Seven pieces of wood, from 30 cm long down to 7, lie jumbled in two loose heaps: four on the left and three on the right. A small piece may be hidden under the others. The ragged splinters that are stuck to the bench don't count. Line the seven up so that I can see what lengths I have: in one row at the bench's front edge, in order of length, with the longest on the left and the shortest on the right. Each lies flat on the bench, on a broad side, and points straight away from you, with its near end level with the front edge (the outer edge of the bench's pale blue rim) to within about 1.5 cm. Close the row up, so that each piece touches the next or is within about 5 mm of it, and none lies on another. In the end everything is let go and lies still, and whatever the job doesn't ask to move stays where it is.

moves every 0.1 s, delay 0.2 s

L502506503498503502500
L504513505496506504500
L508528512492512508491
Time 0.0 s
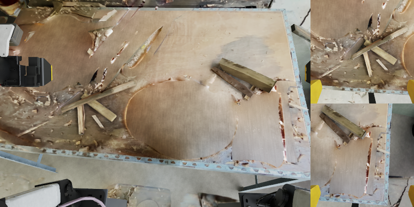C563 R590601315504589546600499495094 L412599324500587549600502496094

L511538517490518512491
L515553523485527515486
L517563526482532518490
L519571530479538518485
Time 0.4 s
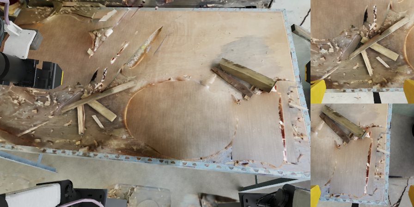C563 R590601315504589546600499495094 L417611328501592539597508479081

L520573530478541518490
L519572530479543515486
L519570529479544512490
L517559526482540509489
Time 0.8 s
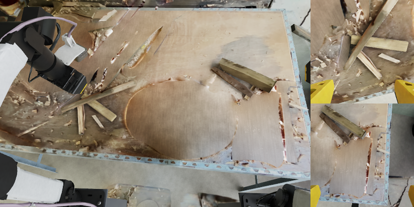C563 R590601315504589546600499495094 L426636338497599514580511441062

L515545529486536505493
L512524528494528502494
L509514524497521501500
L505503517500514501500
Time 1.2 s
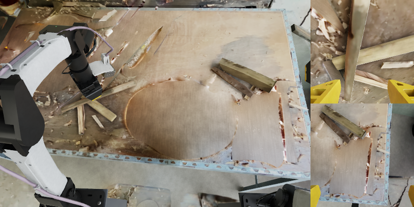C563 R590601315504589546600499495094 L431657344492599493553498415049

L503498513502509501500
L501495510503506500500
L502494510503504500500
L502494509503503500500
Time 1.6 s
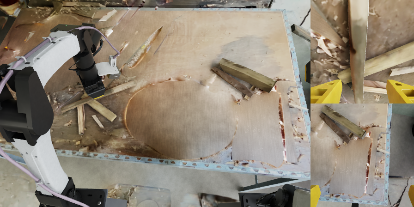C563 R590601315504589546600499495094 L432660345491599492545497411048

L502494509503502500500
L501495507
L501497505
L501500502
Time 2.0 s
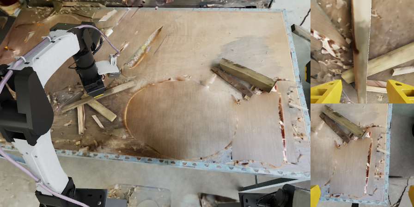C563 R590601315504589546600499495094 L432658347491599494543499410048

hold
hold
hold
hold
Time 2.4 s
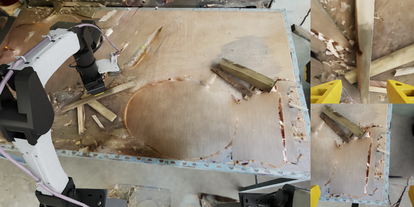C563 R590601315504589546600499495094 L432658348491599495543499410048

hold
L500508500
L501515500500501500500
L503531499
L504545496498502499500
L504547490495503500504
L503540488495502500500
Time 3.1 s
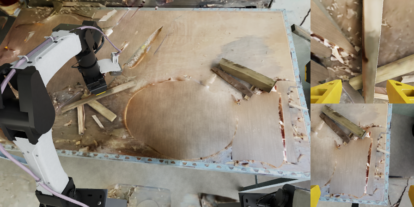C563 R590601315504589546600499495094 L434664351492600499542503409048

L502523490497502500500
L500512491
L500508491
L500507492
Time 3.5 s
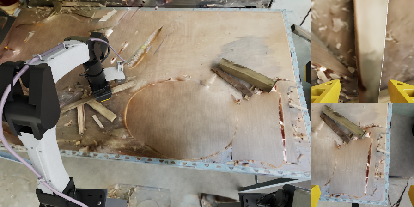C563 R590601315504589546600499495094 L434672350491600497540501408052

L499507491
L499507491
L500505493
L500501497
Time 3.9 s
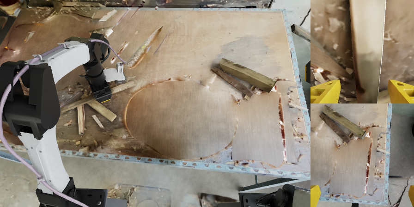C563 R590601315504589546600499495094 L434674348491599495540499408052

hold
hold
hold
L500498501
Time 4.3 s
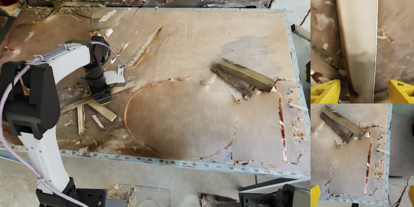C563 R590601315504589546600499495094 L434675348491599494540499408052

L500498501
L500498501
L500498501
L500498501
L500498501
L500498501500500499460
L500498501500500500460
L500498501500500500468
L500498501500499499476
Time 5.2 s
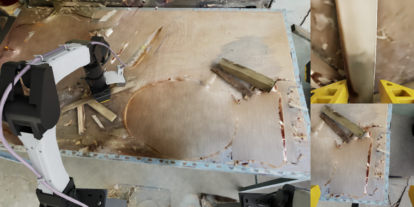C563 R590601315504589546600499495094 L434675348491599495539499408024

L500498501500499499476
L501498502501499499476
R498506505499497499500 L502492505
R497512510498494499500 L502486506
R493525521495488497500 L502471510
R489535529494481496500 L503458514
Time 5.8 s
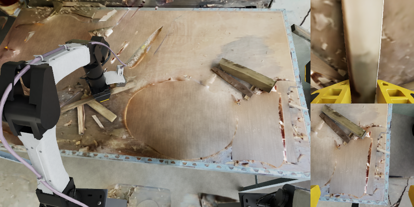C563 R591602316503589545600498496094 L434674347491599493539497408024

R484549539492473495491 L504444513504499499490
R482558545490468495491 L505435511505498499490
R478564550490463496491 L520442499507485499490
R477567552490460497495 L535451489510471498490
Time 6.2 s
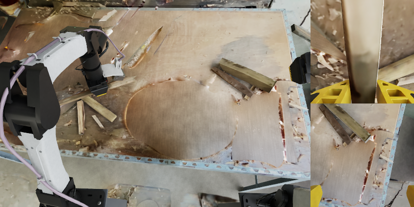C563 R588617328498593537598495517086 L434660348490599489540494408024

R476565551492459498493 L550471475509458498490
R475561551494458500495 L556486468508450497490
R477546550499462502494 L555500460504444496490
R479535546502466503500 L553507460503441496490
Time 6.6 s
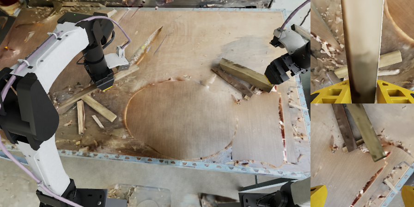C563 R583643344488598519585500553077 L447648341492600497563502422024

R482521536504473503500 L549514462502442496490
R485513529505479503500 L546519464502444496490
R488502520505486503500 L531529474501456497490
R490497514505491502500 L516537482499468498490
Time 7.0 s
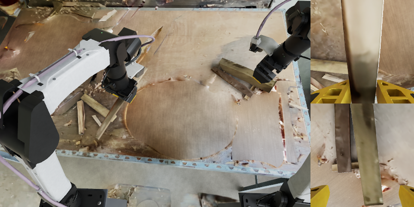C563 R580655355482598512568504573074 L465653329497600499592503461024

R491494510504494502500 L504533490499480499490
R491494509504495502500 L498527493498487500490
R492494509504496502500 L498517495498493501490
R492495508503497502500 L498511495497495501490
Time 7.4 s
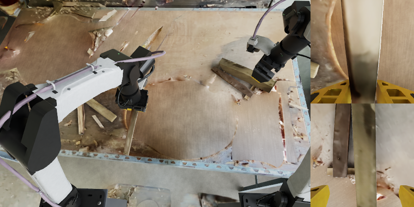C563 R580656356481597512564503577074 L470663326499600500599501484024

R493496507502498502500 L498509496498497501490
R496498505 L498509496498497501490
R498501502 L498509496498497501490
L498508497498498501490
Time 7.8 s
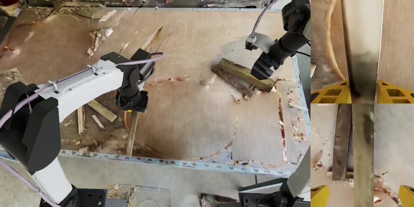C563 R578654358480597514562502578074 L470663325499600500599501486024

L498507497
L499506498
L499505498
L500503499
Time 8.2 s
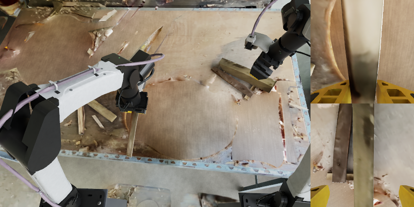C563 R578655358479597514562502579074 L469665325499600499599501487024

hold
hold
hold
hold
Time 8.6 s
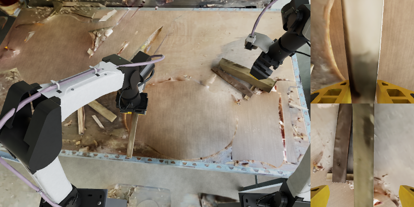C563 R578655358479597514562502579074 L469665324498600498599501488024

R500508500 L500506500
R500515500 L500512500
R499531498 L499522499
R498547492497500500500 L499529498
R498547489495500500500 L499527498
R498540487494501500500 L498521497
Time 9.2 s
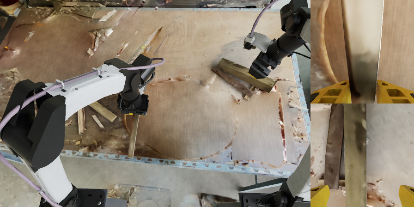C563 R578661362479596519562497579074 L470672325499600500599501488024

R499523490496501500500 L499510498
R500512491497501500500 L499503499
R500507491497501500500
R500507492
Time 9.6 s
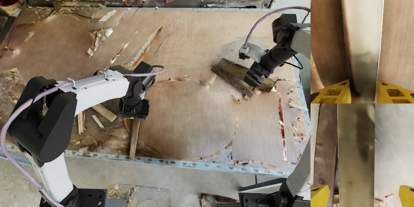C563 R577669360479596516561500579074 L469677324498600498599501488024

R500506492
R500506492
R501505494
R501502496
hold
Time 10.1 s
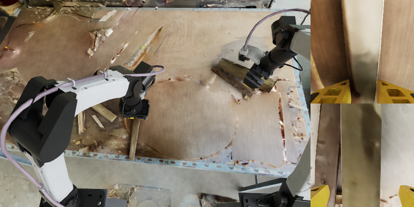C563 R577670359479597515561502579074 L469677324498600498599501488024

hold
hold
R501498501
R501498501
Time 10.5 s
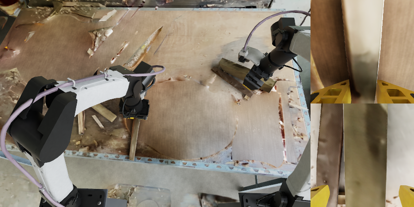C563 R577671358479597514562502579074 L469677324498600498599501488024

hold
R501498501
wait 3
R501498501501500499460 L500500500500500500514
R501498501501500499460 L500500500500500500511
R500499501500500500460 L500500500500500500509
R500498500500500500466 L498501499
R499499500500500500474 L498501499
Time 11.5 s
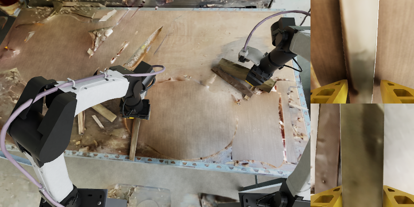C563 R577671358479597514562502579031 L470677324500600498599500488035

R499498500500500500474 L498501499
R499499500500500500474 L498501499
R499492503 L500494501
R499485505 L502486504
R499468509 L504468507
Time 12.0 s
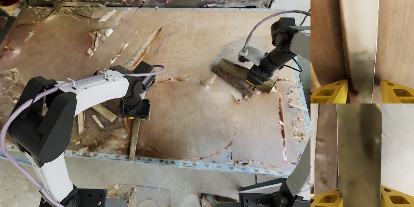C563 R577671358480597514562502578028 L470677324500600498599500488035

R499454515503499500490 L508450514503500499500
R486446506505505504490 L515430521505500494500
R473445495506510507490 L518417521506500491500
R452459473504519514490 L536426515500502476511
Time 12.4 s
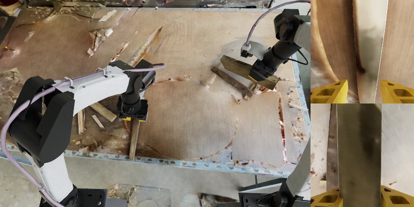C563 R577661359480597512563503578028 L468669321494599489599505488035

R436469459503526519490 L552441510493504463511
R427484450500531524490 L562461502485506454516
R425493447496534527490 L566474496481508449510
R427497446492535529490 L563484493481508452511
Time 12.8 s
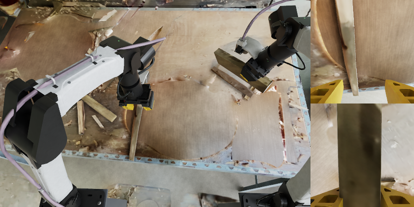C563 R560653348472594522576507565028 L478652323517597482597481487050

R429496446490535530490 L558484494483507455507
R429495446488535531490 L546480498489505463507
R430495446487535531490 L536479501492504470500
R433497447484534530490 L524479505497502479500
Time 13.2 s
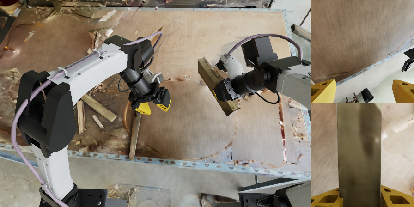C563 R535654331457585531587530540028 L492653318548578460583444492063

R438499449483533529490 L517482508500501485500
R450500459483530525490 L512483510503500489500
R460500467484528521490 L510485511503500491500
R474499481488524516490 L508486511503500492500
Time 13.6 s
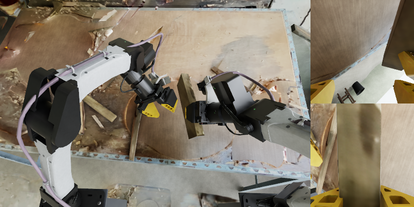C563 R513654315442574534582555517028 L496652317556569455576435494065

R483497490492519512490 L507486510503500493500
R493495499496514507490 L506489509503500494500
R498494504499509504490 L504492506502500496500
R500494506502506503490 L502496503
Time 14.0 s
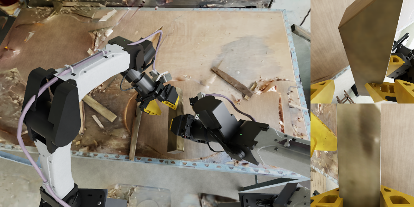C563 R503656306438570536573568493027 L498649319560567456572431493065

R500494505503504502490 L501499502
R500494504503502502490
R499493504503502502490
R499493503503501501490
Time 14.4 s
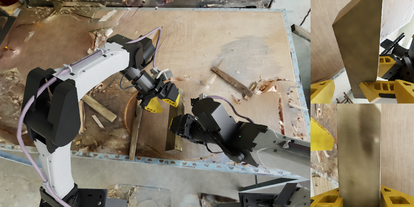C563 R503656306439570538572569489027 L498648319561566457570429493065

R499495503
R499497502
R499498501
R499498501
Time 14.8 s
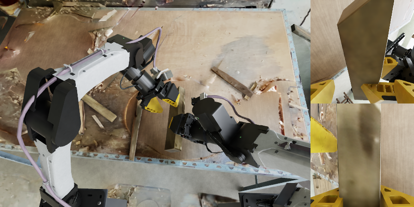C563 R503655307439568540571570489027 L499648319562566457570429493065

R499498500
R499498500
R499498500
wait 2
L503503498
L506506496
L512512490
L515518483497500503500
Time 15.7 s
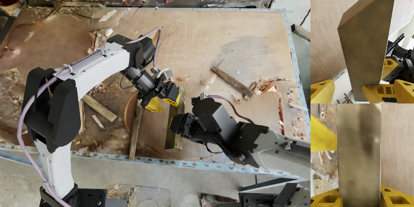C563 R503655307439568541571570490027 L499648321563566459569428491065

L514520478494500504500
L510520476493500505500
L504515482494499505500
L499513485494499505500
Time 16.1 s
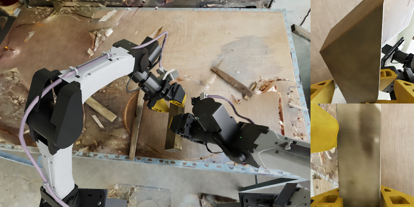C563 R503655307439568541571570490027 L505651320564566460568428489065

L497510487494499504500
L497510487495500504500
L497510487495500504500
L497510488496500503500
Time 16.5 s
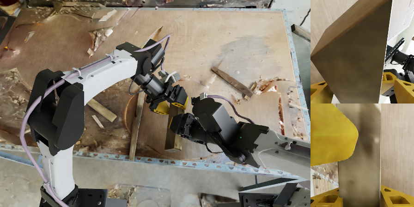C563 R503655307439568541571570490027 L505652319563566460569428490065

L498507490497500503500
L499503494
L499500498500500501460
L499500499500500501460
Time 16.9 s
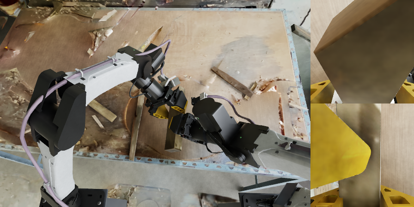C563 R503655307439568541571570490027 L505655316562566457571430493065

L498500500501500501460
L498500500501500501460
L498500500501500501460
L498500500
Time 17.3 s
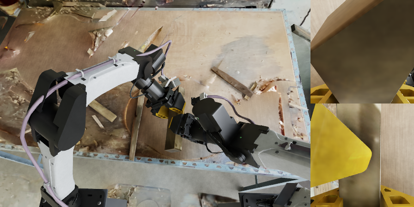C563 R503655307439568540571570490027 L505655316562566457571429494045

R500499501500500501518
R500499501500500501518
R500500501500500501516
R502505499 L503493501500500497490
R502506499 L504492501500500496490
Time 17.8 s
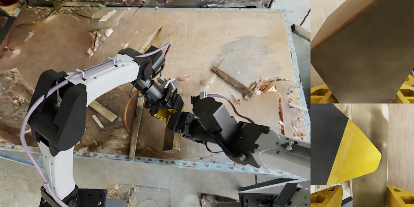C563 R502653307438567541570571491045 L504657316559569458573432493045

R502505499 L504492501500500496490
R506501497 L504492501500500496490
R510497494 L504492501500500497490
R520486487 L499489503
R528477482 L494486506500500499490
R542481499501494490500 L485486505502501507490
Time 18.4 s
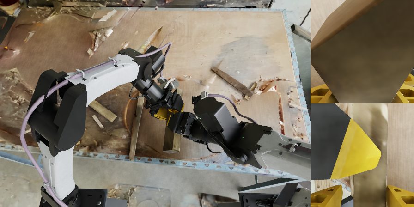C563 R504651306438567541571570491045 L504656315560568457573432494045

R552493517501489481500 L479486507505501514490
R551506541503480473500 L470493506509501525490
R544511553504471471500 L464499503511502534490
R542521558502464469507 L460502501513502541490
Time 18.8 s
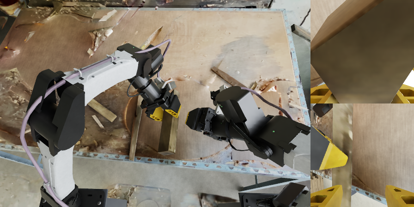C563 R521645310449577537581558491045 L498654313549573453581442495045

R543525559501460468507 L459505500514501544490
R544523561500458470506 L464514501513501540490
R546523563498457470500 L467521504511500535490
R548525562496459471500 L475523508509499525490
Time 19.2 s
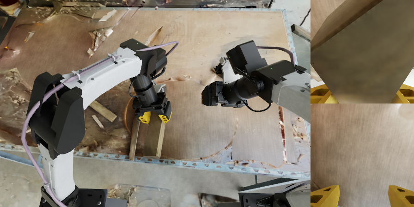C563 R536651330467593519594530517053 L487656309515589458597478489045

R549527560494460472500 L480525507505499519490
R545525551493464476500 L485522504502500514490
R542523543492469480500 L487520501500501511490
R533519529493476485505 L489517500499501509490
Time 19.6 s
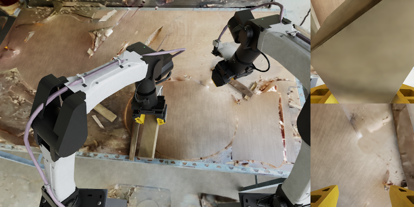C563 R550656351489599504586508551054 L484659312502594465599493489045

R526517521494482488505 L490515499499501508490
R517515508494489492500 L490515499499501508490
R511514501495494495500 L490515499499501508490
R508513496495498496500 L492513499499501507490
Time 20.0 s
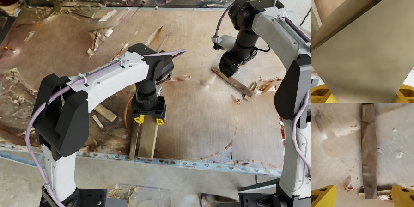C563 R558658360500600500574500567058 L483660312501594465599495489045

R508513494494500497500 L495508500500500505490
R507513494494500497500 L497503501
R506513494494501498500
R505513495495501498500
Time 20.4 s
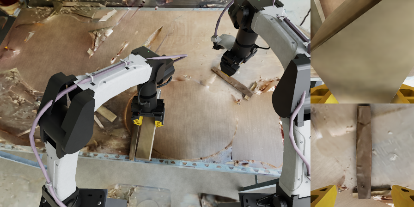C563 R558658360502600499572499569058 L481663311495593465599501488045

R504508497497501499500
R502503498
hold
hold
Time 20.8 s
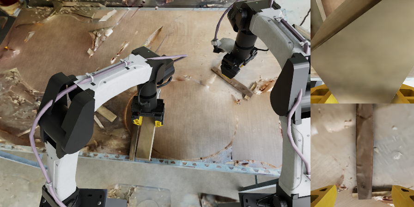C563 R559661360503600496573501569058 L481663311494593465599501488045

hold
R500508499 L500505500
R499516500 L500511500
R499533499 L500521500
R499545499 L499528499
R499545496 L498527499
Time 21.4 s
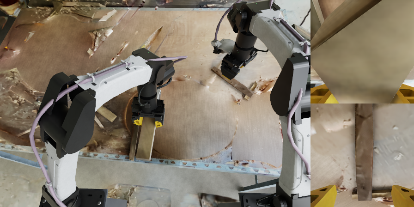C563 R559664360503600497573500569058 L481666312495594466599501488045

R500538494 L498521498
R499522496 L499510499
R499510497 L500503500
R499505498
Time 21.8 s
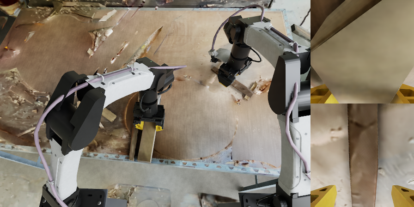C563 R559676360503600495573502569058 L481674311494593465599502488045

R499505499
R499504499
R499505498
R499504498
R499502498
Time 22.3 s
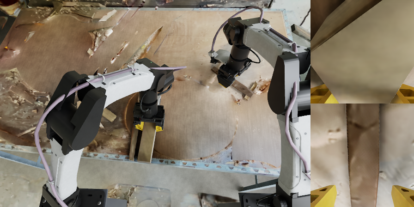C563 R559677360503600495573501569058 L481674311494593465599502488045

hold
R499500500501500501460 L500500501500500499514
R499500500501500501460 L500500501500500499511
R499499499500500500463 L500500500500500499509
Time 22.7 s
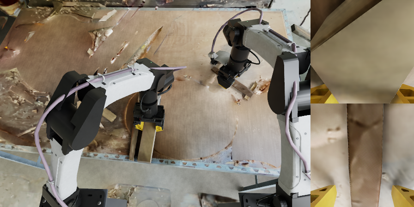C563 R560678359503600494573501569048 L481674311494593465599502488045

R499497498500500501473
R499498498500500501473
R499498498500500501473
R498498498
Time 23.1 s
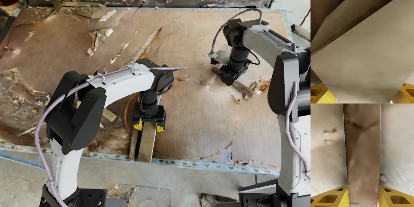C563 R560678360504600495573500569028 L480675311494593464599502488055

R499498498
R499498498
R499498498
R499498498
R498498498
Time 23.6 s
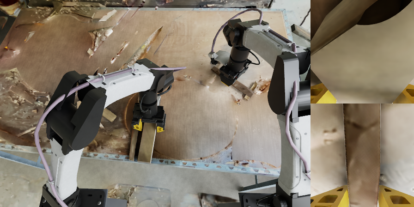C563 R560678360504600495573500569028 L480675311494593464599502488055

R499498499
R498498499
R498498499
R499498500
R499498500
R499498500
R499498501
R498492503 L502493503
R498485506 L504486505
R498469510 L507470507502500498500
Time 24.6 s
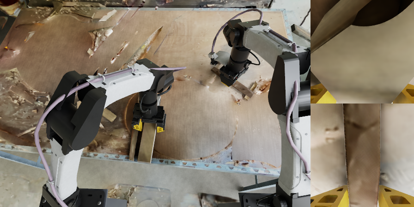C563 R560678359503600495573501569028 L480675311494593464599502488055

R498456517505500500490 L510456511505500496500
R491448510507503500490 L495447518510492497500
R484446498507507500490 L480441524514484498500
R468456478507515500490 L455453532517472503500
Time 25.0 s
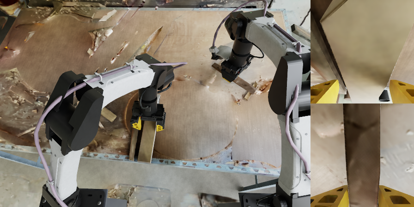C563 R559667359502600493573504568028 L480666310494593463599502488055

R449461467510521500490 L435470538517462508500
R437473453508525500490 L420489536515456512500
R436487447505529500490 L415499534513454514500
R440495446503533500490 L417501532512455513500
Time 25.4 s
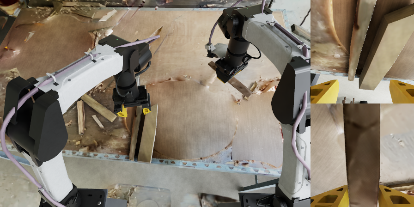C563 R545658347502600495582501557028 L464654321504598478597501523055

R443496447503535500490 L419499531512455511500
R442494448504536500490 L430502526511461509500
R441492449504536500490 L439506520509466508500
R442494450504536500490 L459510512505477506500
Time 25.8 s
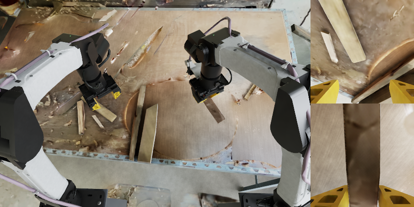C563 R525659327503600494594500534028 L439655333504600493576502565055

R443497452505536501490 L472512506503484505500
R453504462505532501490 L484508502501491505500
R462509470504528501490 L489504500500494504500
R477512484504521500490 L491501500500496504500
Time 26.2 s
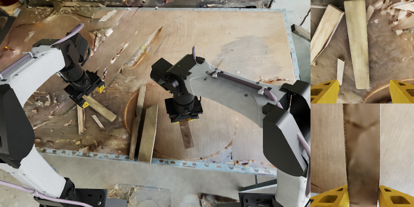C563 R505661309502600494600498506028 L431659337503600498563500577055

R488515494504514499490 L492500501500497504500
R495512500503508499490 L491500501500497504500
R498507503503505498490 L491500501500497504500
R498504503503502498490 L493500501500497503500
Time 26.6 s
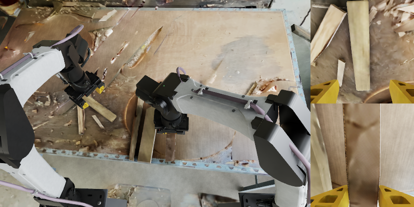C563 R500665304500600495599500490028 L430659336502600498562500578055

R497503504503501498490 L495500501
R497503504503500498490 L497500501
R497503504503500499490
R498503504503500499490
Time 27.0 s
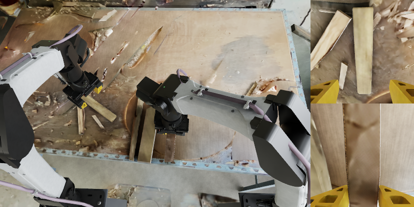C563 R500665304500600495599500488028 L429659337499600499561502580055

R499503504
R500502503
R500501503
R499500502
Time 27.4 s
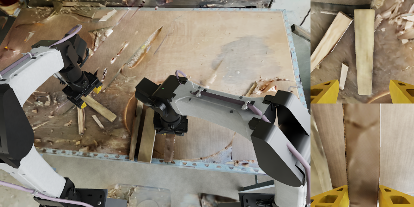C563 R500666305501600497599499487028 L428659337499600499560502580055

R498498502
R498498501
R498499501
R498499501
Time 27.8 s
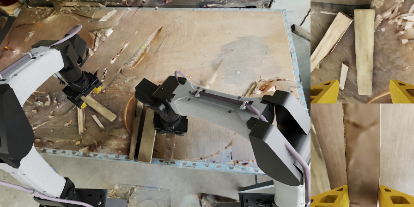C563 R499666305501600498599499487028 L428659337499600499560502580055

R499498501
R499499501
R498499501
R499499501
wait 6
R500505500 L501508500
R500511500 L501516500
R502522498 L501532499
R506533495498500497490 L501547493
R510536492496500495490 L501549486494500500500
R512532491496500495490 L501542484494500500500
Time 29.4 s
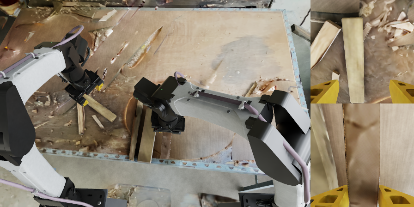C563 R496669307497600501599503487028 L429665341499600504560497580055

R511521492497500496490 L501524486496500500500
R510512493497500497490 L502513487497500500500
R509509493498500497490 L502509488497500500500
R509508493498500497490 L502508488497500500500
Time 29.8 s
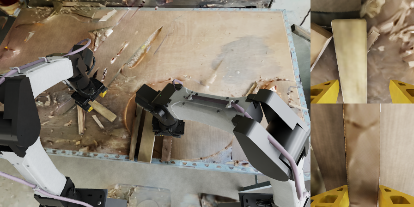C563 R497675307499600500599501487028 L429674340499600502560499580055

R509508493498500497490 L502508488497500500500
R510508493497500497490 L502508488497500500500
R507506495498500497490 L502506491
R504503497 L501502495
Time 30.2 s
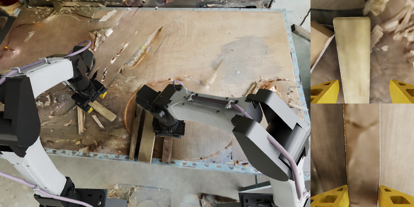C563 R498676306500600499599500487028 L428675338499600500560501580055

R503502498 L501500498
R503502498
R502501498
hold
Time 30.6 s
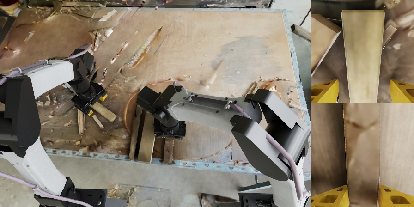C563 R499677306500600498599499487028 L428676337499600499560502580055

hold
hold
R500500500500500500514 L500499501500501500460
R500500500500500500511 L500499501500501500460
R500500500500500500509 L500499501500500500466
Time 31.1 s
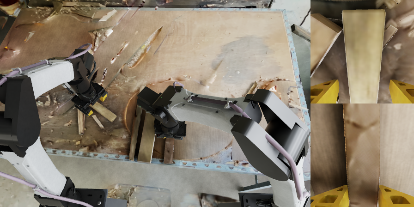C563 R499677305501600498599499487029 L428676337499600499560502580034

L500499501500500500472
L500499501500500500472
L500499501500501500472
R498493502 L500492504
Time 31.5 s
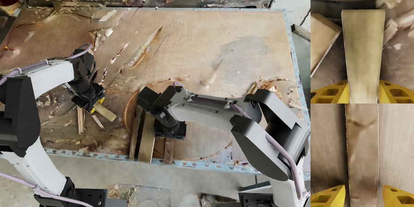C563 R499677305501600498599499487039 L428676337499600499560502580029

R495486503 L500485506
R492468506 L501467511
R486452510502500503500 L501451516504500500490
R498441516503502505500 L515442511506505499490
R510436521504504506500 L529437504507510499490
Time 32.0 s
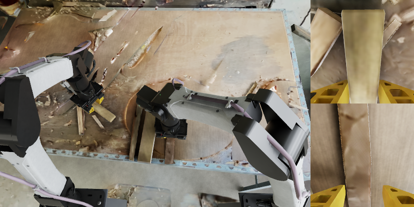C563 R500671304506600494599494488039 L428670336498600493559507580029

R534446532505509506500 L554452493507519499490
R551455547507513508500 L570471486506525498490
R567469551507515506500 L578487476503528498490
R577482546505515503500 L578494470501528499490
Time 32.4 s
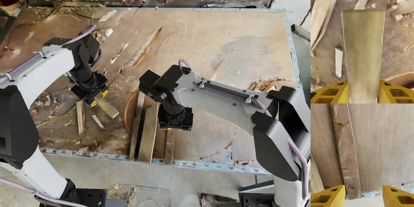C563 R509659312504600495598495479039 L443656333498600497573503568029

R577488543504513502500 L577497468501528499490
R577488544505513502500 L578498467501528499490
R576486546506512502500 L579499469500528498490
R577486546507512502500 L581500472500528498490
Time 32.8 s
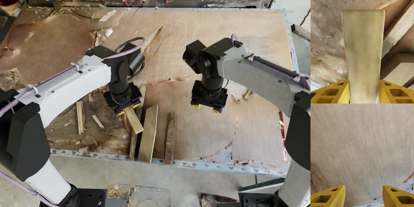C563 R536657325503600493591494459039 L470656320498600498592503538029

R575487546507511501505 L579504472499527499490
R573488549507511501505 L578506472499527499490
R563497543505509500500 L566514478499523499490
R555506535504507500500 L554520482499520499490
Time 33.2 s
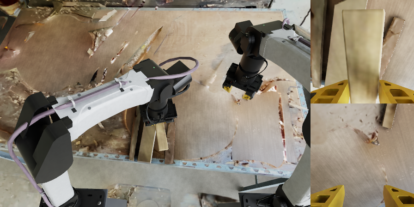C563 R561655338500600497582498443043 L496657308498600499600502507029

R536510523503504499500 L533523490499513500490
R522510517503502500500 L520523497500508499490
R511503515505500500500 L511513503501504499490
R507498512504500500500 L505507503
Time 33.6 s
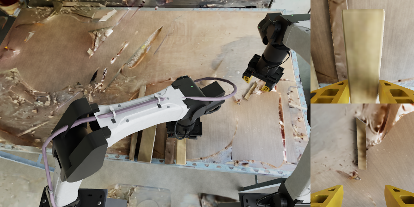C563 R575661344500600495577497437043 L509664302498600497600502491029

R507495509504500500500 L502506502
R507495509504500500500 L502506502
R507495508503500500500 L502506502
R506495508504501500500 L502504502
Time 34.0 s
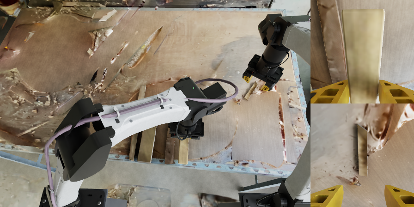C563 R575661345500600496578497437043 L510665302498600498599501490029

R505495508503501500500 L503500502
R503495506 L503497503
R501496504 L502498502
hold
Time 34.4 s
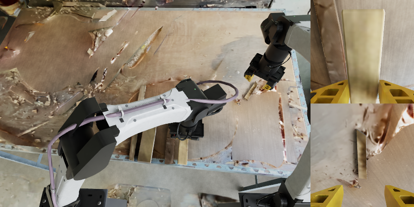C563 R576661347500600499578499437043 L510666302498600497599502489029

hold
hold
R500508500 L500506501
R501516501 L500512501
R501533500 L499523500
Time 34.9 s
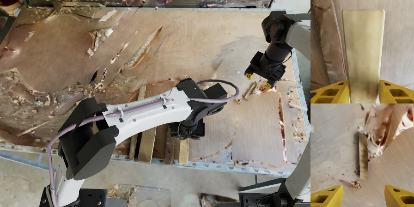C563 R577660347500600499578499437043 L511666302498600498599502489029

R502548495 L495533497
R501549489495500500500 L489536494498500504490
R501542487494500500500 L486533493497500505490
R501524489496500500500 L488522494497500504490
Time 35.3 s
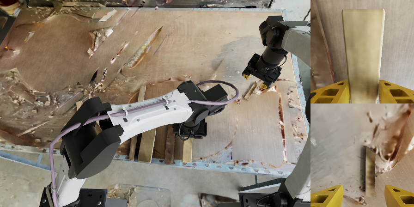C563 R577669351500600503577502437043 L514671304502600500599498489029

R501513491497500500500 L490513494498500503490
R501508491 L491509494498500503490
R500508492 L490509494498500503490
R500508492 L490508494498500503490
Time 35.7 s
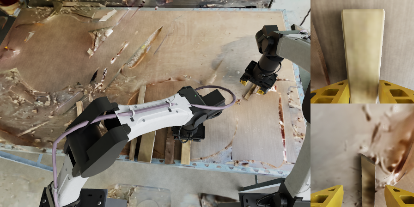C563 R577675350500600501577501437043 L513675304501600499599499488029

R500508492 L490509494498500503490
R500506493 L493506495
R500504495 L496503497
R500502497 L497502498
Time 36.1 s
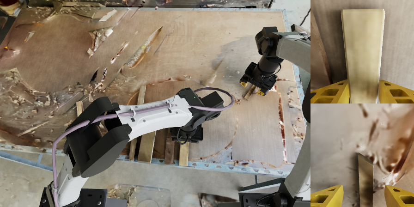C563 R577676348500600500577500437043 L511677303499600498599501488029

L497502498
L497502498
L497502499
L497502499
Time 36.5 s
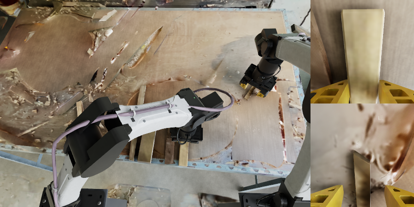C563 R577677347500600499577499437043 L511677303499600498599501488029

L497502499
L498502498
L498502498
L498502499
L497502499
R500499501500500500460 L497501499500500501514
R500499501500500500460 L498501499500500501511
R500499501500500500481 L498502499500500501509
R500499501500500500488
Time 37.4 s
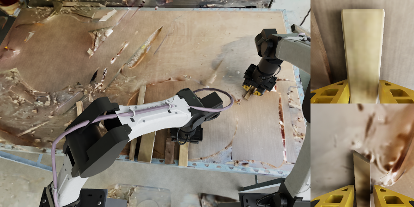C563 R577677347500600499577499437016 L511677302499600498599501488034

R500499501500500500488
R500499501500500500488
R500492504 L502494502
R500485507 L504487503
R500467510 L508471505
R500453512 L513455508
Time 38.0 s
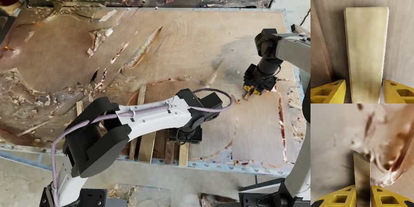C563 R577676347500600498577498437013 L509677302497600497599503488039

R491445498504496500490 L510439513504497495500
R481441485505493500490 L501431514505495493500
R466453461505488500490 L474440517505488493500
R451466445506483500490 L455445525508482491500
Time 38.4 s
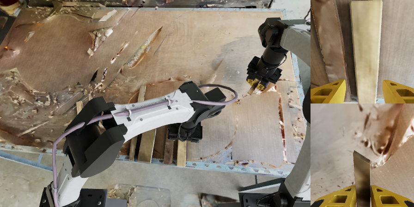C563 R577664345500600494578496438013 L506668300489599493599510488039

R443484431503479501490 L434459526507477492500
R443493430503479501490 L426474523506475495500
R446496430502480501490 L424483520505475497500
R446496429503481502490 L424485519506475497500
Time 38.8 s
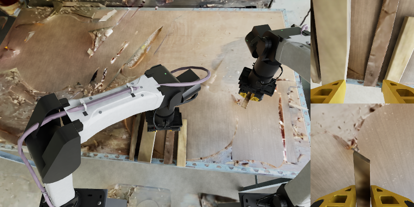C563 R560658325501600495590497456013 L486657307495600494599506510039

R447497431503483502490 L424484521507476497500
R448499432503485502490 L424484521507477497500
R457508443502489503490 L426487521507479498500
R465516452502493503490 L428490520507481498500
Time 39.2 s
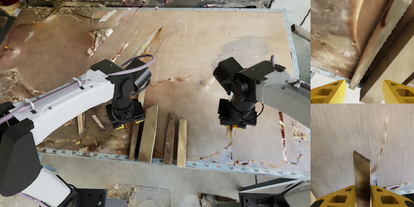C563 R542658302503600496598496481013 L459657313496600494592506539039

R480519469 L439496518507485498500
R488517480500501502490 L449500515506488499500
R495509491 L468503511506494499500
R496503493 L482505509505497499500
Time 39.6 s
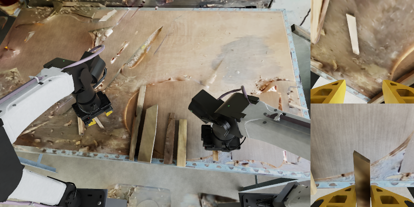C563 R533665291502600498599498489013 L436659318498600495581504559039

R497501494 L493500507505500500500
R496500494 L497495507504500500500
R496500494 L498492507504500500500
R496500494 L498492508504500500500
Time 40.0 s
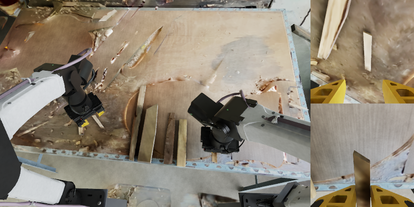C563 R533666291502600498599498487013 L432662318499600496579504561039

R497500495 L498492508504500500500
R498499497 L498492508504500500500
R499498499 L499492508504500500500
R499498500 L500492507504500500500
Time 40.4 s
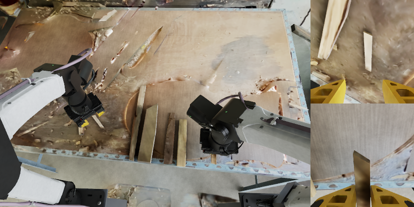C563 R533666289502600498599498487013 L432662318499600496579504561039

R499498500 L500492507504500499500
L500492507504500499500
L501493506504500499500
L502495505
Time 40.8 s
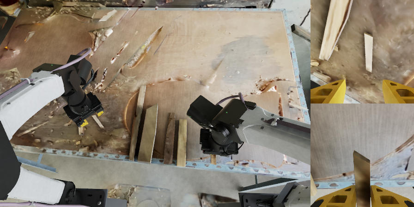C563 R532666289501600498599499487013 L431661319498600497579503561039

L501497503
L501499502
hold
hold
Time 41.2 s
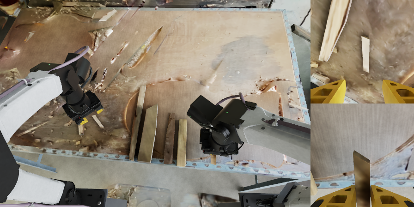C563 R532666289501600498599499487013 L432660320499600499579501561039

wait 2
R500506500 L501508500
R500511500 L501516500
R501522498 L501532497498499500500
R502530496 L501549489494499501500
R504530495498500497490 L500553481490499501500
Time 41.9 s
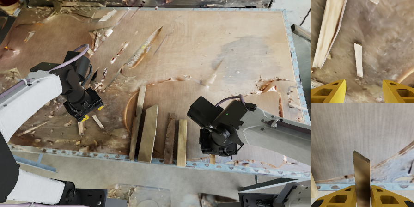C563 R531668290498600501599502487013 L432661325500600508579495560039

R506527494497500496490 L499549477489498501500
R504517496497500496490 L499532480491498501500
R504511497498500496490 L499522481491498501500
R503507498498500497490 L499517481492499501500
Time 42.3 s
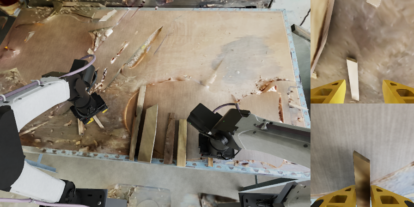C563 R532675289499600500599502488013 L432672325500600506579496561039

R503506499498500497490 L500517482492499501500
R503506499498501497490 L500517482492499501500
R503506499498501497490 L499516482492499501500
R502504500 L499513485494498501500
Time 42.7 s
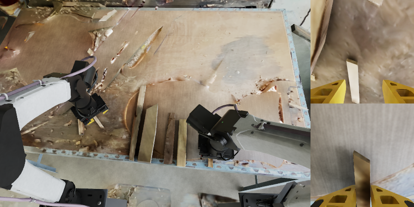C563 R532676288499600499599500488013 L432673324500600505579497561039

R501502501 L500507491496499500500
L500503495
L500502498
L500501498
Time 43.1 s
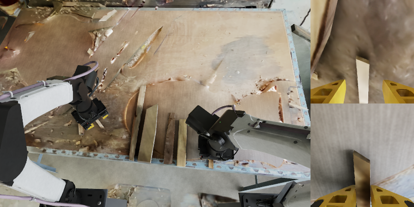C563 R532677288501600498599499488013 L432676321499600500578501562039

hold
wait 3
R500500501501500500514 L501500500500500500460
R500499501501500500511 L501500500500500500460
R501499501501499500508 L501500500500500500485
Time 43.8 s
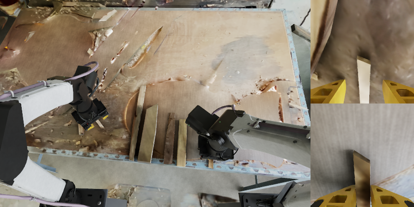C563 R532677288501600498599499487015 L432676321499600500578501562015

L501500500500500500491
L501500500500500500491
L501500500500500500491
R497492502 L501493503
R495485504 L501487505
R493466506 L502470510
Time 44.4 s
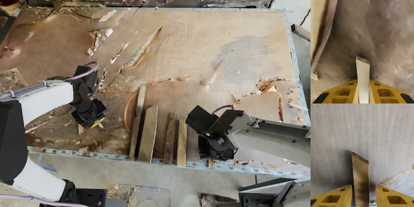C563 R533678288502600498599498487024 L432676320499600499578502562010

R491451507 L503453517504500499491
R502440510503491505500 L515439520508502498491
R513438512504483508500 L526432516511505498491
R535456513504467509510 L550446506511510496491
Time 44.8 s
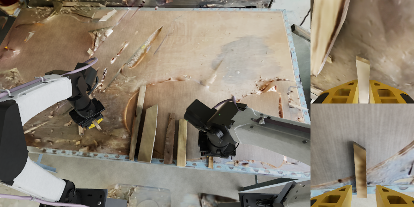C563 R532665289504600496599495489024 L432668318497599490579508561010

R548474514504454510510 L567464498511512495491
R558490510503443509512 L578481489508513495491
R563500503501436507508 L581486485506512494491
R561503501502432507511 L583487487506512494491
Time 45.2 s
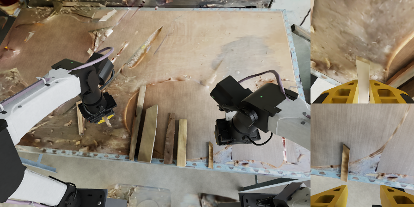C563 R548653296497600503598503517037 L451658314498600496588504547010

R562503502504429508507 L585490487505511494491
R563502502506427509510 L586493486505511494491
R565502503508425510507 L587493486505511493491
R559503503509428510508 L587492486505512493491
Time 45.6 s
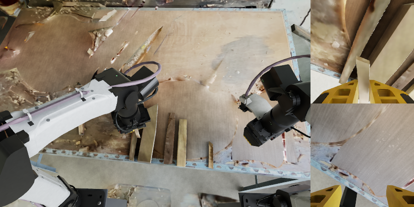C563 R569654298492600502579505561050 L477658304499600498596501529010

R554503504509432510505 L588493485505513493491
R541500506509441510505 L588494484504513493491
R528497508510452509500 L588493483504514493491
R510496506508466507500 L585494483504514494491
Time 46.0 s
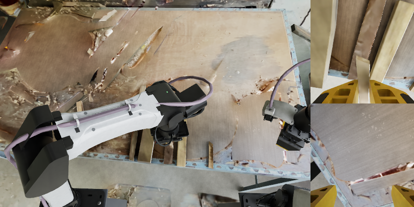C563 R587656298486599499540506591059 L506659296504600501599496511010

R498496504506479506500 L582496482504514495491
R494496503504489506500 L569504486502511498491
R494496503502494505500 L557511490501509500491
R495496503502497505500 L536515498501506502491
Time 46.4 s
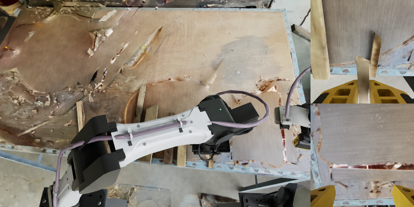C563 R591656299484599500514502599060 L532661287506600501600494494010

R495497503501499505500 L523514502501504502491
R496498502501500504500 L512504505
R497499501 L510496506502502498491
R498499500 L508491507502502497491
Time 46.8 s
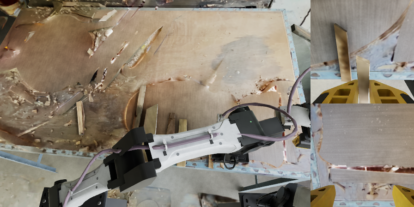C563 R590655300480598501512502599060 L539669285499600498600501490010

L508491507502501496491
L506493506502501497491
L505495505502502498491
L505495504502502498491
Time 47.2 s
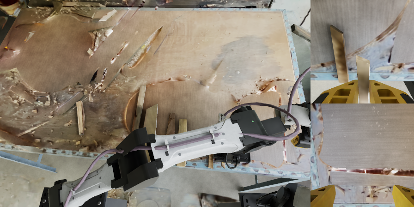C563 R590655300479598501512501599060 L540668285499600499600500490010

L503497504
L501499503
L500500502
hold
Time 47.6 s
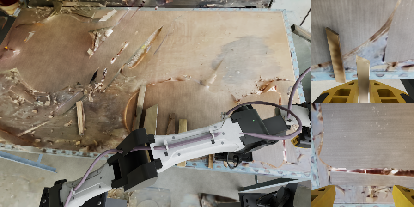C563 R590655300479598501512501599060 L541666285502600499599498488010

hold
hold
hold
hold
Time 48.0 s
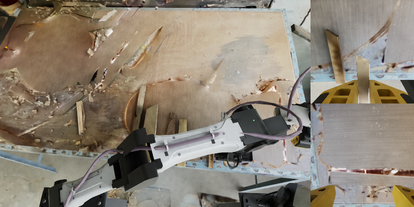C563 R590655300479598501512501599060 L541666286502600500599498488010

L500506499
L500512499
L498523498499499502491
L494533497498499505491
L494533496498499505491
L493532496498499505491
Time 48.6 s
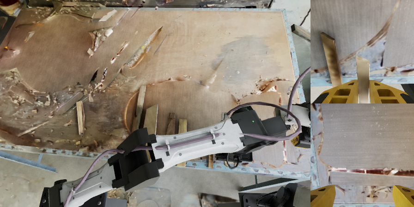C563 R590655300479598501512501599060 L542670286502600501599498488010

L493522497499499504491
L494513498499499503491
L495508498
L496508498
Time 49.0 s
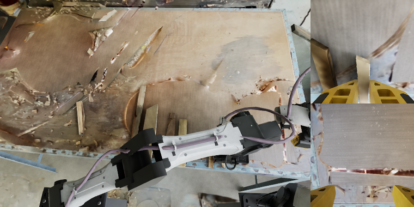C563 R590655300479598501512501599060 L541676286499600500599501488010

L496508498
L496508499
L496507499
L497505499
L497505498
L497505499
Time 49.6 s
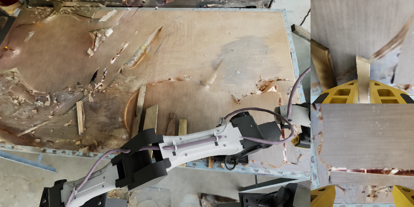C563 R590655300479598501512502599060 L541677286499600500599501488010

L496505499
L497505498
L497505498
L497505498
L497505498
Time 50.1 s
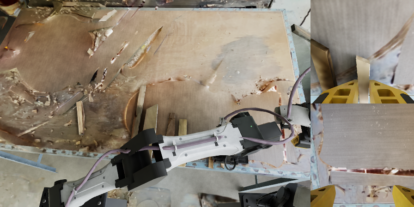C563 R590655300479598501512501599060 L541677286499600500599501488010

L497505499
L497505499
L497505498499499501514
L497505498499499501511
L497503498499500501508
L498503499
L498503499
L498503498
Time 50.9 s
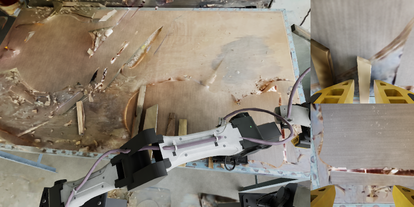C563 R590655300479598501512501599060 L541677286499600500599501489020

L500496499
L503489500
L507471501500500497500
L513454503502501490500
L503436507504500484500
L491420510506499480500
L464419515505498482500
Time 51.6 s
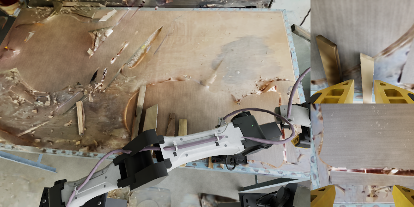C563 R590655300479598501512501599060 L539676285496600499599504489020

L444430524504496485500
L427455528501495492508
L422473527500496496508
L423479524499497497507
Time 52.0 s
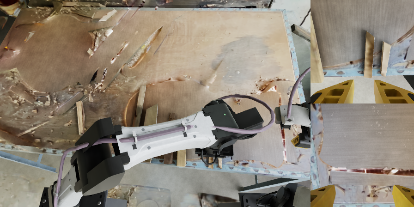C563 R590655300479598501512501599060 L521659291507600503600493496024

L425477523500498496500
L427475524501499495505
L428476525502500494500
L428478525502500495506
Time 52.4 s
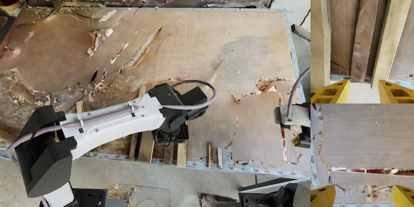C563 R590655300479598501512501599060 L492659300501600501600499505032

L427480524502501495500
L426481524502501496505
L425483523503502497500
L425484523503503498505
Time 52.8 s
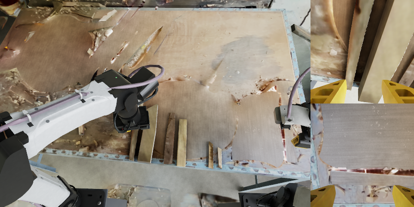C563 R590655300479598501512501599060 L464657310501600499599500514039

L424485523503504498500
L425486523504504499506
L426487523504504499500
L437491520504505500500
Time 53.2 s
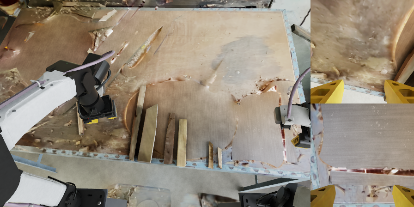C563 R590655300479598501512501599060 L437657318500600497597500523046

L446496521504506501500
L465499520505507501500
L478500521507507501500
L489494519507506501500
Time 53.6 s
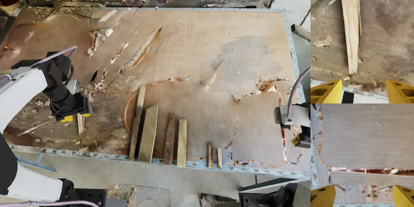C563 R590655300479598501512501599060 L418661320500600493597501524048

L494491513506504500500
L496489511505503500500
L496488511505502500500
L497488511505502500500
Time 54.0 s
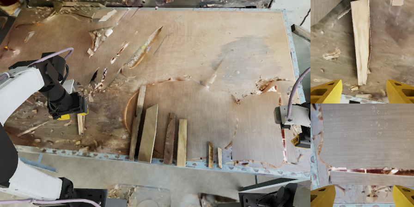C563 R590655300479598501512501599060 L416662322500600495598501521048

L497488511505502500500
L498488511505501500500
L499489510505501500500
L499491507504500500500
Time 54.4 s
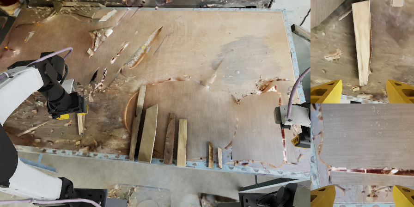C563 R590655300479598501512501599060 L416661323500600497598501520048

L500494503
L500495502
L501495501
L501496502
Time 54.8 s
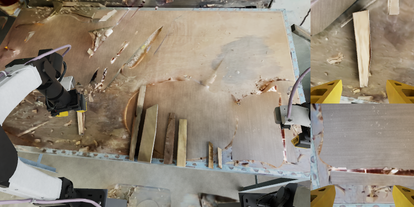C563 R590655300479598501512501599060 L415660324500600498598500519048

L501498501
hold
hold
hold
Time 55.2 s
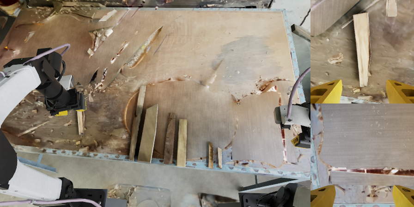C563 R590655300479598501512501599060 L415659325500600500598500519048

L500508500
L500516500
L500533498499498500500
L500549490495497500500
L501553483491496499500
L502549480490496499500
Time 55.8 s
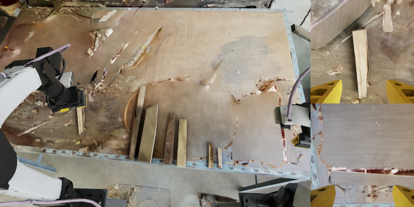C563 R590655300479598501512501599060 L415663330499600509598499520048

L502534482491497499500
L502523483492498499500
L502518485493499499500
L502518485493499499500
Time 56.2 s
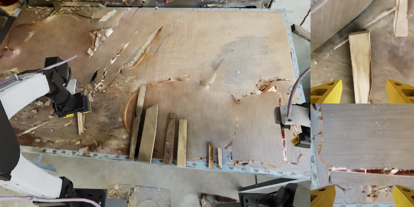C563 R590655300479598501512501599060 L415671328499600506598499522048

L501518485493499499500
L501518484493499499500
L501514487494499499500
L501508493497499500500
L500503497
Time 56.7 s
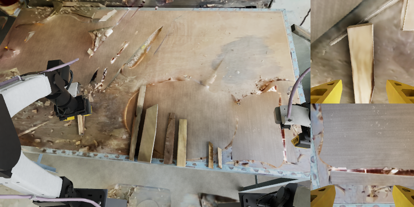C563 R590655300479598501512501599060 L415675325500600501598500522048

L500501498
hold
hold
L500500500500500500460
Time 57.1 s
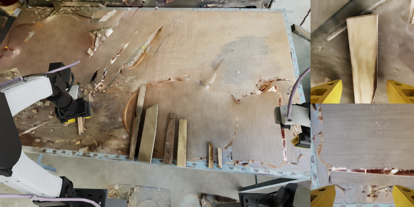C563 R590655300479598501512501599060 L415675325500600500597500523048

L500500500500500500460
L500500500500500500473
L500500500500500500479
L500500500500500500479
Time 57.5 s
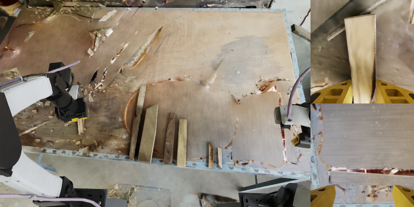C563 R590655300479598501512501599060 L415675325500600500597500523022

L500500500500500500479
L500493503
L500487505
L499471509
L499455514
L510441517506501500490
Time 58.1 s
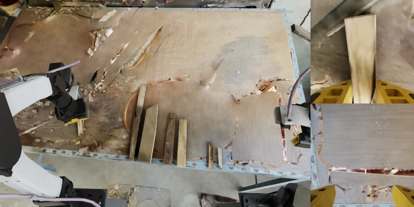C563 R590655300479598501512501599060 L415674322500600495597501523022

L522433514508502501490
L546446506509505501490
L565464500509506500490
L576480490506506500490
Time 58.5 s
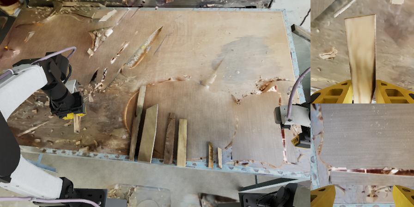C563 R590655300479598501512501599060 L421659322500600494598501520022

L579488484504503500490
L579491480503502499490
L578493479503501499490
L579494481503500499490
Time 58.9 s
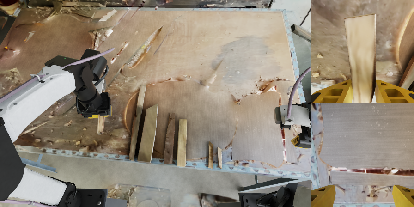C563 R590655300479598501512501599060 L448657316498600497600502507022

L582494483502500499490
L584494485502501498490
L584494485502501498490
L584494483501501498490
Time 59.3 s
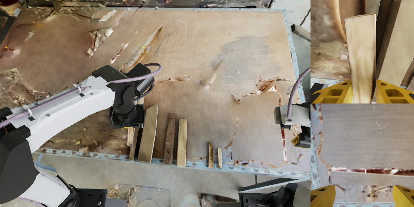C563 R590655300479598501512501599060 L474658307497600498600503499022

L585494482501502498490
L583496482501503497490
L581498482501503497490
L568505484501502497490
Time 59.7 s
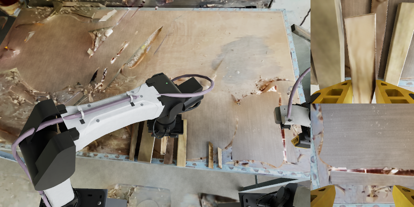C563 R590655300479598501512501599060 L501659300496600498600504492022

L557511487501502497490
L535513492
L522513496
L513505499
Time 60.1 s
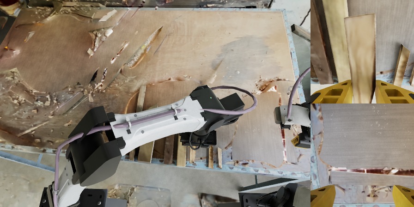C563 R590655300479598501512501599060 L519665294496600498599504488022

L511498500
L509495500
L509495500
L509495500
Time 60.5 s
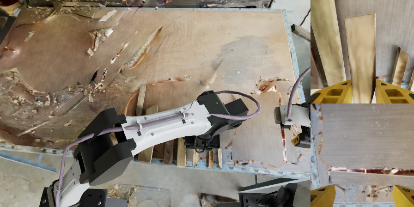C563 R590655300479598501512501599060 L520667294496600498599504489022

L509495500
L508496500
L506497499
L503499499
hold
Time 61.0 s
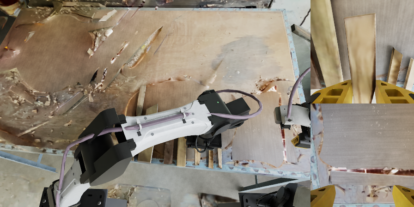C563 R590655300479598501512501599060 L521666294498600499599502489022

hold
hold
L500506500
L500511500
L499522499
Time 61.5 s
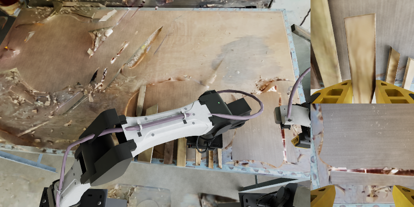C563 R590655300479598501512501599060 L522666294498600499599502489022

L494533497
L489536495498500505490
L486534494497500506490
L487522494498500505490
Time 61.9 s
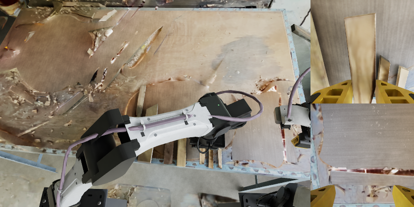C563 R590655300479598501512501599060 L525672295502600500599498489022

L489513495498500504490
L489508496498500503490
L490508496498500503490
L490508496498500503490
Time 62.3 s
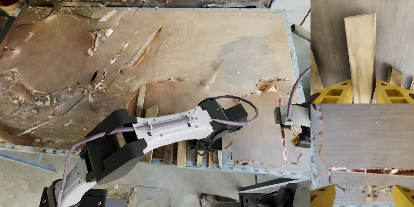C563 R590655300479598501512501599060 L524675295501600500599499489022

L490508496499500503490
L492506497
L493505497
L493505497
L493505497
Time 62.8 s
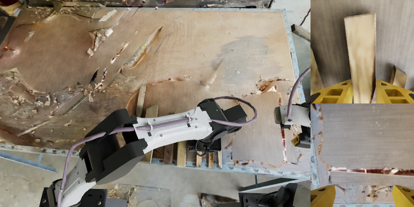C563 R590655300479598501512501599060 L524676295500600499599500489022

L493505497
L493505497
L493505497
L493505497499500503490
L493505497499500503490
L493505497
L493505497
L494504497
L494505497
L495505497
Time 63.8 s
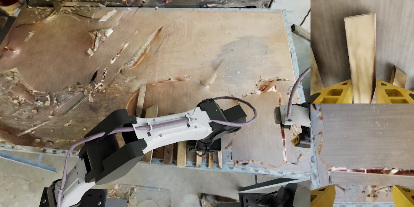C563 R590655300479598501512501599060 L523676295500600500599500489022

L495505497
L494504497
L495504497
L495505497
L495504498
L495504498
L495504498
L495504498499500502514
L495504498499500502511
L496504498499500502509
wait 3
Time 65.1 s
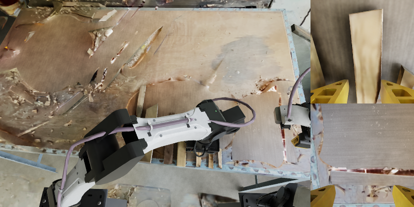C563 R590655300479598501512501599060 L522677294499600499599501489033

L503494501
L506487502
R493500498500499499500 L509469504502500494500
R486499495500499497500 L518451508506500486500
R471500489499500494493 L505433510508509482505
R459501484498500491493 L489418511509517480505
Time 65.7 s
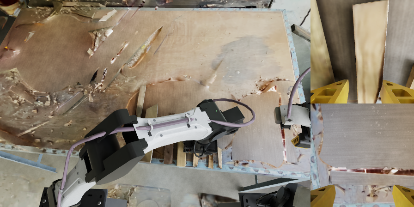C563 R589654300480598502512500599060 L520676293494600497599505489033

R444502478498502487489 L463428513510532482514
R436502474498505483492 L443449519511543485512
R433506472498508482489 L426471520513552491517
R437511472498512481492 L423480518514558493512
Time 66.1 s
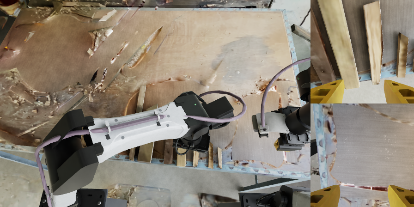C563 R569653294491600501500499600047 L508659295510599502594491468048

R455527477498515483494 L425481516516561493517
R470541485499515485500 L426479517518563493512
R488550494501513489500 L428481517518564494517
R500553495500510492500 L429484518517564496512
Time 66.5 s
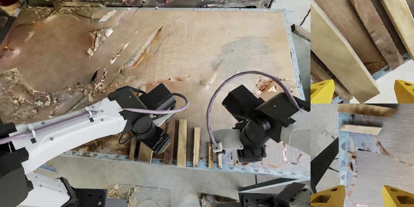C563 R548659287505600498502502600038 L477658300514599503567492426071

R506543495500506494500 L435496515515561497514
R506533494499503495500 L439507513513559497509
R504520496499501496500 L463522509509547497505
R504512496499500497500 L487530508506535497500
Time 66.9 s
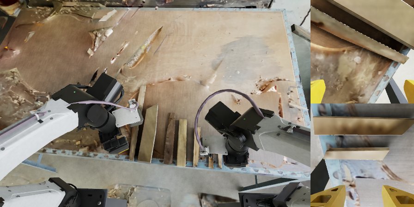C563 R547672286509600498510501600038 L455659304518598503530497405089

R503507497 L502527507502523497500
R503506497 L503521505499513499500
R502505498 L504506508501507498500
R502505498 L504497510503504497500
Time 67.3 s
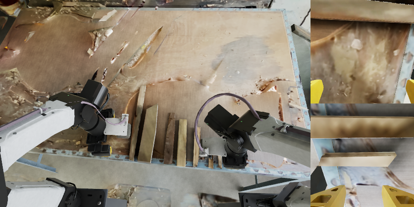C563 R548675286510599497511502599038 L447672303517598495497496400091

R502505498 L505493511504503496500
R501503498 L505493511504502496500
R501502499 L505492511504501496500
L505492511504501496500
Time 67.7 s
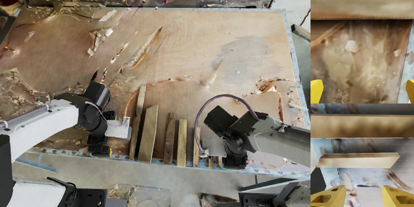C563 R548676286511599497510502599038 L447673303517598494495495400091

L504493511504501497500
L504493510504501498500
L508494513504500498500
L513495516503500499500
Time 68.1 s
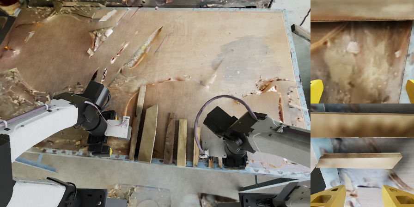C563 R548676285512599497510501599038 L448673304519598494494495400091

L517498517
L518501514
L513501509
L508499506
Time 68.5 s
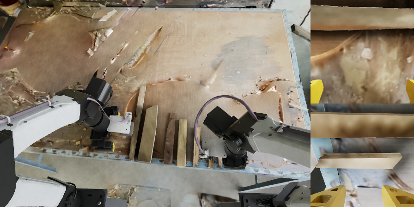C563 R548676285512599497510501599038 L451673308520598497492498400091

L505499504
L505499503
L505499503
L503499503
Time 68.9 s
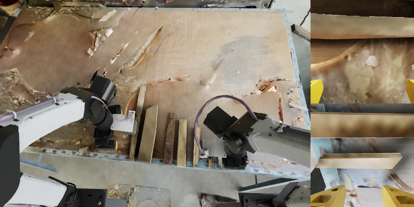C563 R548676285512599497510501599038 L453673309520598497493498400091

L501499502
hold
hold
hold
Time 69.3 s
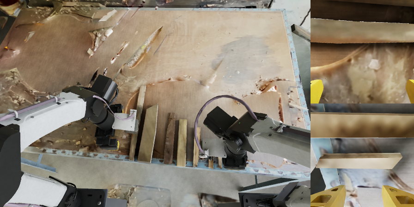C563 R548676285512599497510501599038 L453673309520598497494498400091

hold
R494500500500500502500 L506503505
R489500501500500505500 L512506509
R484500501500500507500 L520509512
R480500501500500509500 L524510512
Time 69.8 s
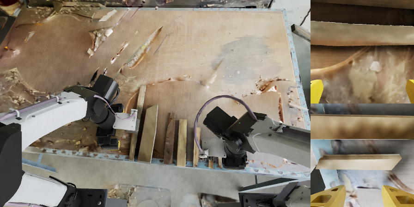C563 R547676286511599498510500600038 L456674311520598497493499400091

R478500500499500510500 L529507507
R478499499499501511500 L531504501
R480499498498501510500 L531502497
R481498497498501509500 L532502496500497501500
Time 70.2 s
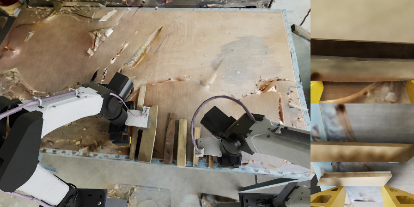C563 R542677287502600501509499600038 L466676313520598497492498400091

R483498497498500509500 L531502497500497500500
R483498498498500508500 L529502497500497500500
R488498498498500506500 L526502497500497500500
R492498497498501504500 L524502497
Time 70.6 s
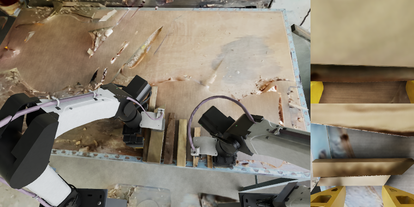C563 R537677288494600501509499600038 L477677312520598497492499400091

R494498498499501503500 L524502497
R495498498499500503500 L524501498
R496498499 L523501498
R496498499 L521501498
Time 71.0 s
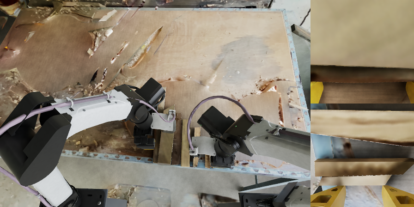C563 R536677287493600501510500600038 L485677310520598498493499400091

R497498499 L513502498
R498498500 L505502498
R498498500 L502502499
R498498500 L502501499
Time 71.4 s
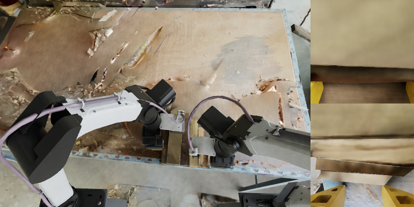C563 R536677287492600500510501600038 L490677310520598499493500400091

R498498500 L502501498
R498498500 L502502498
R498498500 L502501499
R498498500 L502501499
R504496500 L496499499
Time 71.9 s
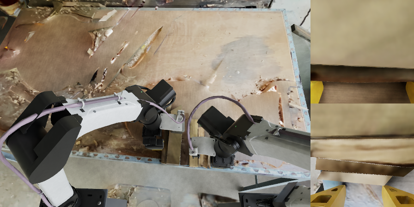C563 R536677287492600500510501600038 L490677310519598499494500400091

R510495499 L490497500
R522488499500500502500 L478490501
R536484499500500501500 L465482501499500498500
R546472503501499503500 L452465501499501496500
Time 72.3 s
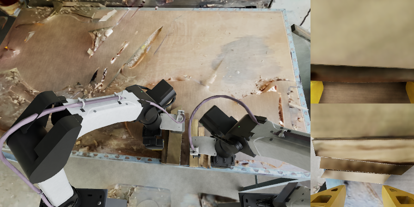C563 R536674287487599500510501599038 L489677310519598498494499400091

R548462507501497506500 L445451501500502494500
R548455510503495509500 L447444501502504491500
R543449515505492512500 L449445499502505490500
R536452517507490512500 L455453497501506491500
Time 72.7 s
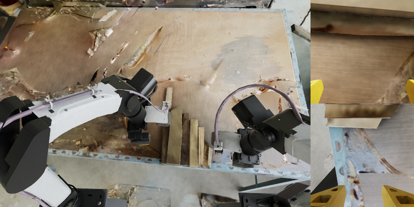C563 R551665286482598498517505598038 L477666313522597497499498400091

R531458516507489510500 L463458499502507491500
R522470511505489507500 L476465503504507492500
R517478509504490504500 L483470503506506493500
R510489505502492502500 L490479500505506495500
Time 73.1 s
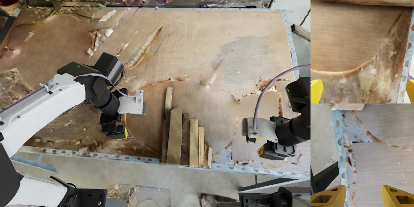C563 R564649290468595503516503599038 L462651313529596495499495400091

R507495504501495500500 L493486499504504496500
R505498502500497499500 L495489499503503497500
R505498501 L495490498503502497500
R506499501498499498500 L494490498503502498500
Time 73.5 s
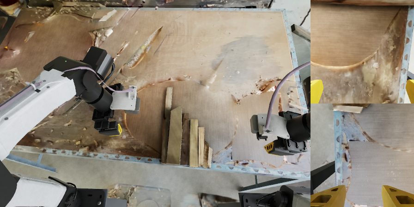C563 R565646291464593504510500600038 L461649314532595495496496400091

R506499501498500497500 L494491498503502498500
R505499502498500497500 L495493498503502498500
R505500501 L498496499
R504501500 L499500498
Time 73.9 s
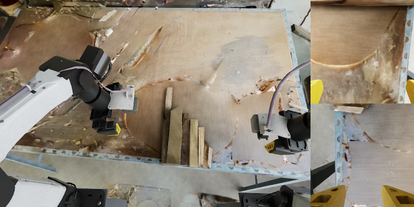C563 R566646291464593503509501600038 L460646314533594497494499400091

R503501499 L499502498
L499502498
L499502498
L499502498
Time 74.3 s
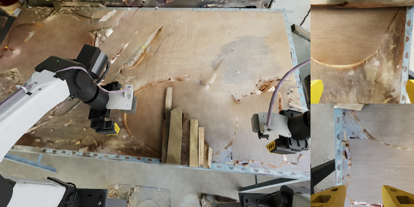C563 R567646291466594502509502600038 L460646314534594498493500400091

L499502498
L499502498
L499502498
L499502498
L499502498
L499502498
L499502499
hold
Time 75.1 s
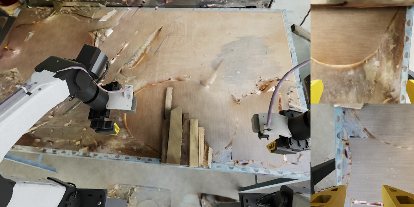C563 R567646291467594502509502600038 L460646314534594497493500400091

hold
hold
hold
hold
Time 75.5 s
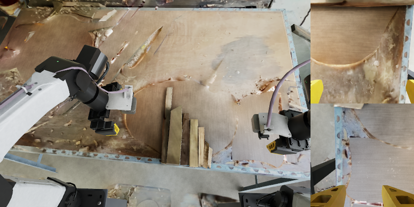C563 R567646291467594502509502600038 L459646314534594497493499400091

hold
hold
hold
hold
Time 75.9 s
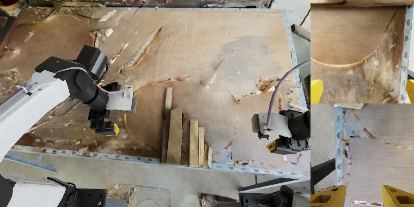C563 R567646291467594502509502600038 L459646314534594497493499400091

done
